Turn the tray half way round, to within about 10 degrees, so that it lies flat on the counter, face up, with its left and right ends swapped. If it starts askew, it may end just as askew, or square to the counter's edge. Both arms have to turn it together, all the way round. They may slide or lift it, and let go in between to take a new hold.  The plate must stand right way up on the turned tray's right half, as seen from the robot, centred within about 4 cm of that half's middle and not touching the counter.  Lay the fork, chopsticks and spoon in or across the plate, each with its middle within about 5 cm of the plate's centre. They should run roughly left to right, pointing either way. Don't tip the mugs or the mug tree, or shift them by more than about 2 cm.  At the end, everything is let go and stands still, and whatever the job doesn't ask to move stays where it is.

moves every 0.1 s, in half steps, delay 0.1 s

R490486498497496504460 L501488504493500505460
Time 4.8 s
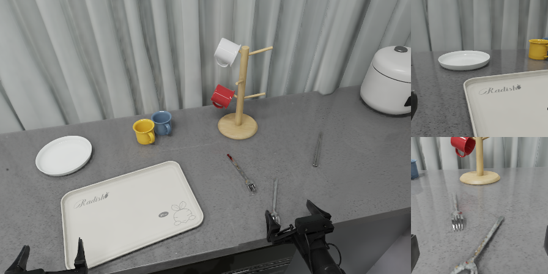C543 R554665355477511597597502522113 L412661328482501598598505518114

R482472497495492507460 L501474508486502510460
R469468501480486507460 L504462521473504515460
R460468507471482505460 L506454534462508519460
R446466508467476500466 L508452544458512521466
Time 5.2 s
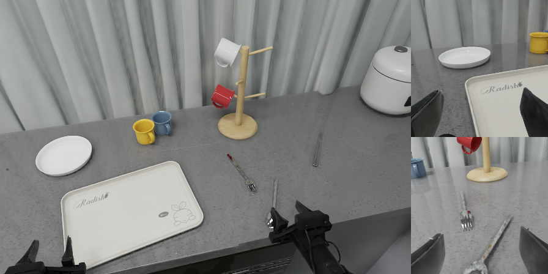C543 R550663355471520594596508528049 L413656330483512598598513516050

R435464509470470499483 L507450550459512523483
R446446519478480510495 L512458555461516523495
R458430531482492521500 L516464560459520523500
R477442526488500520500 L513478543471516515500
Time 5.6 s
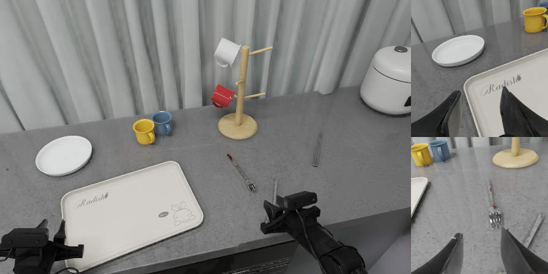C543 R541656357459533585591516537032 L414649338487532594596528504033

R485468526482500501500 L514474537475518516500
R491494527473498483500 L518466538475520516500
R477490528471492480500 L523466555471524515500
R465478526474490485500 L524474567467524512500
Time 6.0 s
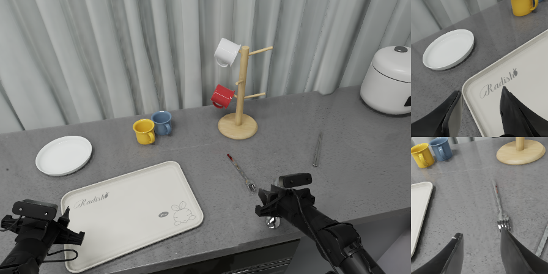C543 R538653362460545580592519535032 L416644344492545589592538489033

R452476530475490489500 L527488576465526512500
R445482535475490491500 L530496579465528512500
R439492536473492491500 L532506579465532512500
R435498535474492489500 L534512579466532510500
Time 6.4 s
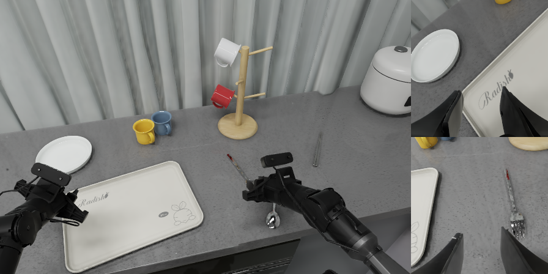C543 R529652367458559569590520538032 L419644358500562578585541468033

R431502534474492489500 L535520577466534510500
R431508532474492487500 L537522574468534508500
R454502520483494491500 L530512546479524504500
R455504514485496491500 L533516541479524502500
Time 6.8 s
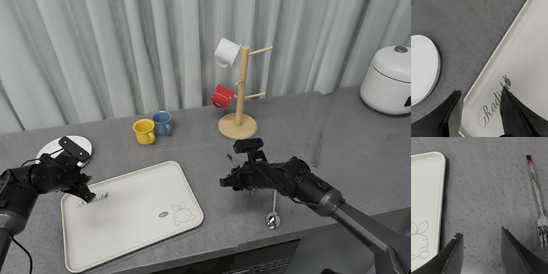C543 R516656374460573555590521538032 L421650372506577564575539446033

R448508515484496489500 L537520543477528502500
R459502511487496492500 L535512533482524501500
R460508509485496491500 L539520531482526501500
R454510506486496489500 L540524536480530500500
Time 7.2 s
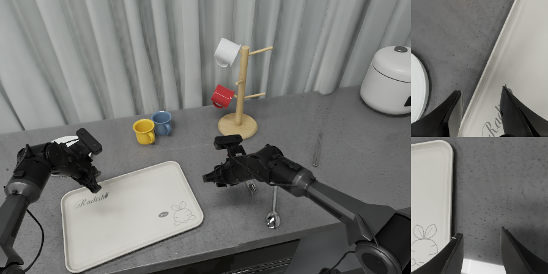C543 R508660377463580547590520538032 L424656380510584554566535434033

R463504503487496492500 L538518527482526499500
R462508499488498490500 L540524524480528496500
R464508499490496490500 L541524520480528496500
R466506498490498490500 L541518518482528497500
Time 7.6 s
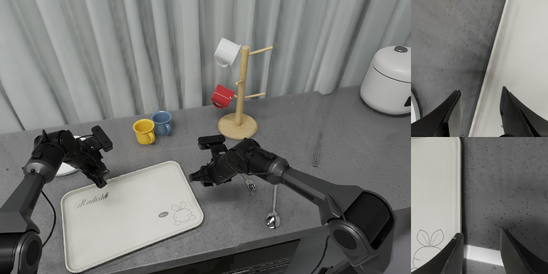C543 R499667379466586538591519537032 L427665389515589542555528421033

R476502496494498491500 L539514507485524495500
R485496493495498493500 L536506501487520494500
R491490492497498493500 L536498494489516494500
R496484491499498494500 L534490490491514494500
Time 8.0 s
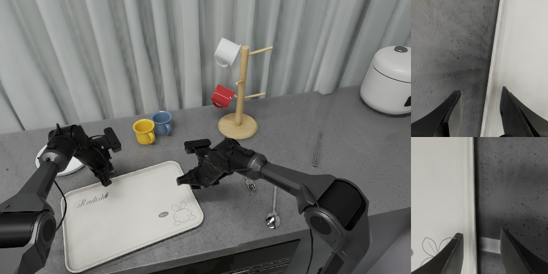C543 R493673380470590532591517537032 L429673394518593534547522414033

R500478490 L531484485493514493500
R504474491501498496500 L530480483493512493500
R505474493 L528476483493512493500
R505474493501498496500 L528476483493510493500
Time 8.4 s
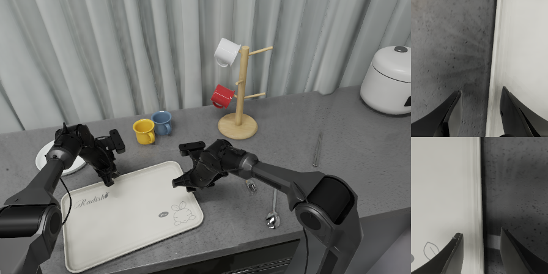C543 R490675380471591530591516538032 L430676395519594530542520412033

R504474491 L530474481493510493500
R508470489501498496500 L530472479495508493500
R512464490 L527466476497508493500
R514462490 L525462474497506491500
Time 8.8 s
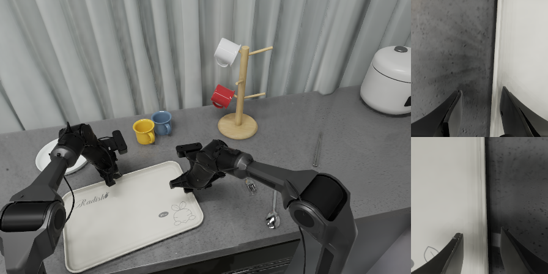C543 R489677380472592529591516538032 L431678396519594527540518410033

R516460489 L523458474497506491500
R516460489 L523458474497504491500
R516460489 L523458474497504491500
R514464492 L523458474497504491500
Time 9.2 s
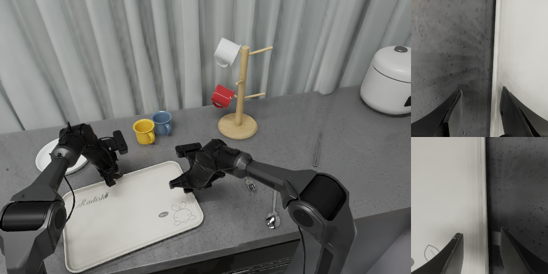C543 R489676379474592528591515538032 L431678396520594527540517410033

R509472496 L518462477499504494500
R504486499 L513470484
R502496498 L510484490
L505496495
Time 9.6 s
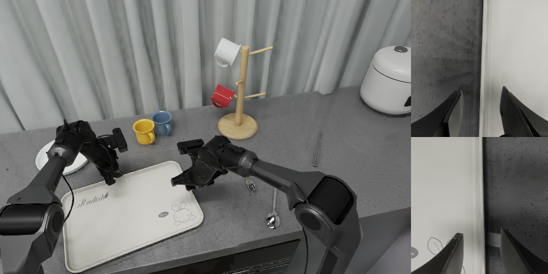C543 R491672379473592530591514538032 L433674394523594526539516409033

hold
hold
hold
R495514503500500502495 L496516499494498501495
R493526505502500502495 L494528501490498500495
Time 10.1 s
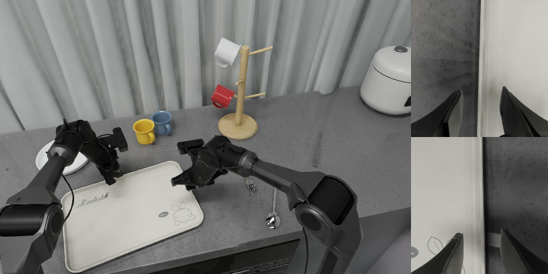C543 R491672379473591530591514538030 L434673393523594526539516409030

R491528504502500502494 L494528501492498501494
R493532503 L495532503494498501500
R495534503 L495532503494498501500
R497536504 L495534503
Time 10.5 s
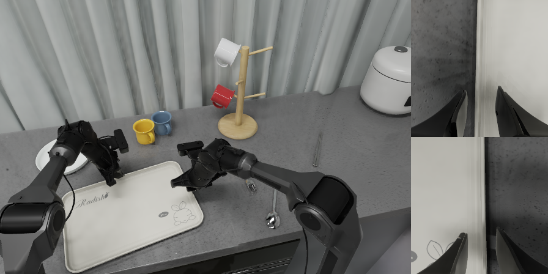C543 R490675379472591531591515539024 L434676393523594523538513409025

R497534504 L497536504
R495532503 L497536506
R495532503 L497534506
R497530504 L497532504
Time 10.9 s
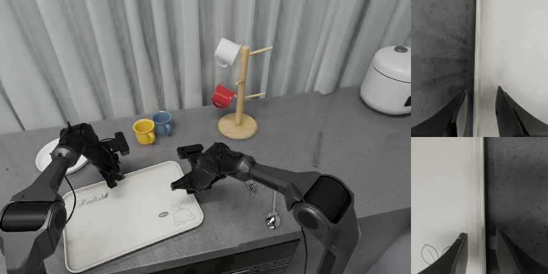C543 R489678380472591531591515539024 L434679394523595522539512409025

R500526502 L500526502
R500520500496500497500 L500522500496498501500
R500516500 L500518502
R500514500 L498516502
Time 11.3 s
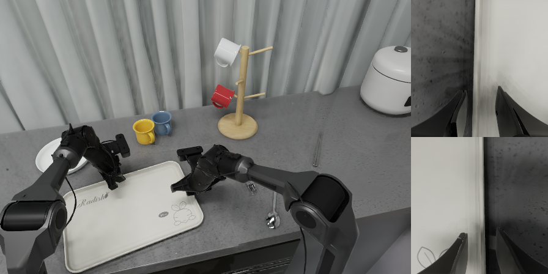C543 R489680380472591531591515539024 L434681394523595522539512409025

R500512500498500498495 L498514502498498502495
R500512500498500500495 L498512502498498502495
R500510500498500500492 L498510502498500500492
R500506500498500500492 L496508501498500500492
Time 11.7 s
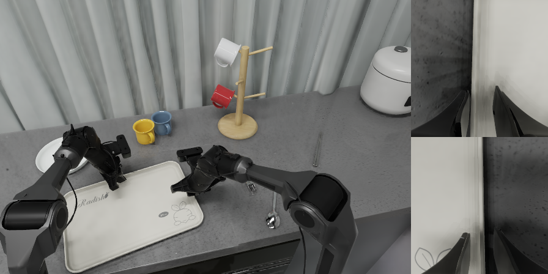C543 R489681380473591530591515539017 L434682394523595521539511409018

R498504500500500500493 L496504499500500502492
R498502500500500500494 L496502499500500502494
R498500500500500500495 L498502498500500500495
R500500500500500500495 L498502498498500500495
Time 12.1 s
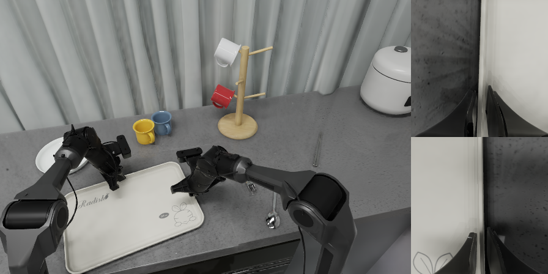C543 R489681380473592530591514539005 L434682394523595521539511409006

R500500500500500502495 L498502498498500500495
L498500498498500500495
L498502498498500500495
L498502498498500500506
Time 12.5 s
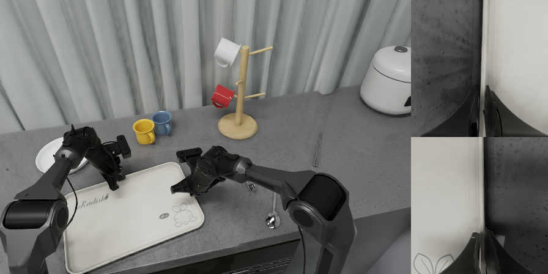C543 R489681380473591530591514539003 L434682394523595521539511409005

R500500500500500500506
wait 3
R499496508502494500500 L497502495498492500500
R495490517504488501500 L493504493498486500500
R492486533510476500500 L487504483494472499500
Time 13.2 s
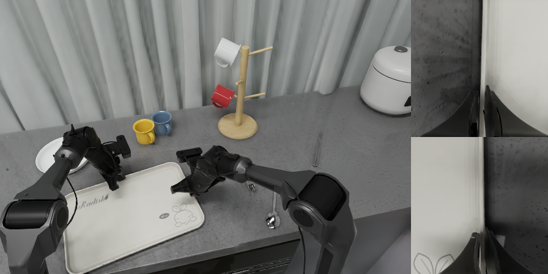C543 R489681380472591529590515541003 L434682394522595521540510409005

R489482549515464497500 L480504476492460499500
R483482558519458497500 L477504469492454499500
R481480562521456498500 L477504467492452499500
R477480559521456498500 L480504466492452499500
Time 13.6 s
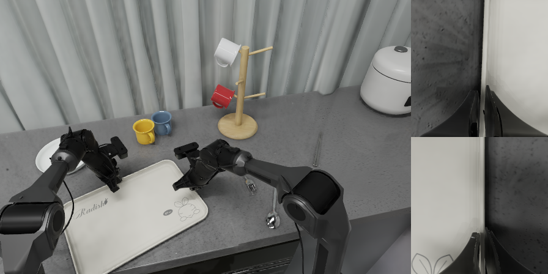C543 R488681387468590528580510559003 L431682389519596521559506420005

R473480558522458500500 L482506464492452499500
R468478553522458500500 L486506463492452499500
R467478549520458502500 L489506461494454497500
R463478546520456504500 L491506460494454497500
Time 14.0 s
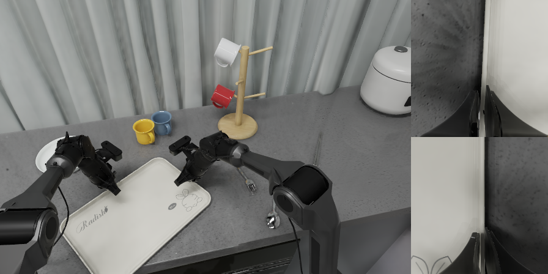C543 R484681395462588528563502577004 L428682383514597521578502437005

R462476542520456504500 L495508458494456497500
R461476536519458506500 L500508455492456497500
R460476529519458506500 L502508454492456497500
R461476525517458505506 L502508454494456497500
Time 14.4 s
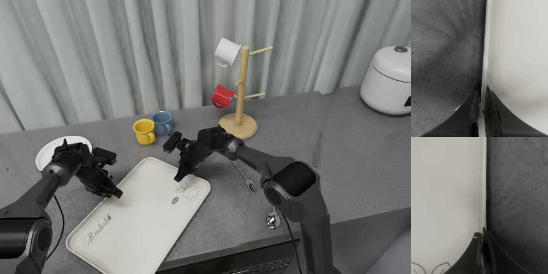C543 R478681402455585526542494591000 L428682376512597520591498458005

R460474521515458507500 L500508453494456497500
R500500500500500500500 L500500500500500500500
R500500500500500500500 L500500500500500500500
hold
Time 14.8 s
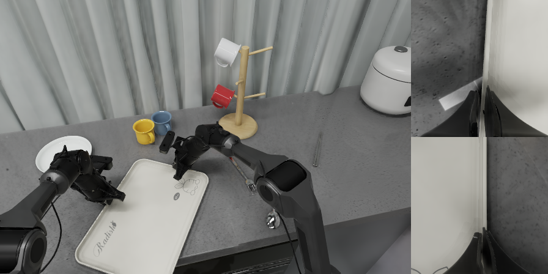C543 R475681404451583526532490594000 L429682372511597519595496469005

R501496496
R501496496
R501496496
R499496496498500502522
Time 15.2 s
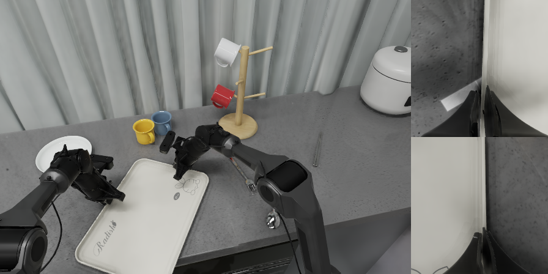C543 R475681404451583526531489595000 L429682372511597519595495469005

R499496496498500502522
R501496496498500502512
R500492498
R498488498
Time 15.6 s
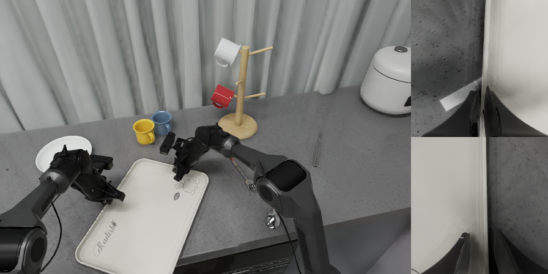C543 R475682404452584524530490595021 L429682372511597520595495470005

R498488498
R507488495498500498500
R516488493497500493500
R515488495497500493500
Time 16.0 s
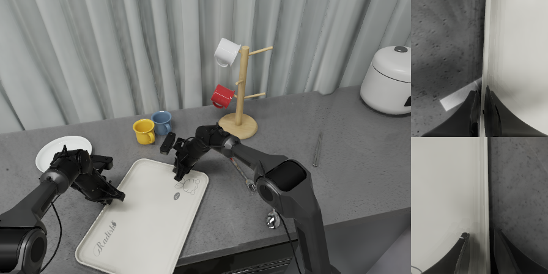C543 R476683403453585522530492595021 L429682372511597520595495470005

R516486499499502492500
R516484501499502492500
R518484501497504491500
R518484501497504491500
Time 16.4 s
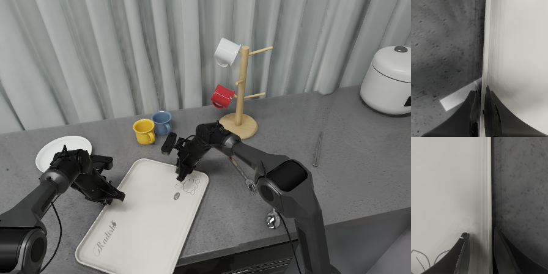C543 R479682402457588520529492595021 L429682372511597520595495470005

R516486501499504494500
R512490502
R508492503
R506492503
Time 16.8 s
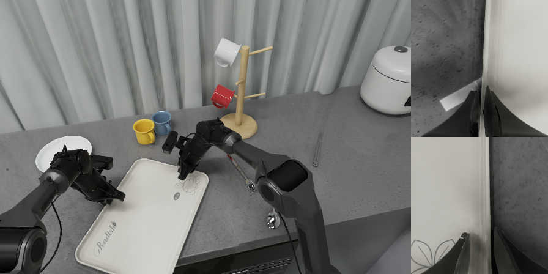C543 R480681402459589520530493595021 L429682372511597520595495470005

R504492503
R504494503
R504494503
R504494503
R502496502
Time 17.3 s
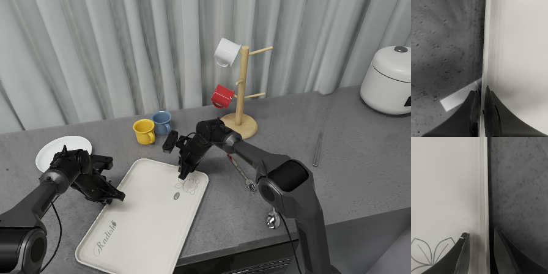C543 R481680402460589520531492595021 L429682372511597520595495470005

hold
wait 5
R504506501
R508510503
R509514504502500498500
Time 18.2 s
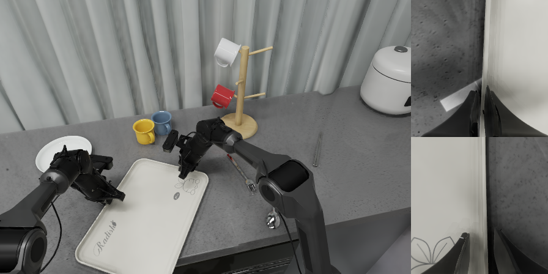C543 R481680403460589521531492595021 L429682372511597520595495470005

R508514501
R504512501
R502508500
R502506500502498498495
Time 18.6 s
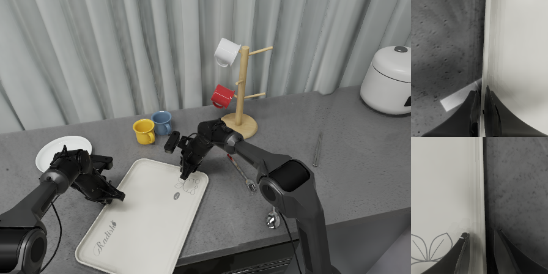C543 R482681403460589521532492595021 L429682372511597520595496470005

R502506500500500498495
R500504502500500500492
R500504500500500500493
R500504500500500500494
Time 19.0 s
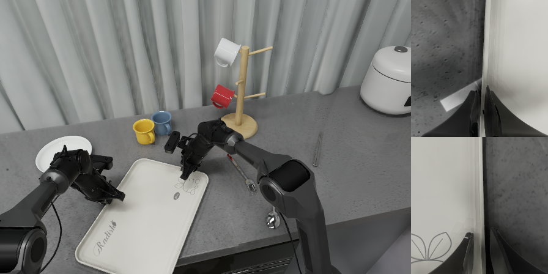C543 R482681403460589522531491595012 L429682372511597520595496470005

R500504500500500500495
R498502500500500500495
R500502500500500500495
hold
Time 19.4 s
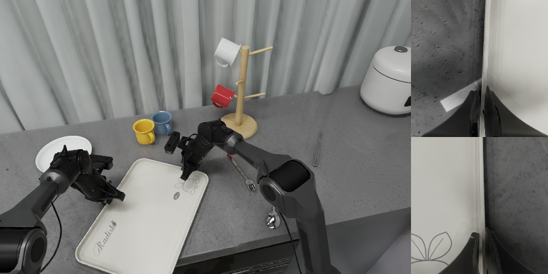C543 R482681403460589522531491595004 L429682372511597520595496470005

hold
R500502500500500500506
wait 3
R493492503502492500500 L499502492498494500500
R487484506506486501500 L501504486498490500500
R473478513510474500500 L503506472496478497500
R462474519514464499500 L506506458495466495500
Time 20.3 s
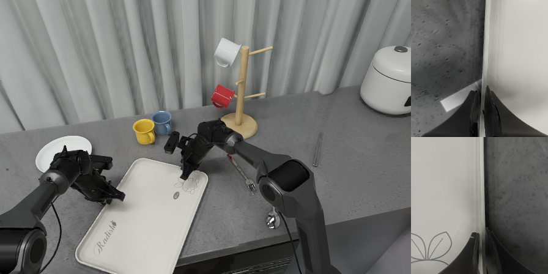C543 R481681404459589521527490596004 L429682371510597521596496474005

R454474520518458499500 L509508449491460492500
R452476518518456499500 L512508445491456492500
R449476513520454502500 L514508444492456490500
R447476511520456504500 L517508442492456490500
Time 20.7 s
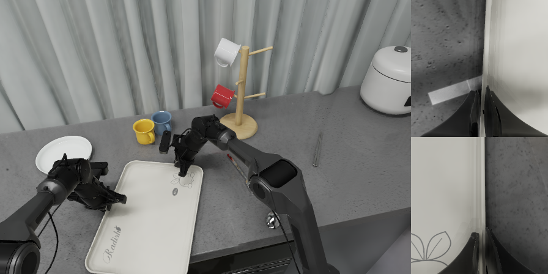C543 R474681407456588518505482598005 L430682364508597522600493496005

R448474507520456504500 L518506444492458490500
R447474502517456505500 L522506445491458492500
R447474499517456505500 L524506445491458492500
R448474495517458507500 L526506446493456493500
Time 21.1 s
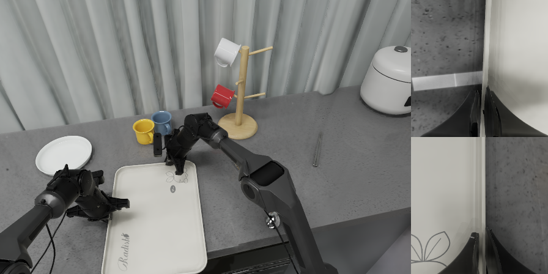C543 R466681409451586514482474595005 L434682356507597522598489518005

R452480493515462507500 L525506452495460493500
R456486494513466506500 L524504458495464493500
R472494495508478503506 L515502472497478495500
R484498489502488502500 L507502485496486497500
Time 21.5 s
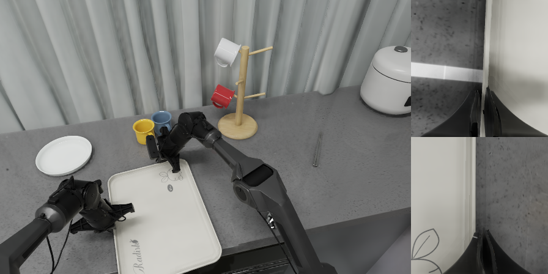C543 R460681410447584513466465587000 L438682350506597522592486536005

R500500500500500500500 L500500500500500500500
R500500500500500500500 L500500500500500500500
hold
R499496496
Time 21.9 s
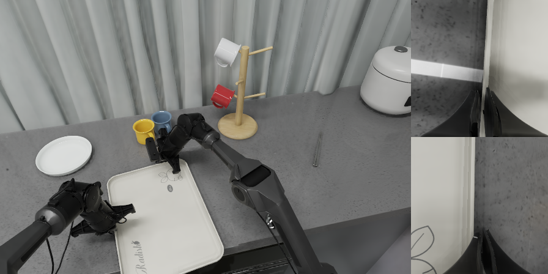C543 R460683411448585513464465587000 L438682349506597522592486537005

R499492496
R499490496
R499490494
R499490494
R499490494 L500500500500500500515
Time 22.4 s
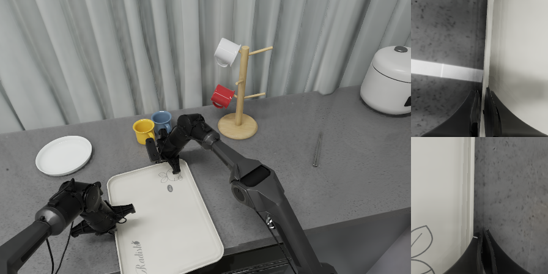C543 R460683411448584513464465587000 L438682349506597522592486537005

R499490494 L500500500500500500515
R499492494 L500500500500500500509
R499492496
R499492496
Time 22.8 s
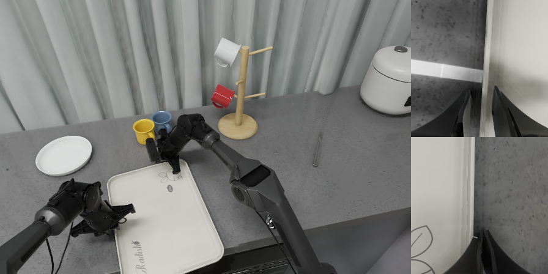C543 R461683411448585513464465587000 L438682349506597522592486537019

R499492496
R498470498 L500476498
R500448498 L499452496498500500500
R510446492494514501500 L501440504500514502500
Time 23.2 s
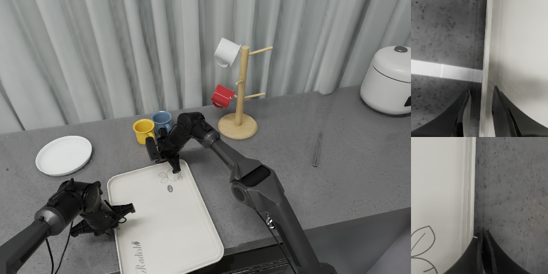C543 R460678410447584512464465586000 L438679350506597523592486537019

R519464483484528497500 L504440511504528503500
R529488475477536494532 L506456525506538503513
R533496465475538493532 L509470538508540503513
R534502459477540494519 L510484545505542505506
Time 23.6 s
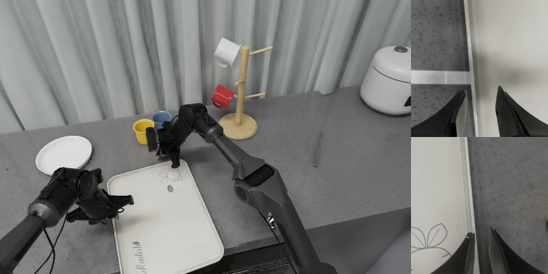C543 R465672406451586510479476595028 L438670354509596526597486519031

R534504459478540496500 L509496548503542505500
R531504461480542496500 L509500548503542505500
R533506461482542497500 L512500547505542505500
R533508461483542495500 L512496547505542505500
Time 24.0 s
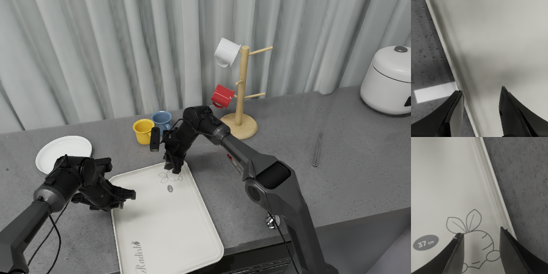C543 R471671397455589510500490599031 L439670361511596526599490494031

R535512462483542495500 L511494549507542505500
R535514462483542495500 L511494551508542503500
R537516462483542495500 L511494549508542503500
R537518462483542493500 L512492547508542503500
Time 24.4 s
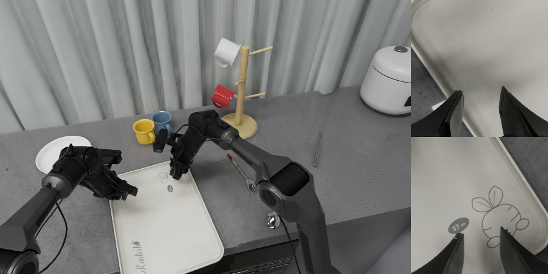C543 R477669389459591510524500597031 L441671370514596526595495469031

R537520462483542493500 L514490547509540504500
R537522462483544493500 L514490547509540504500
R537522462483544493500 L514488547509540504500
R537524462483544491500 L512488547509542504500
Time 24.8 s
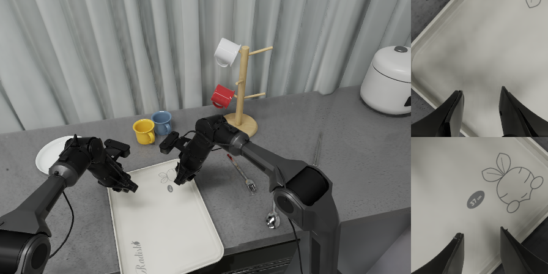C543 R484668381463592510548509587031 L442671378516595527585501448031

R537524464483542491500 L512486545509542504500
R539526464485542491500 L514486545511542504500
R539528462486542489500 L514484545512540502500
R541530463486542489500 L514482545512540502500
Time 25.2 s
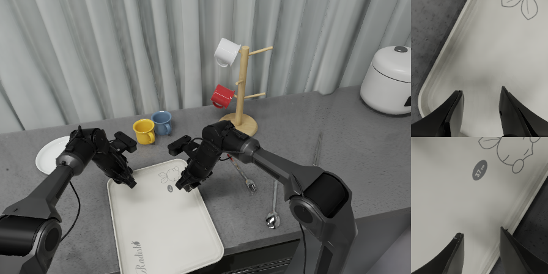C543 R490667373466594510568516572031 L443672386518595526569507428031

R541530463486542489500 L514482545514540503500
R528532479490528488500 L513480529510528500500
R526532482492526488500 L513480527511524498500
R528534483492524486500 L511478526509522497500
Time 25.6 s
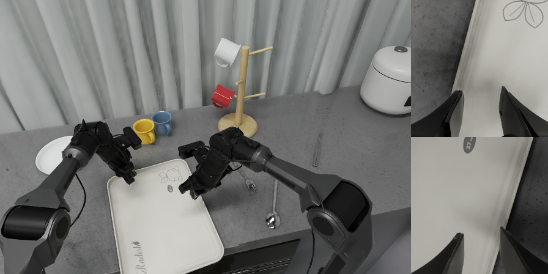C543 R495666366469594511581520556031 L443673392520594526554512417031

R528536481490524486500 L511478526511524498500
R522536492492516486500 L511478516509516496500
R519540495494512487500 L512480512507512495500
R517544495494510487500 L512480512507510495500
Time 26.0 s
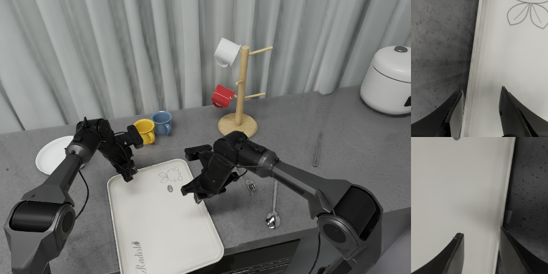C543 R498666363470595511587522544031 L444674396521594526544515411031

R517544495494512487500 L512480512507512495500
R514544499496512487500 L510482510507512495500
R514544501496510487500 L510480510507510495500
R514544501498510487500 L510480510509510496500
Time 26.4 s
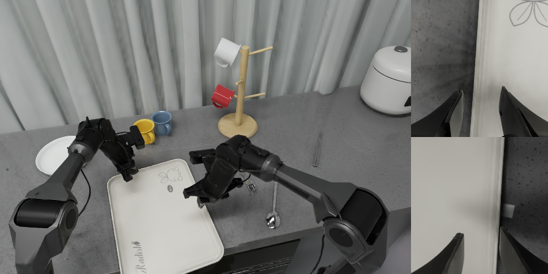C543 R500667360472595510590522537031 L444676398521594526537516409031

R511542504498506487500 L511476508507508493500
R509538508498504487500 L511472506507504493500
R504536511500500488500 L511470506507500493500
R504536513500498488500 L512468502507500493500
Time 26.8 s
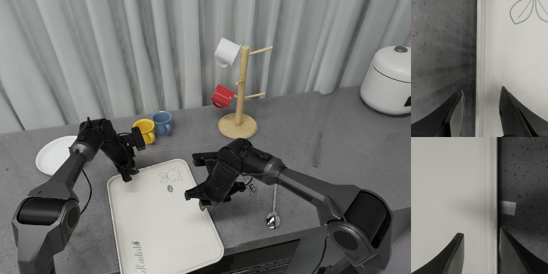C543 R501668359473596511592523533031 L444677399522594525534517407031

R504536513500498488500 L510468502508498491500
R506536513500498488500 L508468501508498491500
R504534511500498490500 L508468501505498493500
R503526507499498492500 L508470501505500493500
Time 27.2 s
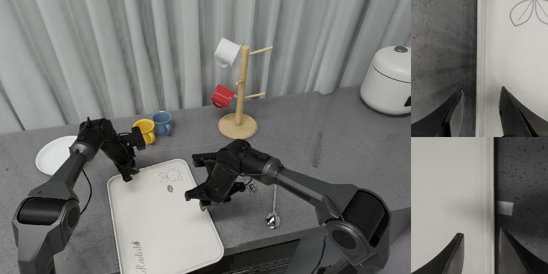C543 R501670360476596511592520533031 L445677399523594526534517407031

R499514504 L506474501505500495500
R500506502 L504482499
L502490498
hold
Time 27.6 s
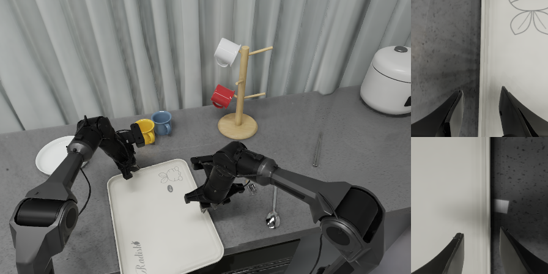C543 R501672360478597511592518534031 L445673400525593528535518408031

hold
hold
hold
R502514502502500500495 L500514500496498501495
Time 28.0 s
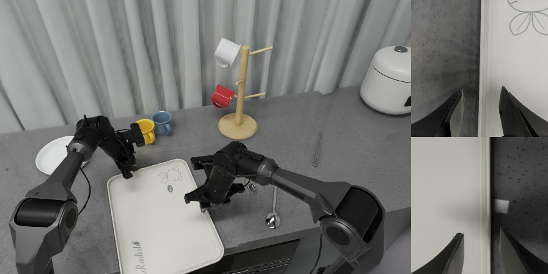C543 R501672360478597511592518534031 L445673400525593528534518408031

R503528505502498500495 L498526500491498503495
R504532503502498498495 L498528500491498503495
R502530502 L498536502491498503500
R500528502 L498540502493498503500
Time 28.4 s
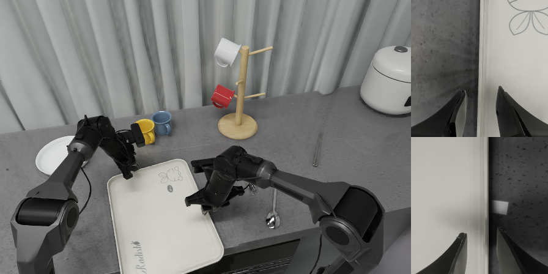C543 R502676360478597512592517534024 L445675400525593526535516408025

R500524502 L497538504495498503500
R500522502 L497538504
R500520500 L497538504
R500520500 L499538504
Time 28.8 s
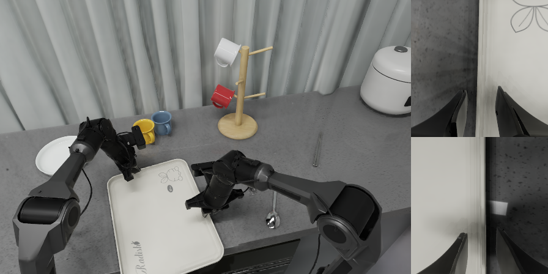C543 R501680361478597512592517534024 L445678400525594525535516408025

R500516500 L500536502
R500512498 L500532500
R502508498 L500526498495500503500
R502506498 L500522498
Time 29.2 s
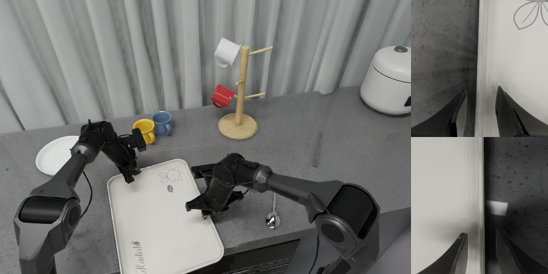C543 R501682361478597512593517534024 L445680400524594525536515408025

R502504498 L500520498
R500502498498500500495 L500518500496500501495
R500502498498500500495 L500518498496500501495
R500502498498500500492 L500514498498500502492
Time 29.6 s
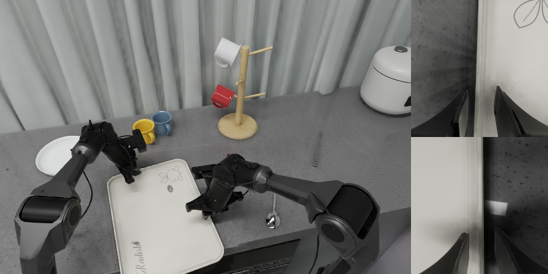C543 R502682361478597512592517534020 L445682400524594524536514408021

R501500496498500500492 L500508500498500502492
R500500498498500500493 L500506500500500502492
R500500498498500500494 L500504500500500502494
R500500498500500500495 L500500500500500500495
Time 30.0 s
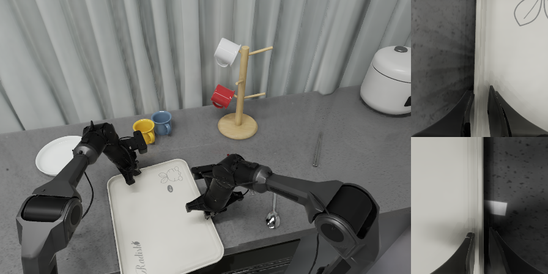C543 R502682361478597512592516535008 L445682400523594524536514408009

R500500498500500500495 L500500498500500500495
R500500498500500500495 L502500498498500500495
R500500498500500500495 L502500498498500500495
R500500498500500500495 L500500498498500500495
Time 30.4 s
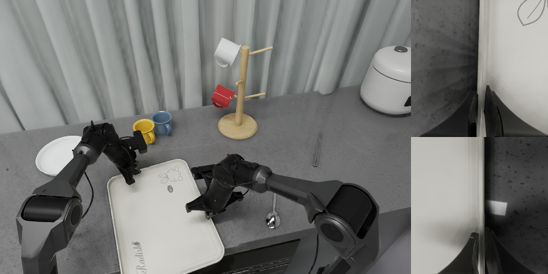C543 R501682361478597512592517535005 L445682400523594524536515408006

R502500498500500500506 L502500498498500500506
hold
hold
hold
hold
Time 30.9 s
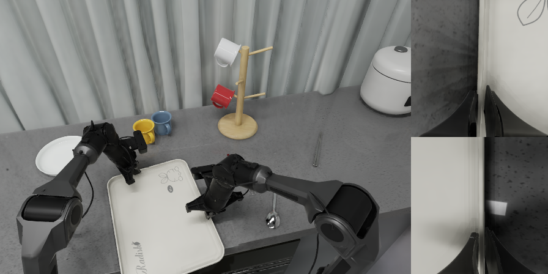C543 R502682361478597512592517535005 L445682400523594523535514408006

R499496506500496500500 L492502497498496500500
R496492511500492502500 L485504493498490500500
R494490523502482502500 L472504487496482499500
R490486535504474503500 L459504482494474499500
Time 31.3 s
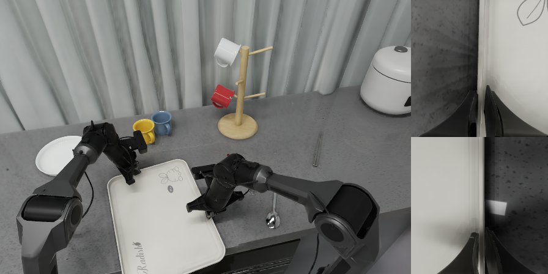C543 R502682361478597510591516538005 L445682399523595523538513408006

R484484542505470505500 L449504480494468499500
R481484547507470505500 L447502478494468499500
R477484549509470506500 L447504478494466499500
R477482551509470508500 L449504477494466499500
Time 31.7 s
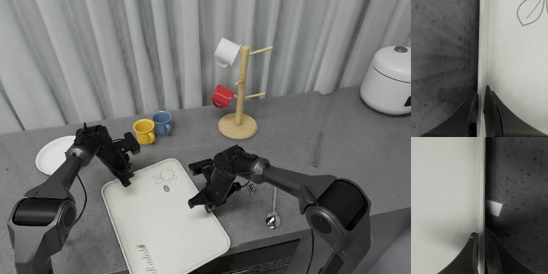C543 R501682367477597508584516553005 L438682395520595522553508415006

R477482551509470508500 L451504477494466499500
R477482551507470507500 L452504475496468499500
R473482548507470507500 L454504473496468499500
R473482548507472507500 L454504471496468499500
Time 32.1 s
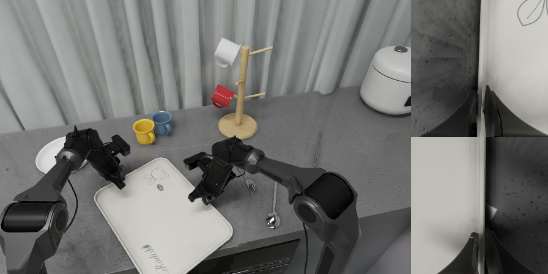C543 R499682374475597505573516567005 L432682391517596522567505426005

R471482546507472507500 L457504470496468499500
R471484546507472507500 L459504468496468499500
R470484543506472509500 L461504467496468497500
R470486543504472509500 L463504467494468497500
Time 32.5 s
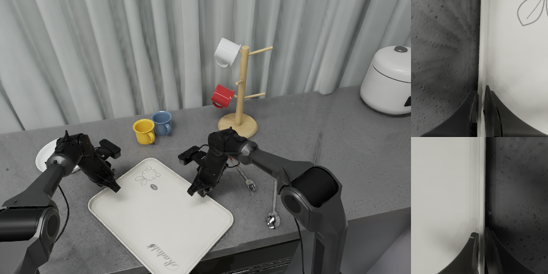C543 R496682381473596503560515578005 L427682386514597521579502439005

R470486539505476507500 L469504470496472497500
R474488534505478507500 L474504473496476497500
R480490521503488507500 L481504482498486500500
R487492514501494506500 L487502492500494502500
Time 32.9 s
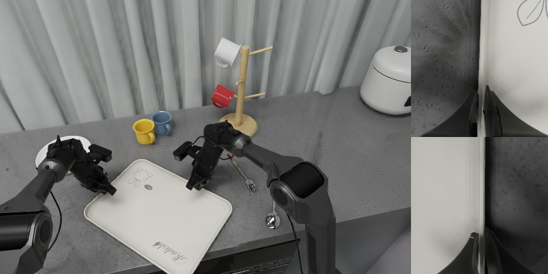C543 R492682386471596500549514586005 L423682381513597521587499450005

R490492508501500506514 L490502498
R493492507501500506514 L492502499
R493490505501502506508 L492502499
R493482503501502506500 L492502499
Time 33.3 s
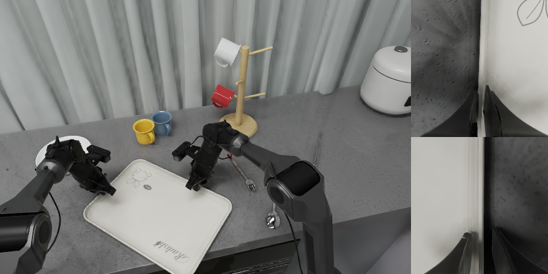C543 R492684386472596500549515586018 L423682381513597521587499451005

R493480503501502506500 L492502501
R495482503501502506500 L494502501
R495458503503502507500 L493502503
R498436502503500505500 L493502503
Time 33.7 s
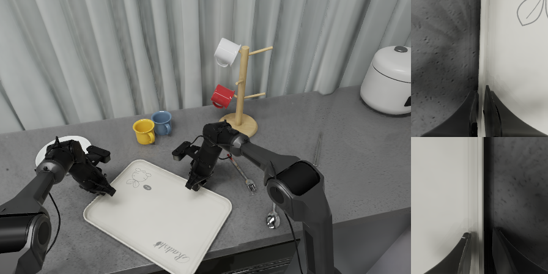C543 R491683387470595500549516586018 L423682380513597521587499451005

R503432492502514502500 L496502501
R509440481498530500500 L498502502
R514460470495542495514
R515476464493544493514
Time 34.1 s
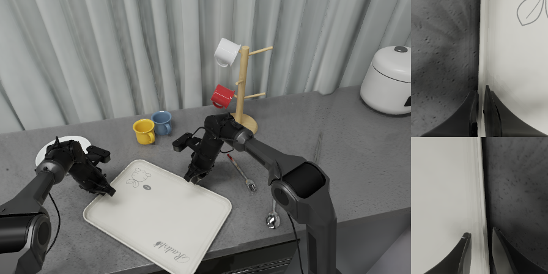C543 R492673386469595504559516579025 L423682380513597521587499451005

R516492454490544490507
R518498455490544490500
R520498455492544490500
R520500457492546490500
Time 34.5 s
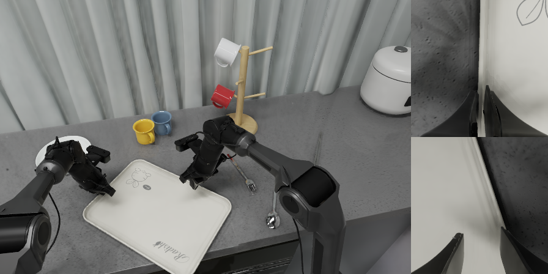C543 R494672378475597505578517561031 L423682381512597521587500451005

R520500457494546491500
R520502459496546491500
R522502459497546491500
R521502461499546492500
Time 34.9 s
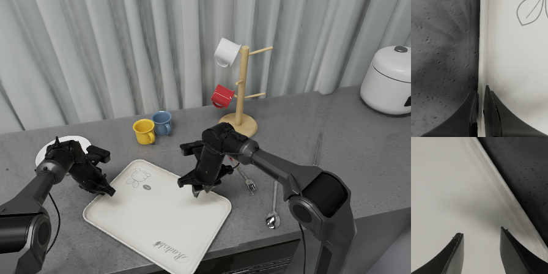C543 R497672370480598506591517537031 L423682381512597521587500451005

R521502463501546494500
R519504465503546494500
R519504465505546495500
R521504465505546495500
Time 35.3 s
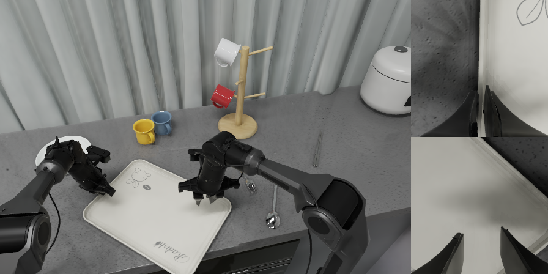C543 R499671364483598509598515515031 L423682381512597521587500451005

R521504465505548495500
R520506467505548495500
R520506467507546495500
R523508465507546495500
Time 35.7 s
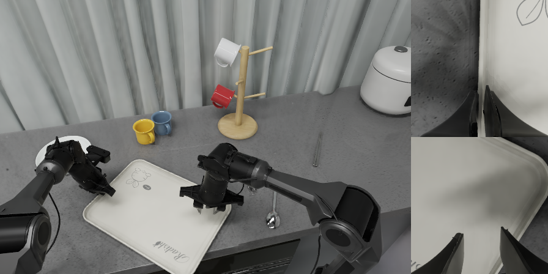C543 R501670355487598514598515486031 L423682381512597521587500451005

R522508469507544495500
R521510475509538496500
R520510481509532496500
R518514489507524493500
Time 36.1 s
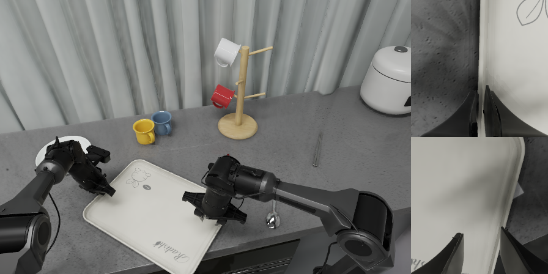C543 R503670348489598517592517464031 L423682381512597521587500450005

R515516495507518493500
R514520499507514493500
R514520501507514493500
R512520500509512494500
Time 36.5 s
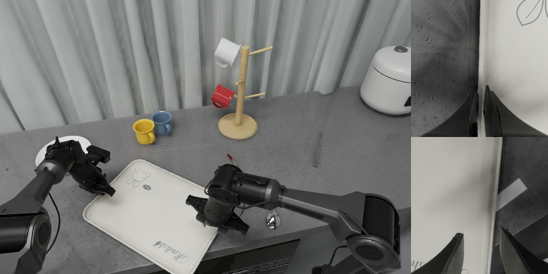C543 R505671344490598519587517454031 L423682381512597521587500450005

R510518502509512494500
R509516508508506491500
R508514514508502491500
R507512516508498491500
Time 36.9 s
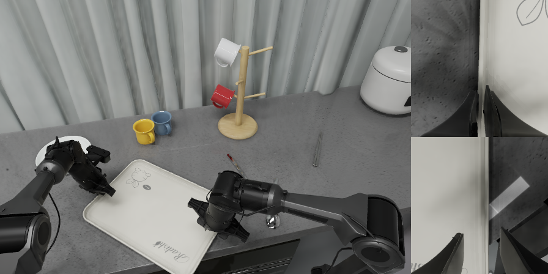C543 R505672343490598519584518450031 L423682381512597521587500450005

R507512516508498491500
R507512516508498491500
R507512516508498491500
R506510513506498491500
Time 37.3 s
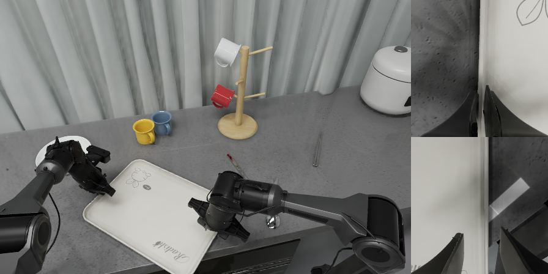C543 R506672344491597521585518450031 L423682381512597521587500450005

R503510509503500492500
R501508504
R502504502
hold
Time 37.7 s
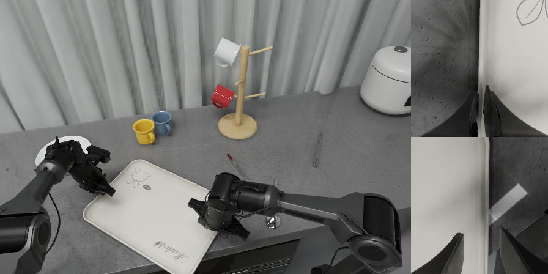C543 R506673345494597523585517451031 L423682381512597521587500450005

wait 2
R500514498500500500495
R498526498500500502495
R498526498502500502494
R496526499
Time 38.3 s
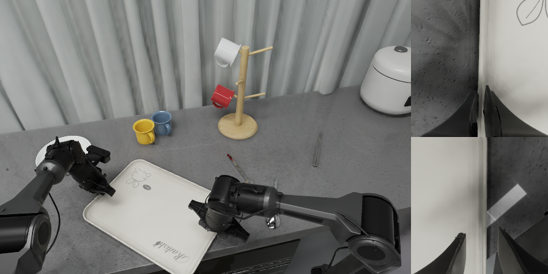C543 R506676344494597523585517451025 L423682381512597521587500450005

R496524501
R498522502
R498520502
R498520502
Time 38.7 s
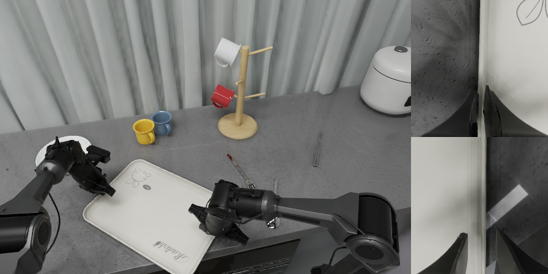C543 R506679345494597523585517451024 L423682381512597521587500450005

R498520502
R498516502
R500510500
R502506498498500500500
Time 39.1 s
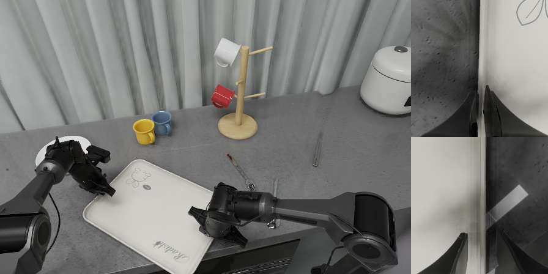C543 R506682345494597524585517451024 L423682381512597521587500450005

R502504498
hold
R500502500498500500495
R500502500498500500495
R500502500498500500492
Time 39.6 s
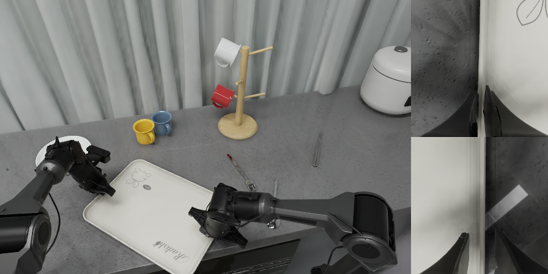C543 R506682345494597523586517451020 L423682381512597521587500450005

R500500498500500500492
R500500498500500500493
R500500500500500500494
R500500498500500500495
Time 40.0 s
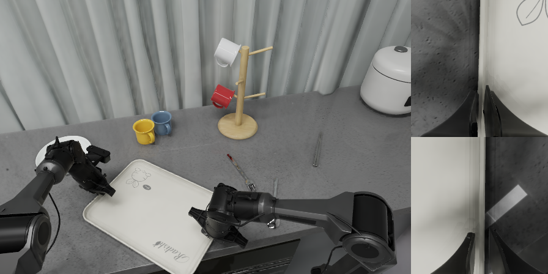C543 R506682345494597523586517451008 L423682381512597521587500450005

R500500498500500500495
R500500500500500500495
R500500500500500500495
R500500500500500500495
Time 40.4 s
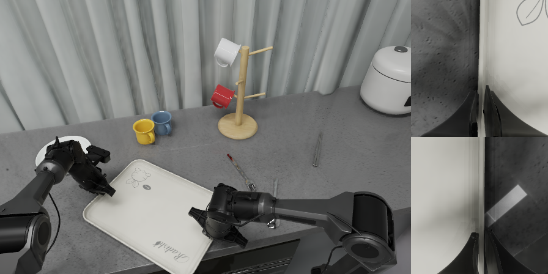C543 R506682345494597523586517451005 L423682381512597521587500450005

R500500500500500500506
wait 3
R503500509500496502500 L495502493498494498500
R503500515500490502500 L492504486498490498500
R507498530500480502500 L489504474496482497500
R507496540502474502500 L485504461493474495500
R507494548502468502500 L484506452491468494500
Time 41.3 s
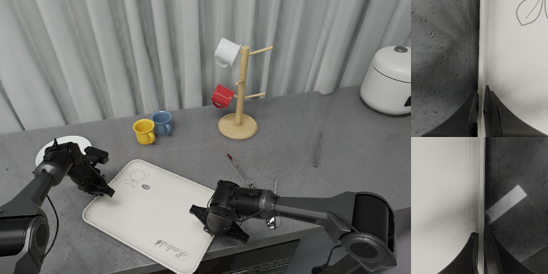C543 R507682348492597522589517457005 L421682378512597523590500457005

R507492550502468502500 L485506448491466494500
R504492554504468503500 L487506449491466494500
R502490555504468503500 L487506449491466494500
R497488558504466503500 L489506447491466494500
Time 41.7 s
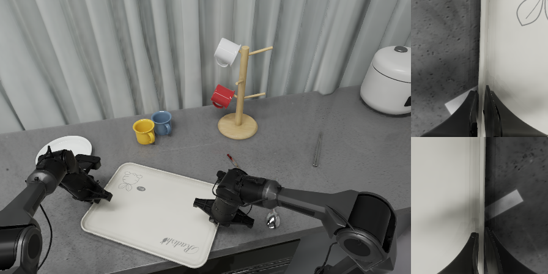C543 R509682356489597520595517473005 L420682371510597522596496473005

R495486560505466505500 L491506448491466492500
R493484562505466505500 L494506446493466493500
R491484563505466505500 L495506448493466495500
R488482565505466505500 L499506449493464493500
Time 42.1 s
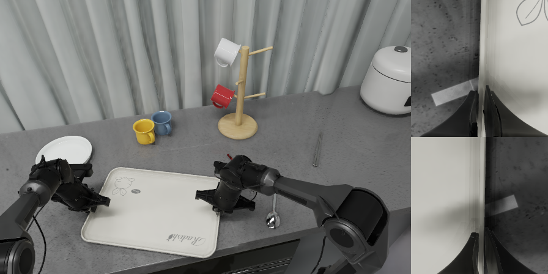C543 R510682365485597518598516492005 L419682363509597522599493491005

R486482565505468505500 L501504449493466493500
R483480562505468505500 L505504450493466493500
R483478562505468505500 L507506450493466493500
R481478562505468505500 L511506453493466493500
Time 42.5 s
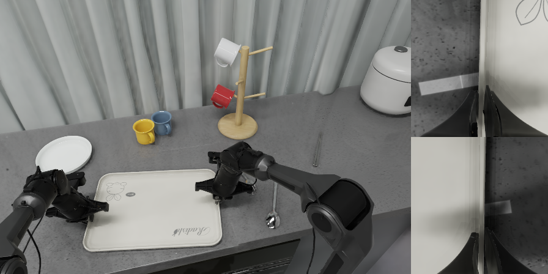C543 R508682375483597515598516511005 L420682355508597522599489510005

R481476562505468505500 L512504455493466493500
R479478559505468505500 L516504456495466493500
R477478557505468505500 L518504459495468493500
R479482551505474505500 L517502464495472495500
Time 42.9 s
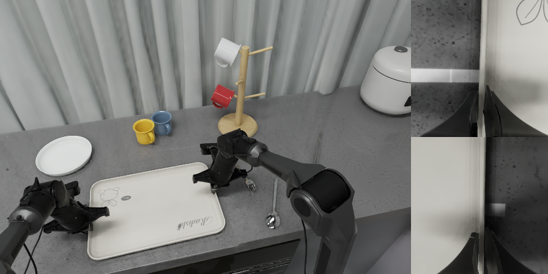C543 R505682384480597511594516529005 L422682348508597523595486529005

R481486547505478505500 L516502470497476495500
R488490532503486505500 L509502483496484497500
R494494521503494505500 L505500493498492498500
R498492512503500505514 L502500500498498500514
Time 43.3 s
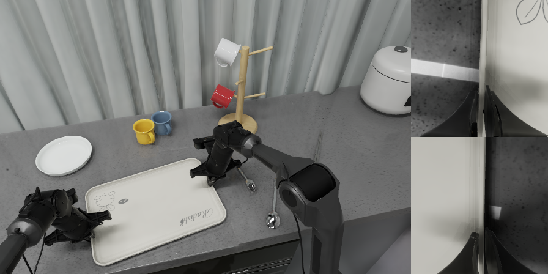C543 R503682389479597510591516539005 L424682345507597523591484539005

R499492508503502505514 L500500500498500500514
R499490508503502505508 L500502500498500502509
R495480505505502507500
R495480505505502507500
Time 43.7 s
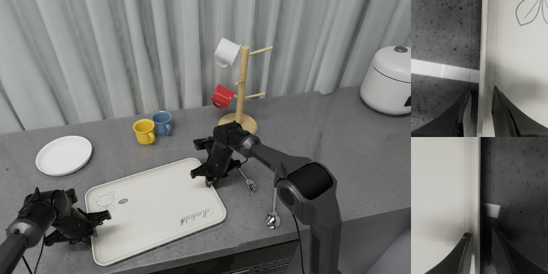C543 R504684390480598509591515538018 L424682344507597523591484539019

R495482505505500507500
R495484503503500505500
R496460499 L502476498
R498438498 L501450496496502499500
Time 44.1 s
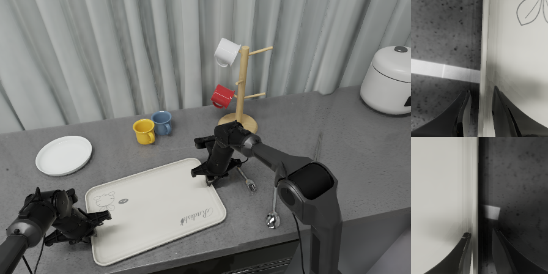C543 R504683391479597510591515539018 L424681344507597523591484539019

R525434507504506503500 L492442509498490498500
R552444518508514501500 L482446519503480494500
R565458524510518502500 L477454524505474493500
R573474525510520502518 L472470530505472493515
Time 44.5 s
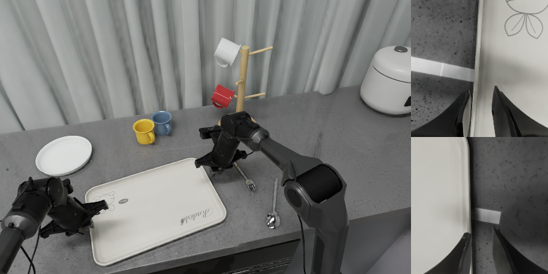C543 R510673393478596515593516534018 L422672347506597525588483545019

R579488526510522500518 L471484535503470492515
R582496531512522500509 L470490539503468492507
R557498525510514500500 L479494529503478492500
R558498527511514498500 L478492531505478493500
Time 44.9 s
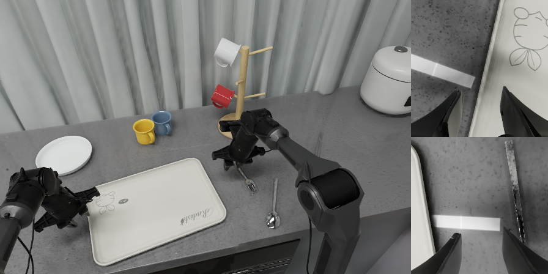C543 R522671397480595522596515523035 L417671352505597526579481558033

R564498530513516498500 L475490538507476493500
R577498534514520499500 L469488545508470491500
R558498527511516498500 L477490536507476493500
R558498529511516496500 L477490536507476493500
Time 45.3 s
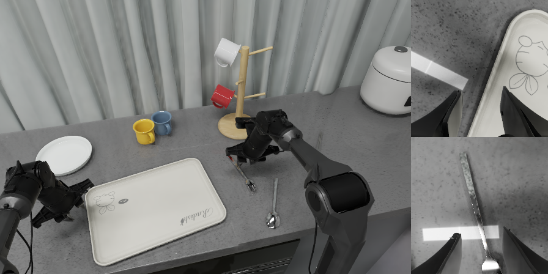C543 R533671401483594529598514514035 L413670357504596527570478568033

R565498532513516496500 L472488540510476492500
R579498537515520497500 L467486547510472492500
R559498531513516496500 L475486538509478494500
R559498531513514496500 L475486538509476494500
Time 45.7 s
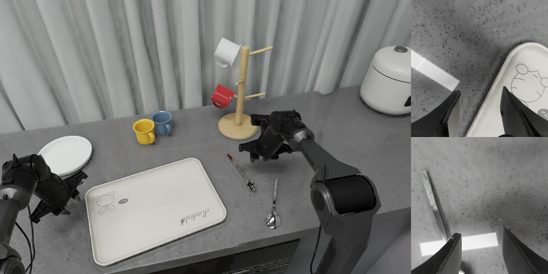C543 R544671405487592536599512505035 L408670363503596529561476576033

R567498533513516494500 L470484541510474492500
R581496537515520495500 L465482548512472492500
R560496529513514494500 L473482538511478494500
R561494532513514494500 L472482540511478494500
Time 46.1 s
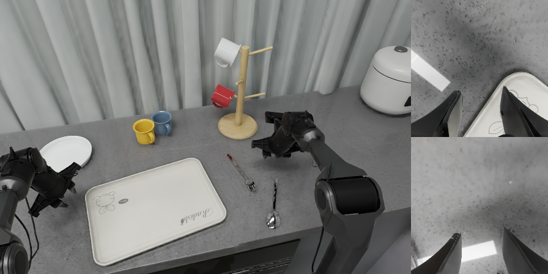C543 R555671409493591542599510496035 L404670368502595530550473582033

R569494533513516494500 L467480545512474492500
R582494539516520493500 L462478550512470490500
R561496532511514494500 L471480537512478492500
R563500534512514492500 L471478537511478494500
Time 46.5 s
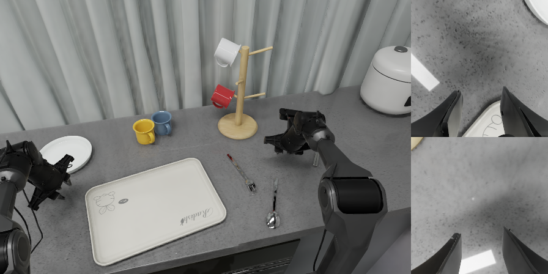C543 R566669412499588547599508488035 L399670375501595532538470588033

R570502537512516492500 L468476543512476492500
R584500544514518492500 L462472550514472490500
R563498536511514494500 L474474534511478494500
R564494538512514492500 L474474534512478492500
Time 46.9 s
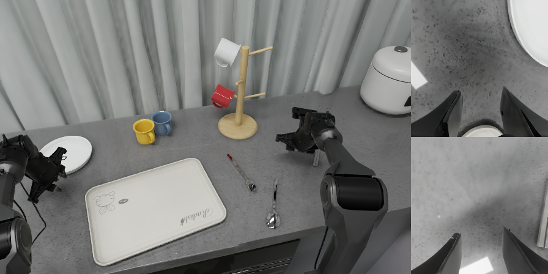C543 R577671415505587549598506479035 L393670382500594534525467591033

R571490543514514490500 L469470539512476492500
R579490545516516491500 L463468544512474492500
R566490540514512490500 L472468533511480494500
R554494536514510492500 L477474528511482494500
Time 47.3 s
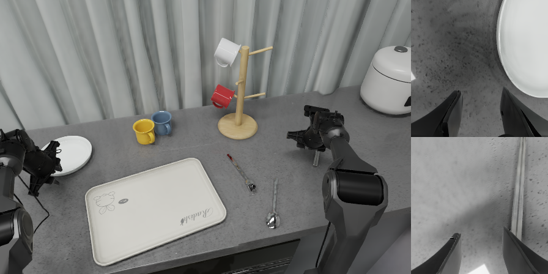C543 R587671419512585551596503472035 L388671388499593536512465593033

R547496535512508492500 L479476525511484494500
R545498533512508492500 L480476523511486494500
R539496531511508494500 L484474519511488496500
R533494528511506494500 L487470516511490498500
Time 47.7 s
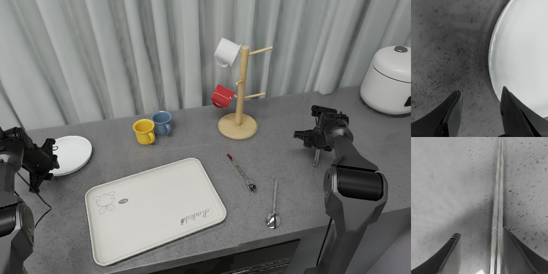C543 R593673421516584552595502468035 L385673392499593536505464593033

R530490528511504494500 L491468515511490498500
R528490527511504494500 L490466512513492498500
R526488527509504494500 L490466510513492498500
R526488525509504494500 L490464510513492498500
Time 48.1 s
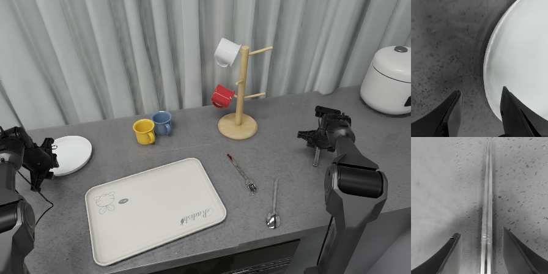C543 R596674422518583552594502466035 L383675394499593536501464593033

R524488525511502494500 L490462512513492498500
R518488522511502494500 L494460511512494500500
R514486521509500494500 L497460506512496500500
R509486520509500496500 L500458502512498500500
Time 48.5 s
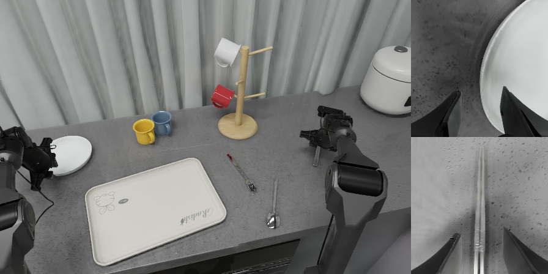C543 R598674423519583553594501465035 L382675395499593536498464593033

R509488518507500495500 L500458502512498502500
R509486518509500496500 L500458502512498502500
R509486518509500496500 L500458502512498502500
R507486516507500495500 L500462502510500502500
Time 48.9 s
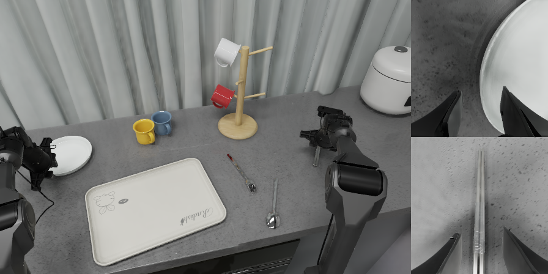C543 R599674424519582554594501465035 L382674395499593537497463593033

R504490511 L500470502508500501500
R501494506 L498482502
R499496504 L498490502
L499494504
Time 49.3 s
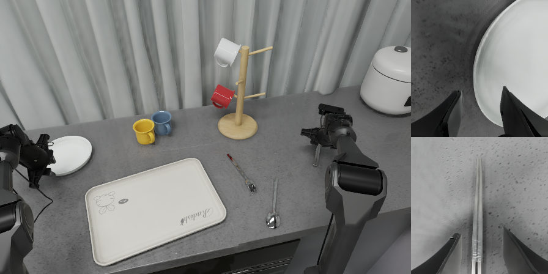C543 R600673425521581555594500465035 L382671395499592540497460592033

L500498502
hold
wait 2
R498518502502502500500 L497518508502500500495
R499532504 L494532513502500500495
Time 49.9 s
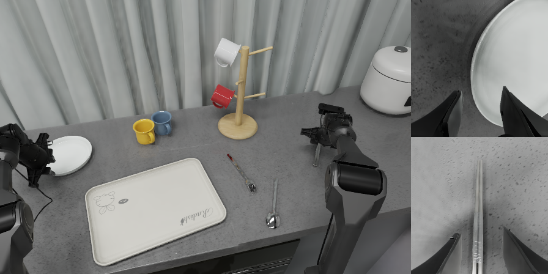C543 R600673426521580556594500465035 L382670396498591541497459591031

R500540502502504500500 L491542515502498500493
R500534498 L494538509498498500495
R500528498 L497540506
R500526500 L500538502
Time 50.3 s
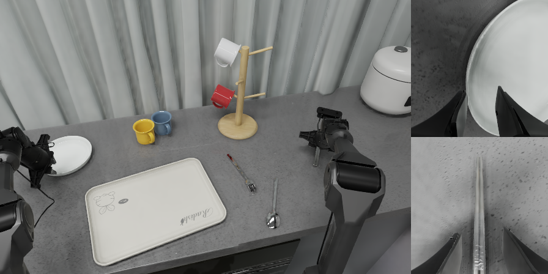C543 R600678426522579557593501463035 L381673397497590543497457590025

R500526500 L500538502
R500528498 L500538502
R500526498 L500536502
R500524498 L500536502
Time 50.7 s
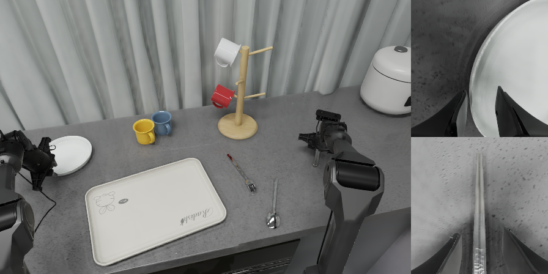C543 R600681427522579557593501463035 L380677398497591542496458590025

R499522496 L500532500
R499518494496500501500 L500528498
R499514494 L500524498
R499510494 L500520498
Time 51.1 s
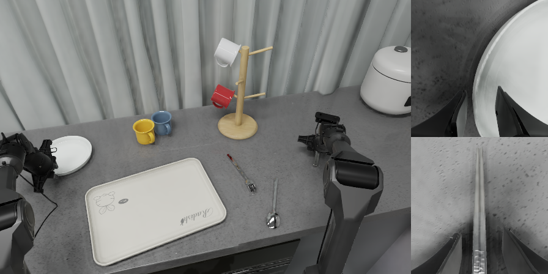C543 R600683427522580556593500463035 L380679398497591542496458590025

R499508494 L500518498
R499506494498502502495 L502518498496502497495
R499506494498502502495 L502516498496502497495
R499504494498502502490 L502514498496500499490
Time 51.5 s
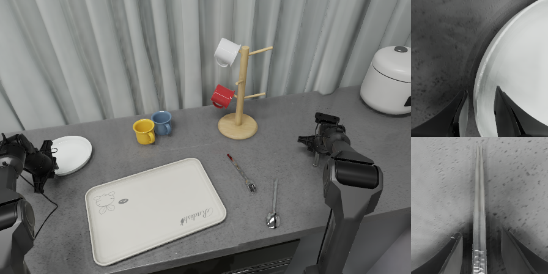C543 R600683427522580556593501463031 L381680398498591542497458591021

R499504494498500502490 L500508498496500499490
R499504496498500500490 L500504498498500500492
R499504496498500500490 L498502498498500500494
R498502498498500500490 L498500498500500500495
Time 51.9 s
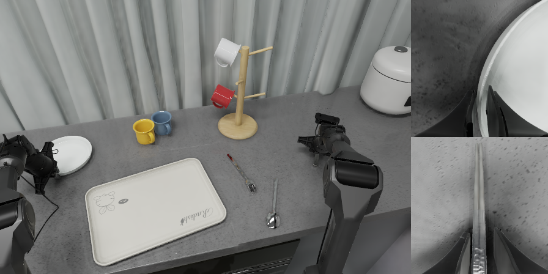C543 R600684427522580556593501462016 L381681398498591541497459591005

R498500498500500500492 L500500498500500500495
R500500498500500500494
R502500498500500500494
R502500498500500500495
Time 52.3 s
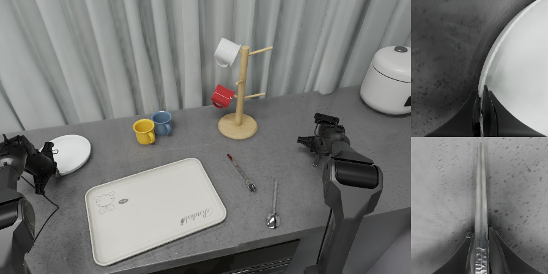C543 R600684427522580556593501463011 L381681398498591541497459591002

R502500498500500500495 L500500498500500500505
R502500498500500500505
hold
hold
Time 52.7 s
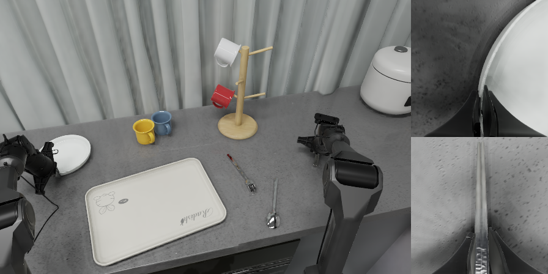C543 R600684427522580556593501463011 L381681398498591541497459591002

hold
R499478496498502502500 L501474496498500500500
R497454493495502503500 L503448494
R485416491495490503500 L523420488498504500500
R473382493497478504500 L539398487502508500500
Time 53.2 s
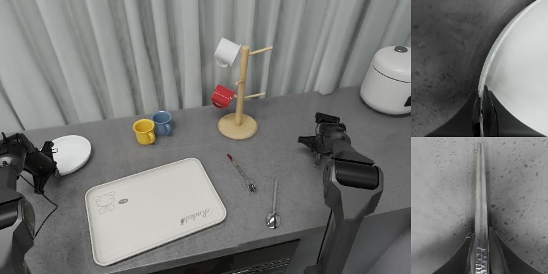C543 R599680425521583552593500463011 L382678396500592538497462592002

R455398492502470502500 L560420481504512503500
R440430485502468500500 L578450476504516503500
R432460482502468500500 L584478473504518501500
R445478490500476500500 L558492482504512501500
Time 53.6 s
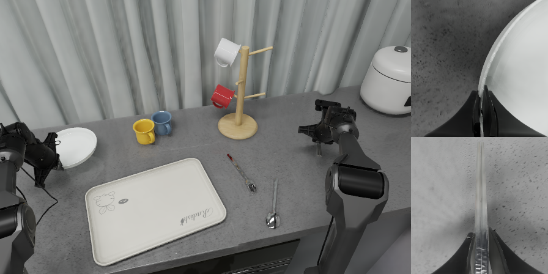C543 R593667422512583555598500479011 L393668391503592538504462592002

R443488488500476502500 L555494486506512501500
R437492487499474504500 L566490486506516501500
R428492481499470504500 L579492480506520501500
R441492487501478504500 L563492489506516501500
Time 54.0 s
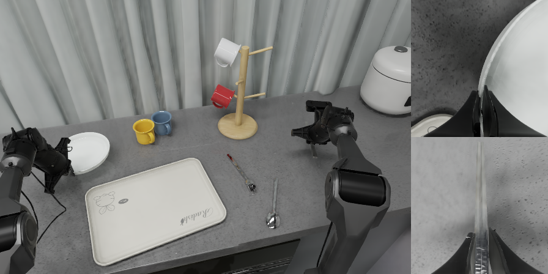C543 R584666419504583555600500493011 L403668387506592538512461592002

R441494487502478502500 L563492489506516499500
R438494485501474504500 L570494486506518499500
R430494483499470504500 L581496480506520499500
R441496489499476504500 L563496487504516499500
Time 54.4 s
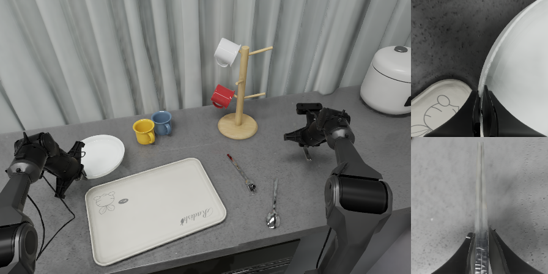C543 R576664416496583555600500507011 L414668382509592539521460589002

R441498487499476504500 L563496487504516499500
R438500485499474504500 L570498484504520499500
R430500481499470506500 L581500480504524499500
R441500487499478506500 L563500489504518499500
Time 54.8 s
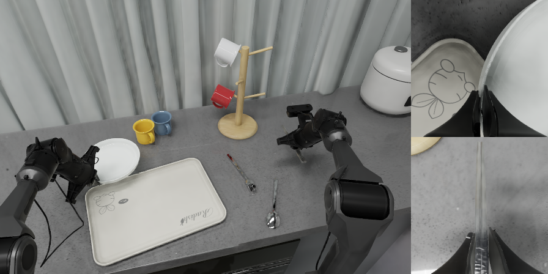C543 R568664413489583554598499520011 L425667378513591538530460586002

R442500485499478506500 L565500489504518499500
R436500482499474506500 L572500485504520499500
R429502479497470506500 L583500479502524498500
R442502485497476508500 L563500487502520498500
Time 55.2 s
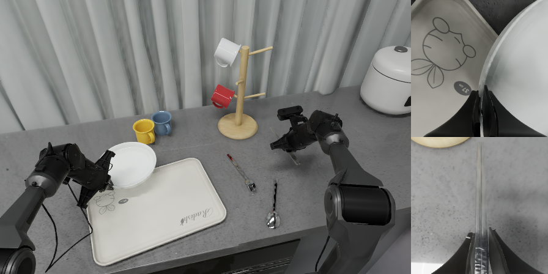C543 R561663410482583553594499533011 L436667373518591537540459582002

R442502485497476508500 L563502487502520498500
R436502482497474508500 L570504484502522498500
R429504479497470508500 L583504479502526498500
R440504483497476508500 L565502487502520498500
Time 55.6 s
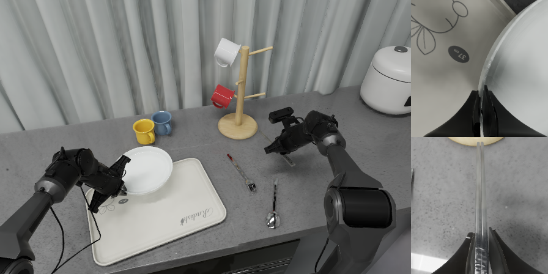C543 R554663407475583550589499546011 L447667369523591535550458576002

R438504481496476509500 L567504488503520496500
R433504478494474509500 L574506487505522497500
R423502474494470511500 L586508483505526497500
R439502479494476511500 L567506492503518496500
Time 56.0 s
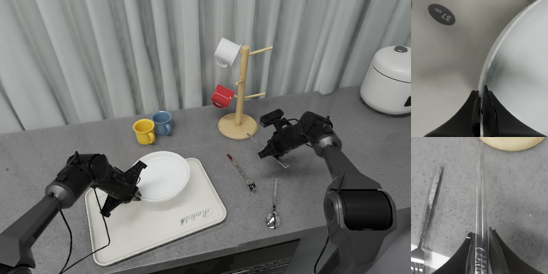C543 R546663404468583546582499558011 L458667365527590533559457568002

R431502475494472509500 L558526494503514496500
R420502469494466509500 L556550496505514497500
R426502472494470509500 L547550500503512496500
R418500469494464511500 L532548504500508498500
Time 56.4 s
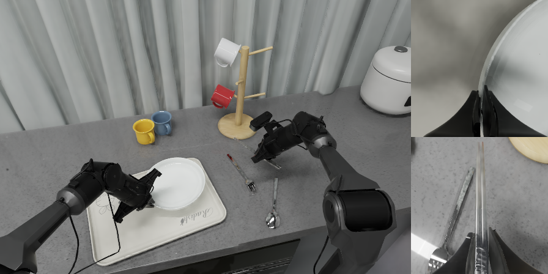C543 R537663400461583540571499570011 L465672362531589532564455562002

R411498465496460511500 L521548508
R426498472496468511500 L515538509
R420498469494466511500 L513536508
R411498465494460511500 L511536508498502500500
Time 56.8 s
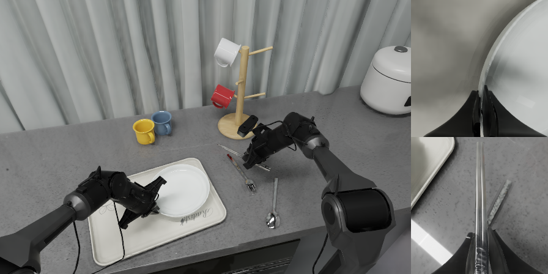C543 R529662396454582534558498581011 L466677361532589532565455561002

R426498472494468511500 L511530508
R418500469492464511500 L511524508
R411502465492460511500 L509518508496500501500
R426502472490468510500 L509514508
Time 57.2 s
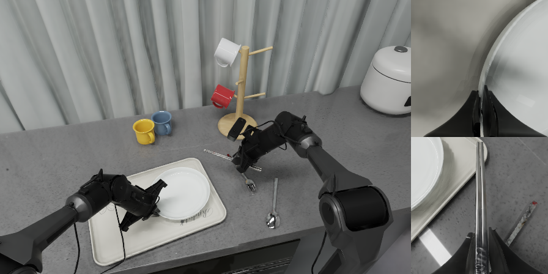C543 R519661393448581526541497591011 L467679361532589531565455561002

R419502465490466512500 L509514508496500499518
R411500462490462512500 L509512508498500500518
R423500466490468512500 L509512508498500500511
R423500464490468512500 L504480503
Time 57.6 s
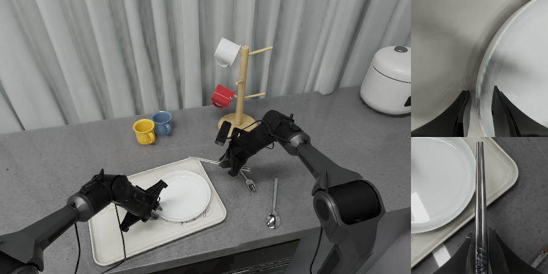C543 R509661389443580517524496597011 L467680361531590530566456562019

R421498463490466512500 L497446495498500502500
R420498461490464512500 L490430488
R413496456488462512500 L466432475497494504500
R409496451488460512500 L445440470499490504500
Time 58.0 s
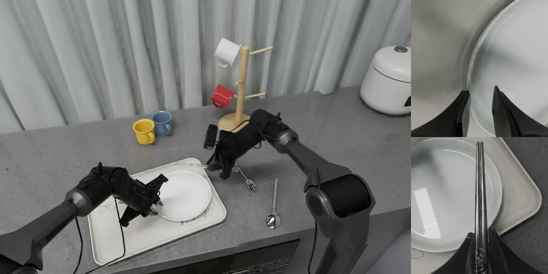C543 R500661386440579508508495600011 L467672360532590530565456562019

R417496454488464512500 L440454471499488504500
R415498452487462514500 L430472469501484504530
R408498449487460514500 L423488464501482504530
R418496450487464514500 L429500465499482506516
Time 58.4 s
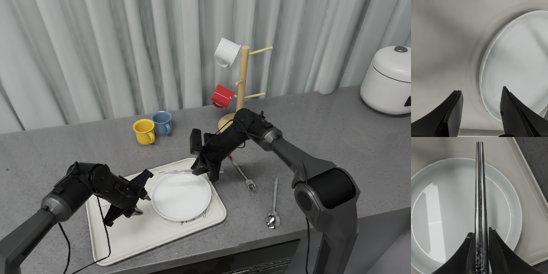C543 R489662383437578498490494599011 L457664356529589534560455566048

R427520452488468512500 L429504467497482506500
R437544454485470514500 L427506466497480506500
R446550462486474512500 L435508468497482506500
R461556469486482510500 L429508465495478505500
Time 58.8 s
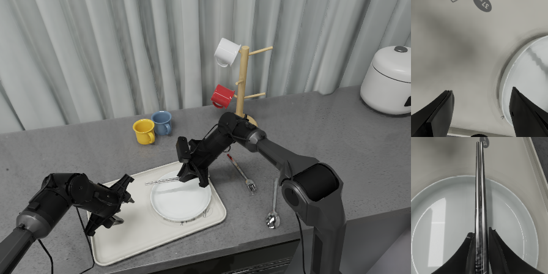C543 R481668379437577488474494596011 L446663351524589538553455572049

R472554473486490510500 L421508463495474505500
R478534474484494509500 L442510471495480505500
R479522472484494507500 L444512474495480505500
R481514470484494507500 L446512474495480505500
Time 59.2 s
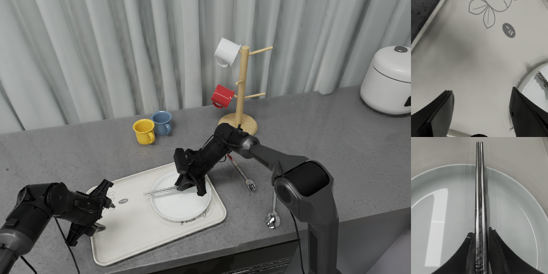C543 R479677380437577487472493596011 L437662347518589541545455577049

R481510470484494507500 L451512477493484503500
R481504470482496507500 L455512478493484503500
R481498470482496509500 L461514479493486503500
R481494468482496509500 L465514479493488503500
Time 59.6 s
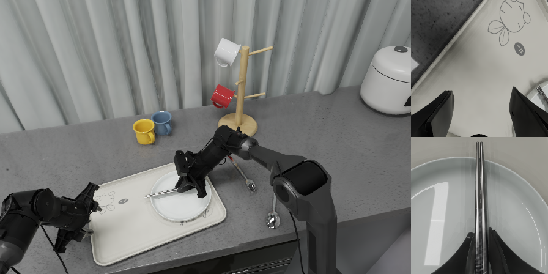C543 R479679380437577487472493596011 L430662344513589543537455581049

R481494468482496509500 L472514485493490503500
R481494468482496507514 L476514487493492503500
R481494470484496507508 L478516488493492503500
R485494473485496505500 L476516487493492503500
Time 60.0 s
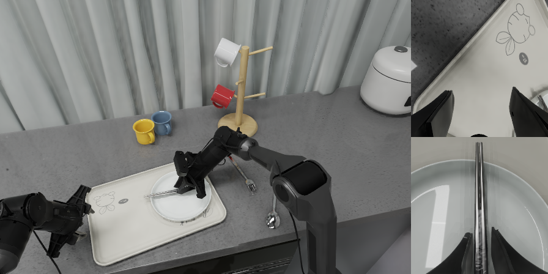C543 R478679379436575485472495596020 L427661342511589544533455583049

R492496478489496504500 L476516487491490503500
R496498487493498503500 L476514487491490503500
R497498493 L480516488491494503500
L485516491493496503500
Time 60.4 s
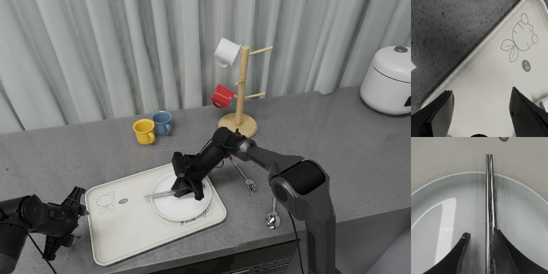C543 R477678376435573481471498596019 L424661341509589545530455584049

L489516494493498503500
L493516495491498503500
L492516497491500503500
L492516497493500503500
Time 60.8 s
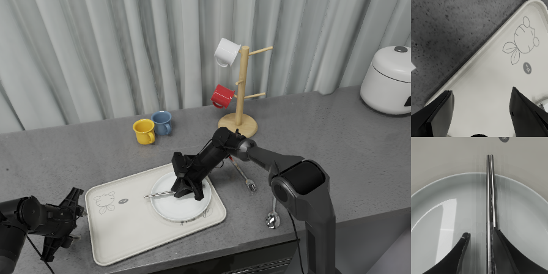C543 R477678376435573481471499596019 L423661340508589544529455584049

L494514497494500501500
L496512499
L498508500
L498506500
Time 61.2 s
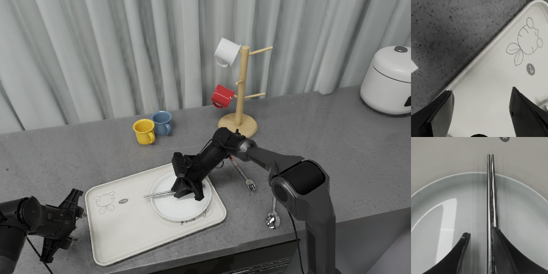C543 R477678376435573481471499596019 L423662340508590544529456585049

hold
hold
hold
R502474500 L491500494500494500500
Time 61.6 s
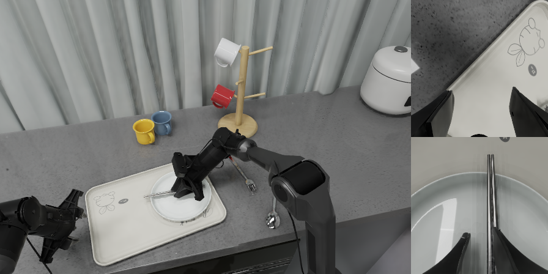C543 R477678376435573481470499596019 L423662340508590543530457585049

R502450498500498498500 L479500490500488500500
R514434501497512491500 L474500487500486502500
R524426504495526483500 L472498487500486502500
R542446506493538480517 L476494487500486500500
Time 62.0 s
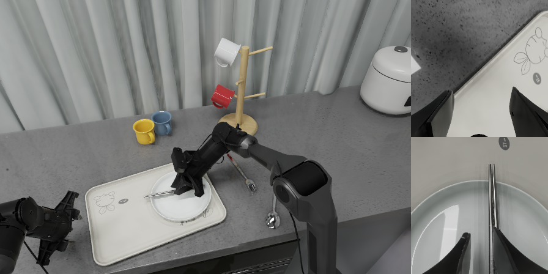C543 R479671375437575481475503597019 L419664339505591541525459588049

R556470506493544480517 L480492488502488500500
R564488508495546481509 L486492489502490500500
R571500513495548481500 L489492492504492501500
R572504519497550481500 L493494493502494500500
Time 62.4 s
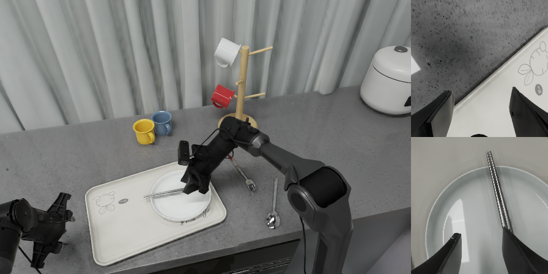C543 R488666373442581489496511599035 L416663337502591541520459589049

R569504523499550484500 L493494495
R569504523499552484500 L497494495
R569506523501552486500 L498494498
R569506525501552486500 L500494498
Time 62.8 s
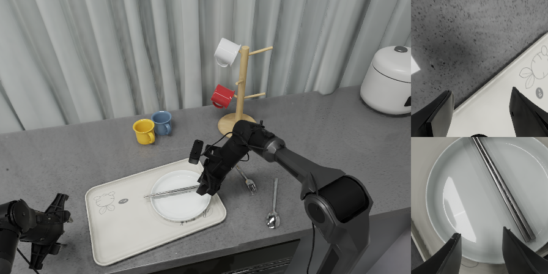C543 R498666372449586499522515596035 L415663337502591541519459589049

R569506525503552486500 L500494498
R568506527503552486500 L500494498
R568508527504552487500 L500496498
R568508529504552487500
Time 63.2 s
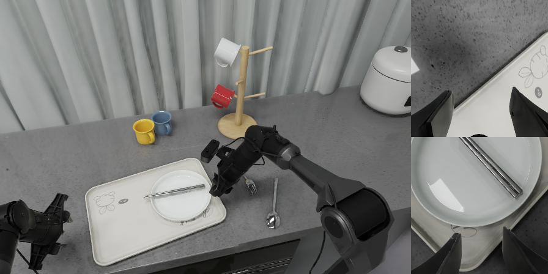C543 R508666371456589508547516587035 L415663336501591542519459589049

R568508531504552487500
R568508531506552487500
R567508533506552487500
R567508533508552487500
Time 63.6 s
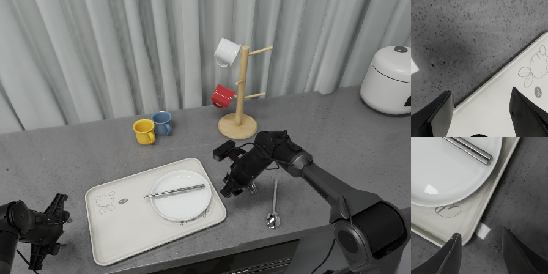C543 R518667370464592516569514571035 L416663336501591542518459589049

R567508533508552487500
R567506535510552488500
R567506535510550488500
R569506537512550488500
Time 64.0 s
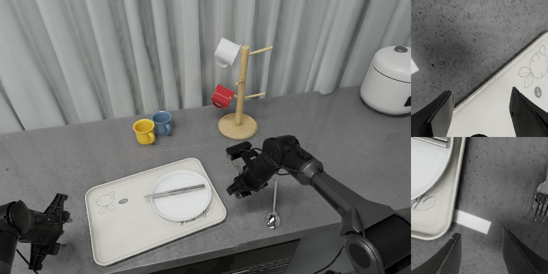C543 R527667369474594523586512549035 L416663336501591542518459589049

R569506537512550488500
R569506537512550488500
R569506537512550488500
R567508537513550486500
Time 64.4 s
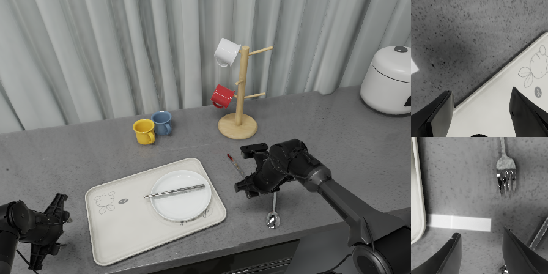C543 R536668369484594528597510524035 L415663336501591542518459589049

R567508535513550486500
R565510536515546486500
R561510535515538486500
R554510536515532484500
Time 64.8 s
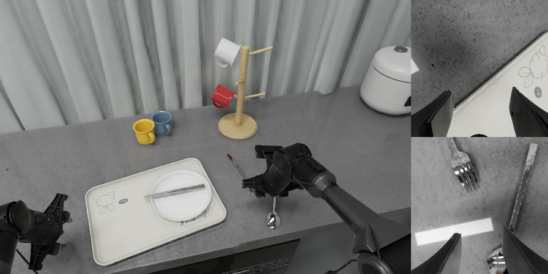C543 R543669368494595531600507497035 L415663336501591542518459589049

R540504540515518486500
R534506539512514488500
R530508538512512488500
R532510538512514488500
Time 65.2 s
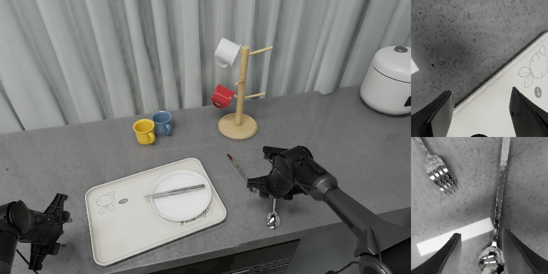C543 R546671368499595532599506487035 L415663336501591542518459589049

R532512538515514486500
R532512538515512486500
R530510538515512486500
R523504539512506488500
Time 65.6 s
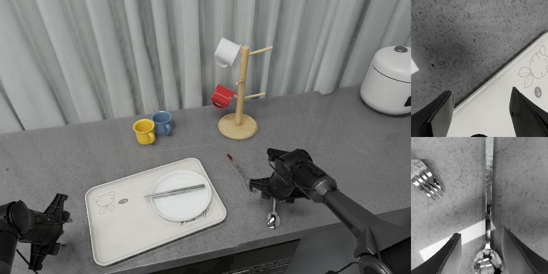C543 R549673368503595532597505477035 L415663336501591542518459589049

R519500538512500488500
R518500538513496486500
R518500538513496486500
R518500538512496488500
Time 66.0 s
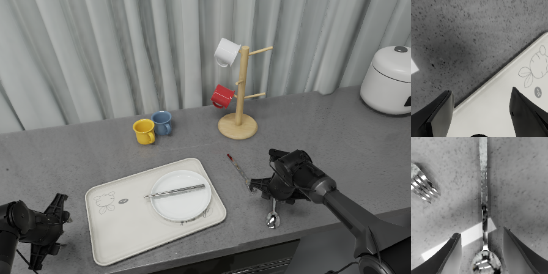C543 R549673368504595532597505475035 L415663336501591542518459589049

R516498537512496488500
R515500531510496488500
R514500523506498489500
R510500514503498492500
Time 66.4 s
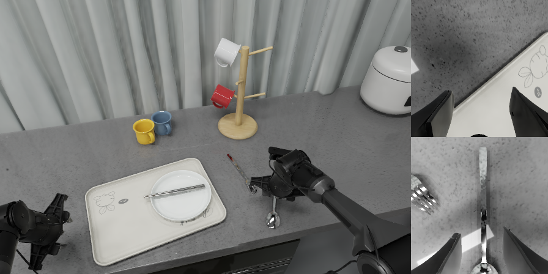C543 R551673372507593537597502476035 L415663336501591542518459589049

R505500507
R501498504
hold
hold
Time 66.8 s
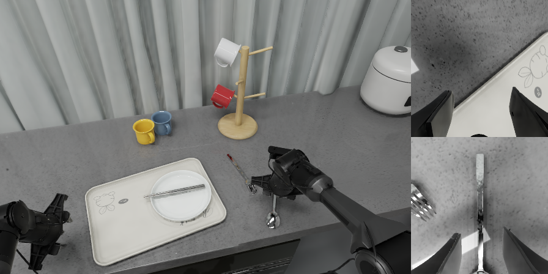C543 R551673372508593537597501477035 L415663336501591542518459589049

hold
R500516502
R501530504502500502500
R502540502
R504530501
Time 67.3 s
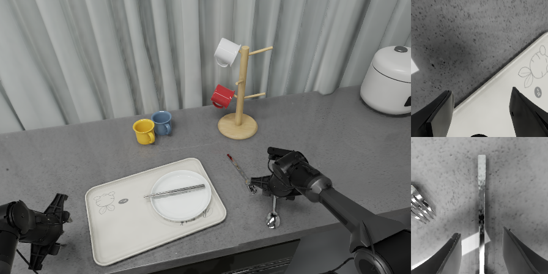C543 R551676373507592538597501477035 L415663336501591542518459589049

R504526501
R504524501
R502526498
R502524498
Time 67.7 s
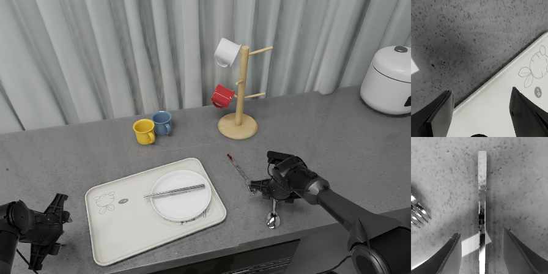C543 R551680374507592538597502477035 L415663336501591542518459589049

R502524498
R502522498
R503520496
R505514495
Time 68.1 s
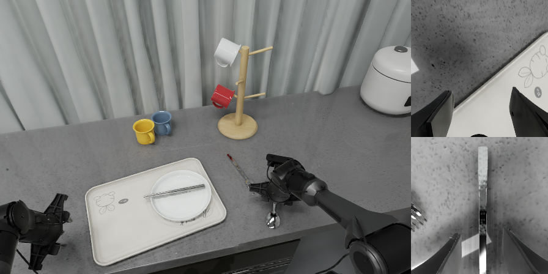C543 R551683374507592538597502477035 L415663336501591542518459589049

R505510493496500499500
R505508495
R503506494
R503506494498502500495
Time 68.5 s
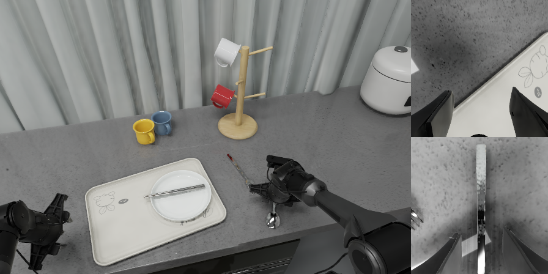C543 R552684374508592538597501477035 L415663336501591542518459589049

R501504494498502500495
R501504494498502500490
R501504496498500500490
R501504496498500500490
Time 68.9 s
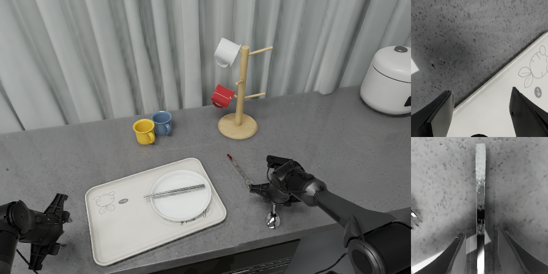C543 R552684374508592538597501477023 L415663336501591542518459589049

R501502496500500500490
R501502496500500500490
R500500498500500500492
R500500498500500500494
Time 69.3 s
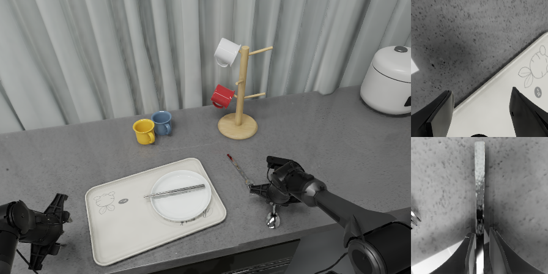C543 R552684374508592538597501477009 L415663336501591542518459589049

R500500498500500500495
R500500498500500500495
R500500498500500500495
R500500498500500500495
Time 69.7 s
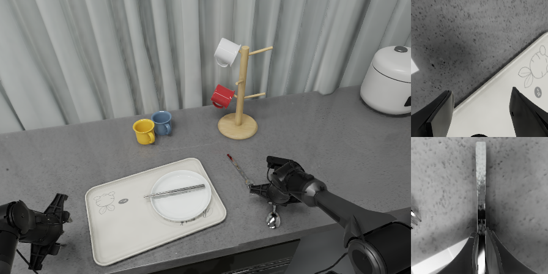C543 R552684373508592538597501477006 L415663336501591542518459589049

R500500498500500500505
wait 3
R501476496498500500500
R501450494496502499500
R496422497496486499500
R487400504500470502500
R470410507502458502500
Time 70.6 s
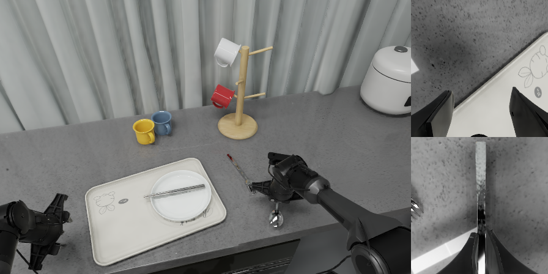C543 R552675372507594535598499482006 L415663336501591542518459589049

R458426507502454502500
R448448509504452503500
R441460512504450503500
R435470513506450503500
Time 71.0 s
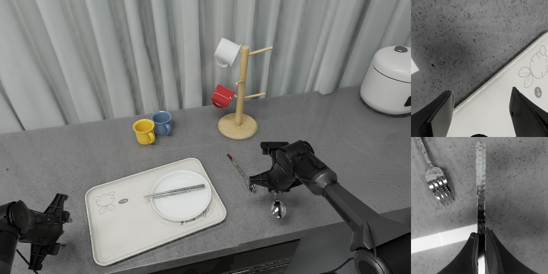C543 R546667372498594535600499508006 L415663336501591542518459589049

R432476514505450505500
R430482514503450505500
R428482515505450505500
R426482515505450505500
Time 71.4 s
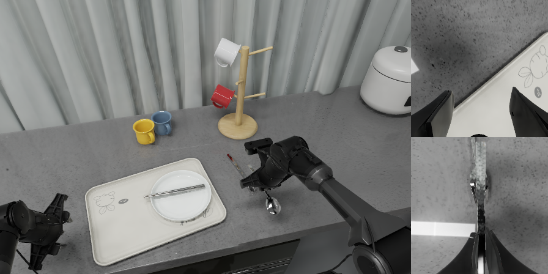C543 R537665373489594533594499535006 L415663336501591542518459589049

R424480515507450505500
R422478516507450507500
R422478516507450507500
R420478516509450508500
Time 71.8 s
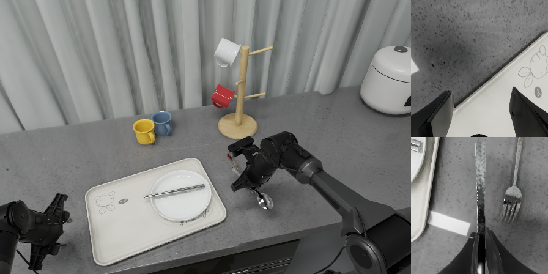C543 R527665374481594529580498560006 L415663336501591542518459589049

R419478512508450510500
R417476511508450510500
R415474511508450512500
R415472511510452512500
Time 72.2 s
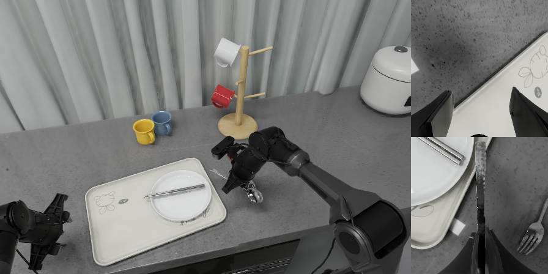C543 R518664375474593525563497577006 L415663336501591542518459589049

R415474507510452512500
R413472507508450512500
R411472506508450514500
R410470504510450514500
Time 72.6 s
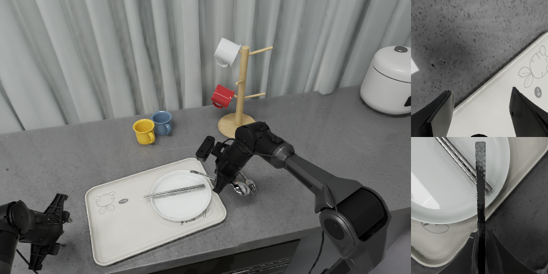C543 R506664377467592518536495593006 L415663336501591542518459589049

R410470502510452514500
R411468500509452516500
R411466500509452516500
R409464500509450518500
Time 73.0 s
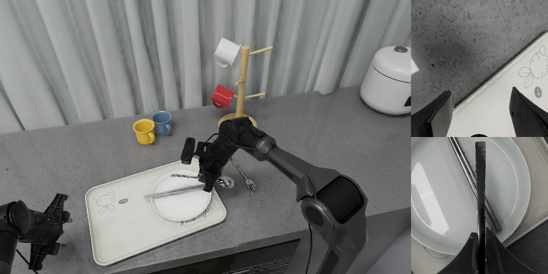C543 R494665379461592512510492599006 L415663336501591542518459589049

R407462497509450518500
R405466497511452520500
R403470497510452522500
R419492497510458522500
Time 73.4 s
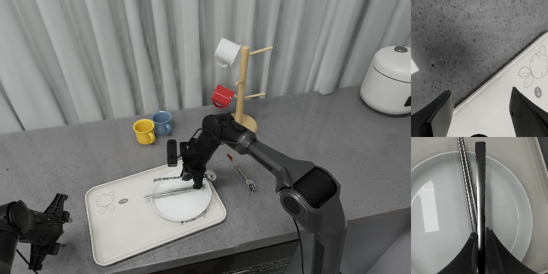C543 R481666381457590504483487598006 L415663336501591542518459589049

R436506494509464520500
R450506495509472520500
R462500495507484520500
R473494493503494519500
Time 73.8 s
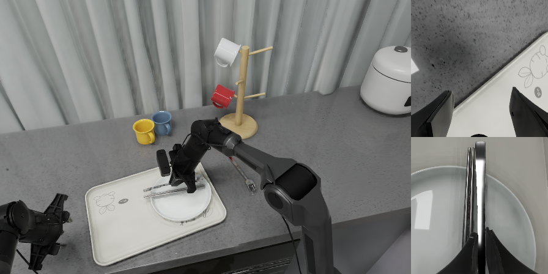C543 R475675381455589499466484593006 L415663336501591542518459589049

R477486492501500516500
R479480492501500516500
R479478492499500516500
R483482491499500514500
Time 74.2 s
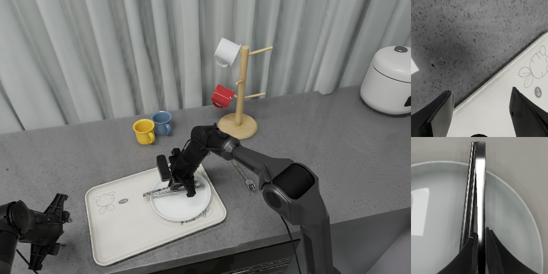C543 R474678381453588499465482592006 L415663336501591542518459589049

R486486489498500512500
R488488490498500512500
R488488490498500510500
R490486488496500509500
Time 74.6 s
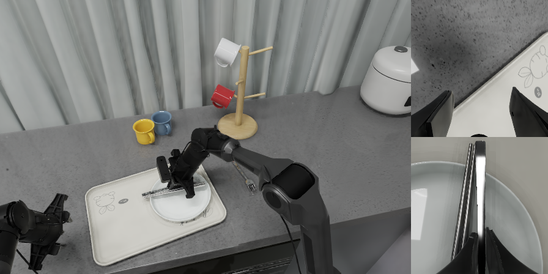C543 R474680382452588500466481592006 L415663336501591542518459589049

R490482488496500509500
R490482488496500509514
R490482486496500509508
R490478488496500509500
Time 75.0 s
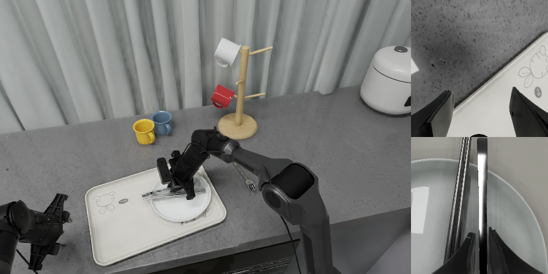C543 R474682381453588498465484592016 L415663336501591542518459589049

R485464493500500512500
R487464494500500510500
R489468496501502508500
R492474499501500506500
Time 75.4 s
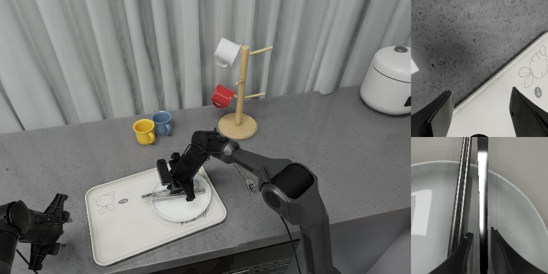C543 R473680380451587498466483592014 L415663336501591542518459589049

R494482499
R498490500
hold
hold
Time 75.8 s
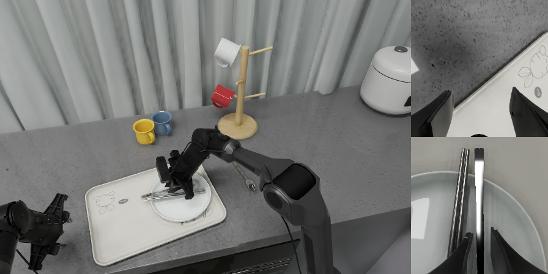C543 R472678380449586498466482592014 L415663336501591542518459589049

hold
R502478500
R504454499
R518438503496516497500
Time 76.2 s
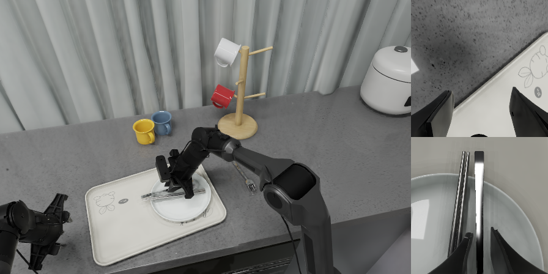C543 R472675380449586497465482592014 L415663336501591542518459589049

R531432510495532495500
R551458520493544495522
R564482528492548497522
R572504531492548497511
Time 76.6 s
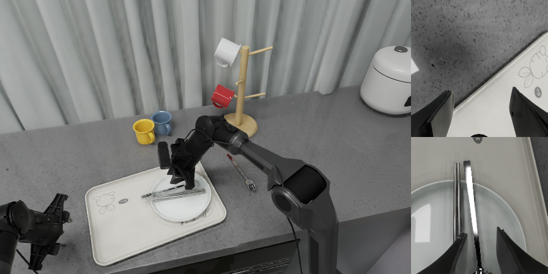C543 R478665381450586504483486598035 L415663336501591542518459589049

R573514534494548497500
R573516536494550497500
R573514536496550497500
R571514535496550499500
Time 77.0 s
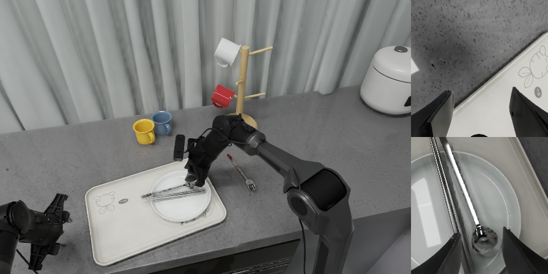C543 R490665384453587513509491599035 L415663336501591542518459589049

R571516535498548500500
R570516537498548500500
R570516537498548500500
R570518537498550500500
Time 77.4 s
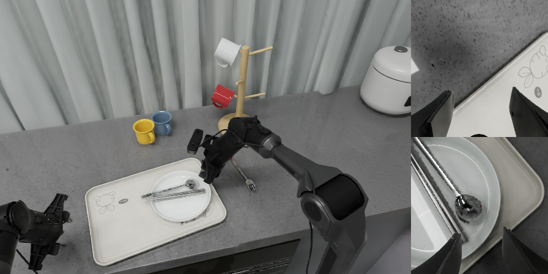C543 R501665387457587522534494594035 L415663336501591542518459589049

R572518538498550500500
R572520538498548500500
R570520537500548500500
R570520537500548500500
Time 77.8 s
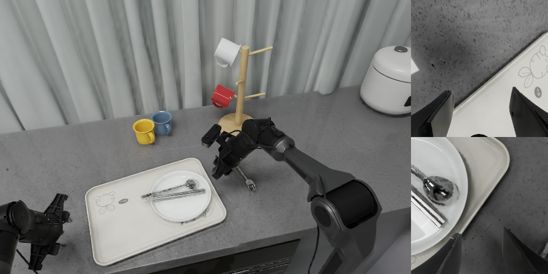C543 R511665390462588530558497581035 L415663336501591542518459589049

R570522537500548500500
R569524537502546500500
R561524535502540498500
R553524534502534498500
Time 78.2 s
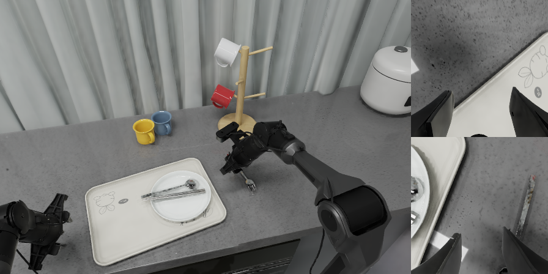C543 R521667393469588537577501564035 L415663336501591542518459589049

R543526530504526499500
R536528527505522497500
R528528525505516497500
R526526525505514495500
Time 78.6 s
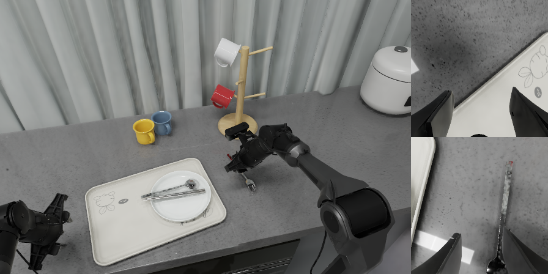C543 R525669395472587540584503554035 L415663336501591542518459589049

R526524525505514495500
R526524523505512495500
R526524523505512495500
R522522522505508495500
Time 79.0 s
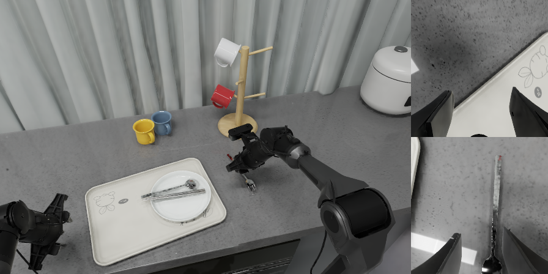C543 R528670395474587541588504548035 L415663336501591542518459589049

R516518521505504495500
R514514521505502495500
R513514519505502493500
R511516518505502493500
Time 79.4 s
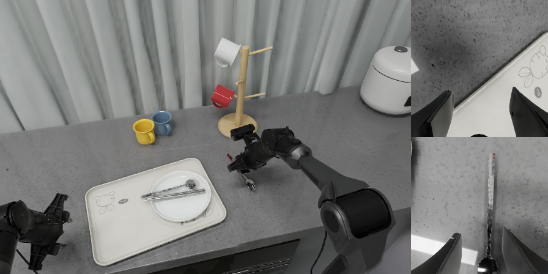C543 R529671396474587542589504546035 L415663336501591542518459589049

R511516518505502493500
R508514514503500494500
R504512509
R501510504
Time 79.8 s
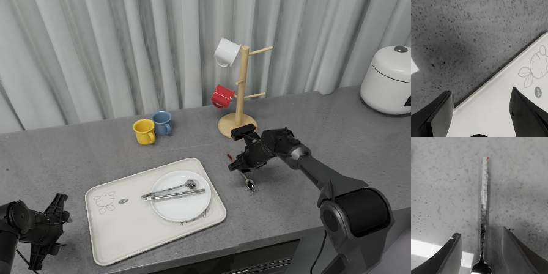C543 R530672398476587544589501546035 L415663336501591542518459589049

R502506502
hold
hold
hold
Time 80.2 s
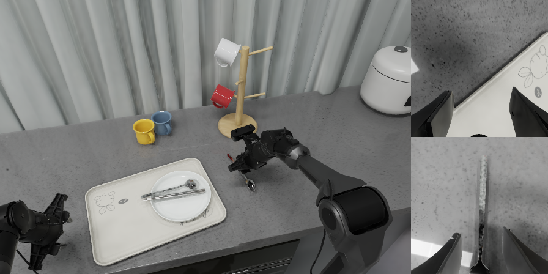C543 R530673398477587544589500546035 L415663336501591542518459589049

hold
R502506502502504500500
R503514505502508498500
R504526503502512500500
R502532498502512502500
R498526498502508502500
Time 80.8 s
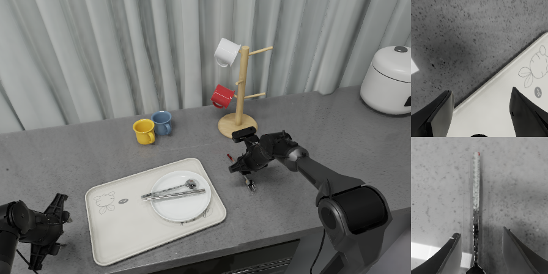C543 R531676398480587546592500540035 L415663336501591542518459589049

R496522499
R495518503
R495518503
R495518503
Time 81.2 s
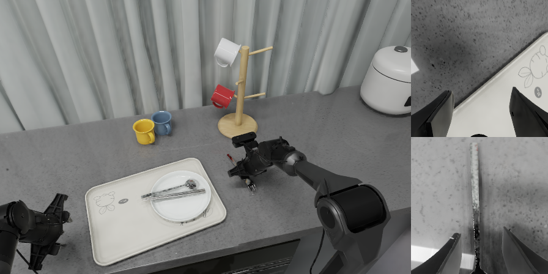C543 R531680398480587546592501538035 L415663336501591542518459589049

R495516503
R495516503
R495512503
R496508501500498500500
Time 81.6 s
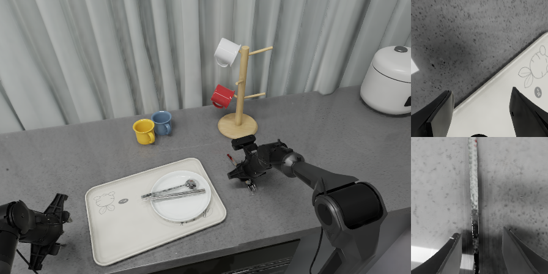C543 R531683399481587546592500538035 L415663336501591542518459589049

R496504499498498500500
R496502497
R496500497
R496498497500498500495
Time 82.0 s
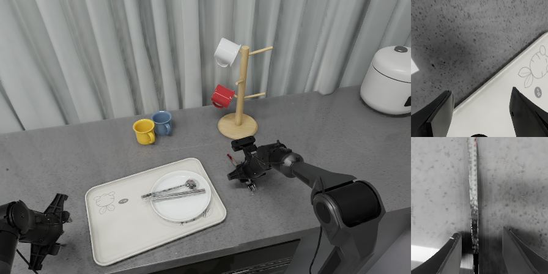C543 R531684399481587546592500538035 L415663336501591542518459589049

R496498497500498500495
R496498497500498500490
R496498497500498500490
R496498499500500500490
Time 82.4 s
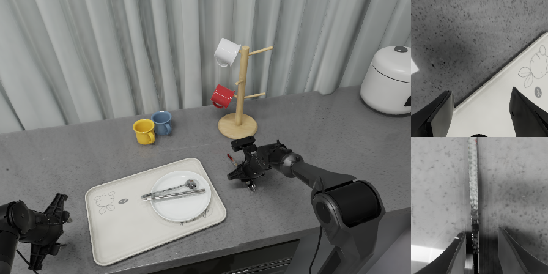C543 R531684399481587546592500539023 L415663336501591542518459589049

R498498500500500500490
R498498500500500500490
R500498500500500500492
R500498500500502500494
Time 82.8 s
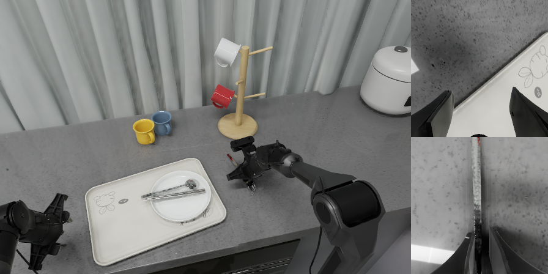C543 R530684398480587546592500539009 L415663336501591542518459589049

R500498500500502500495
R500498500500502500495
R502498500500500500495
hold
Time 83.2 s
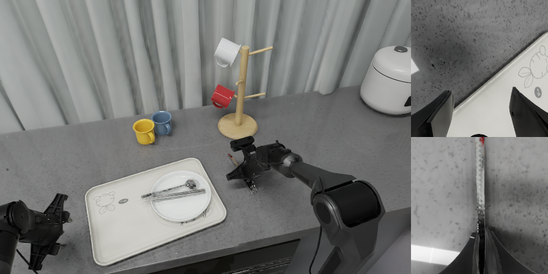C543 R530684398480587546592501538005 L415663336501591542518459589049

R502500500500500500505
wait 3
R503476496498500500500
R501452494496500499500
R494420491496486499500
R485396491500474502500
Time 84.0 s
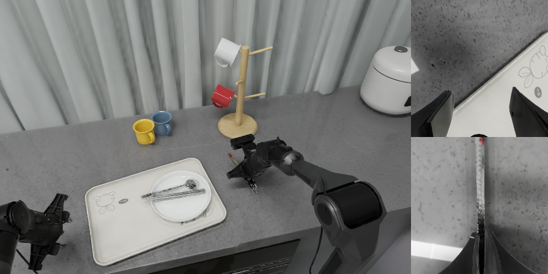C543 R530678397481588543592501540005 L415663336501591542518459589049

R469410482502462502500
R452432473501456504500
R439460465499454504500
R430474461499454506500
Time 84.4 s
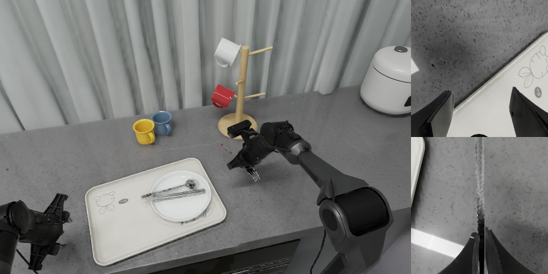C543 R525666395471588538581501559005 L415663336501591542518459589049

R426482458501452506500
R426484460501452506500
R426486460501452506500
R426488460501454506500
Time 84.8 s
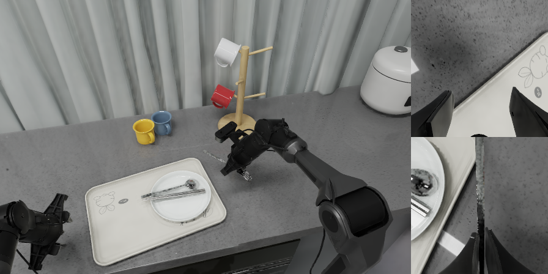C543 R516664389462587531565501576005 L415663336501591542518459589049

R426494458499454508500
R424498458499452508500
R425498456499452508500
R423496453499452508500
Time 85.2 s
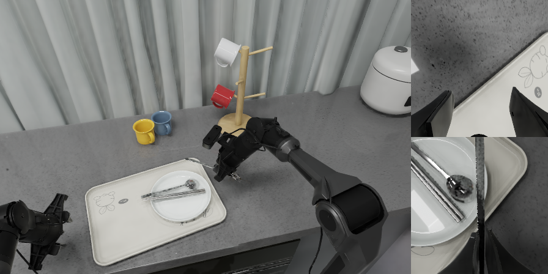C543 R506662384454586522543500590005 L415663336501591542518459589049

R423494452497452508500
R423494452496452509500
R424494450496452509500
R422492447496452511500
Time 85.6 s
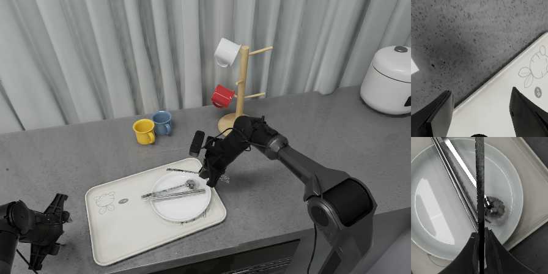C543 R495661378448585509514499599005 L415663336501591542518459589049

R420496449496454511500
R418500448496454513500
R431528457496458513500
R444552463496462513500
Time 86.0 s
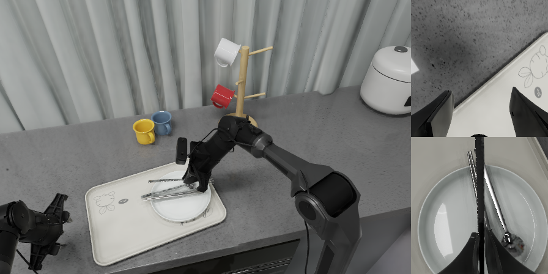C543 R483663373444583497489497599005 L415663336501591542518459589049

R460548472496474511500
R475552479495486507500
R483554481493494505500
R487548479491496504500
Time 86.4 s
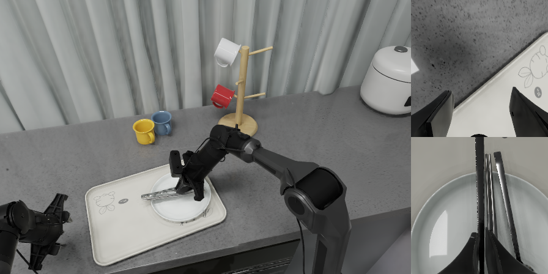C543 R480673372444582492478494597005 L415663336501591542518459589049

R490540476489498504500
R490522476487498504500
R490508476487498504500
R490500476489498504514
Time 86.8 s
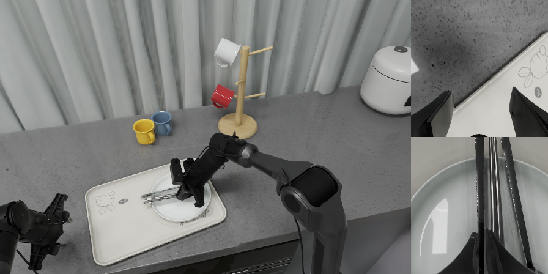C543 R481679372445583491478495597005 L415663336501591542518459589049

R489496474489498504509
R489496474489498506500
R490496476489498506500
R493496480491498504500
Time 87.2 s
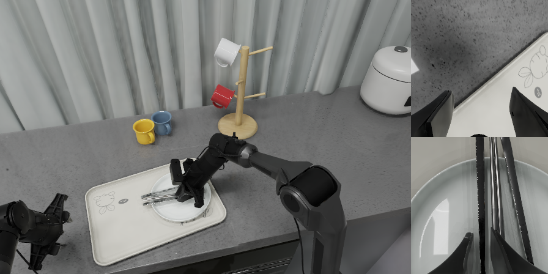C543 R480678372443582490478496598014 L415663336501591542518459589049

R497498485494498501500
R499476486
R502454488
R513416498503504507500
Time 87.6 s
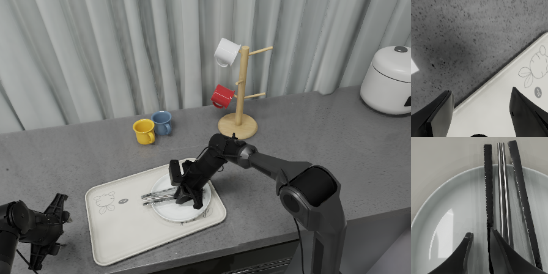C543 R479677369443581487477500597014 L415663336501591542518459589049

R525386507510506514500
R552382518515512519536
R575390526519518520536
R586398528519522520521
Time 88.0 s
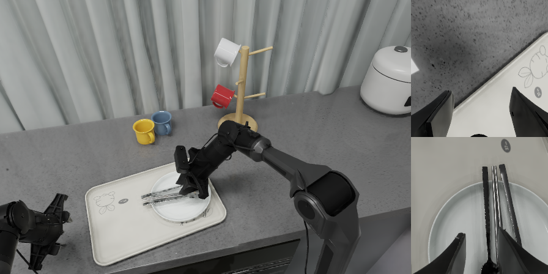C543 R486659370436577495482492598045 L415663336501591542518459589049

R591406527519524520500
R560440519512518514500
R528472511507510507500
R506494509501504504500
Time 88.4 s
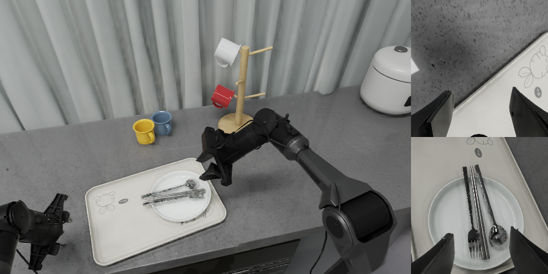C543 R497647372430571507492482598048 L415663336501591542518459589049

R500502510
R500500510
R500500510
R500502510
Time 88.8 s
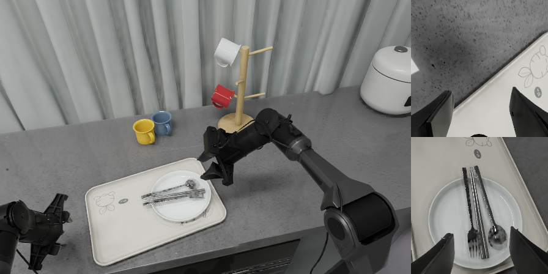C543 R497646372430571507492483598048 L415663336501591542518459589049

R499502508
R499502508
R499504506
R499502506
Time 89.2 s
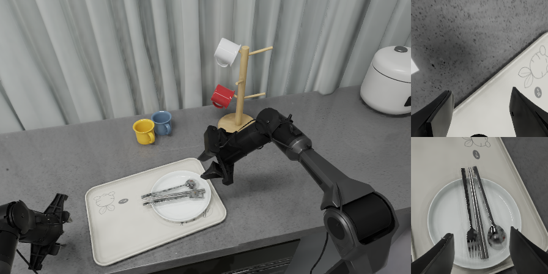C543 R497647373430571507493483598048 L415663336501591542518459589049

hold
hold
hold
hold
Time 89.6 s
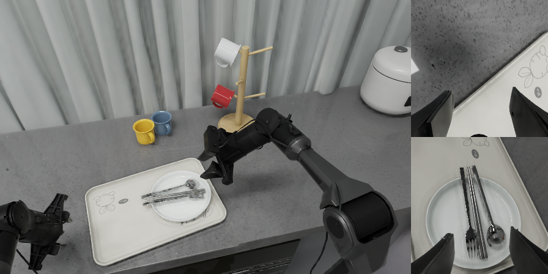C543 R497647373430571507493483598048 L415663336501591542518459589049

hold
hold
hold
hold
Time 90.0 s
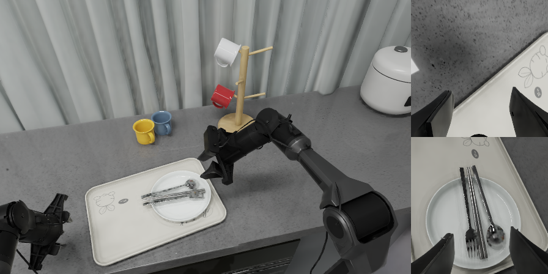C543 R497647373430571507493483598048 L415663336501591542518459589049

hold
hold
hold
hold
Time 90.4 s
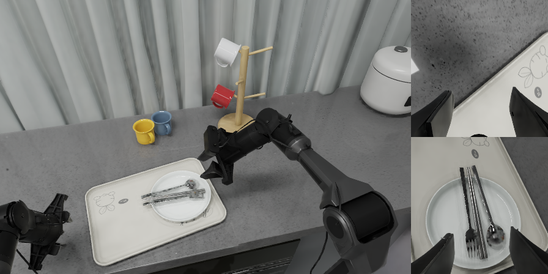C543 R497647373430571507493483598048 L415663336501591542518459589049

hold
hold
hold
hold
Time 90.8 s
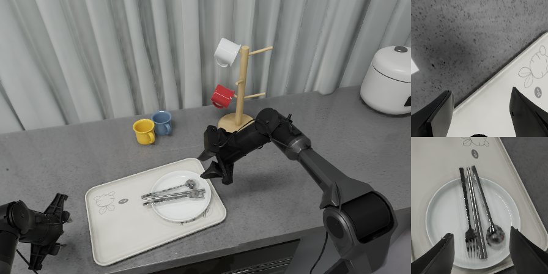C543 R497647373430571507493483598048 L415663336501591542518459589049

done
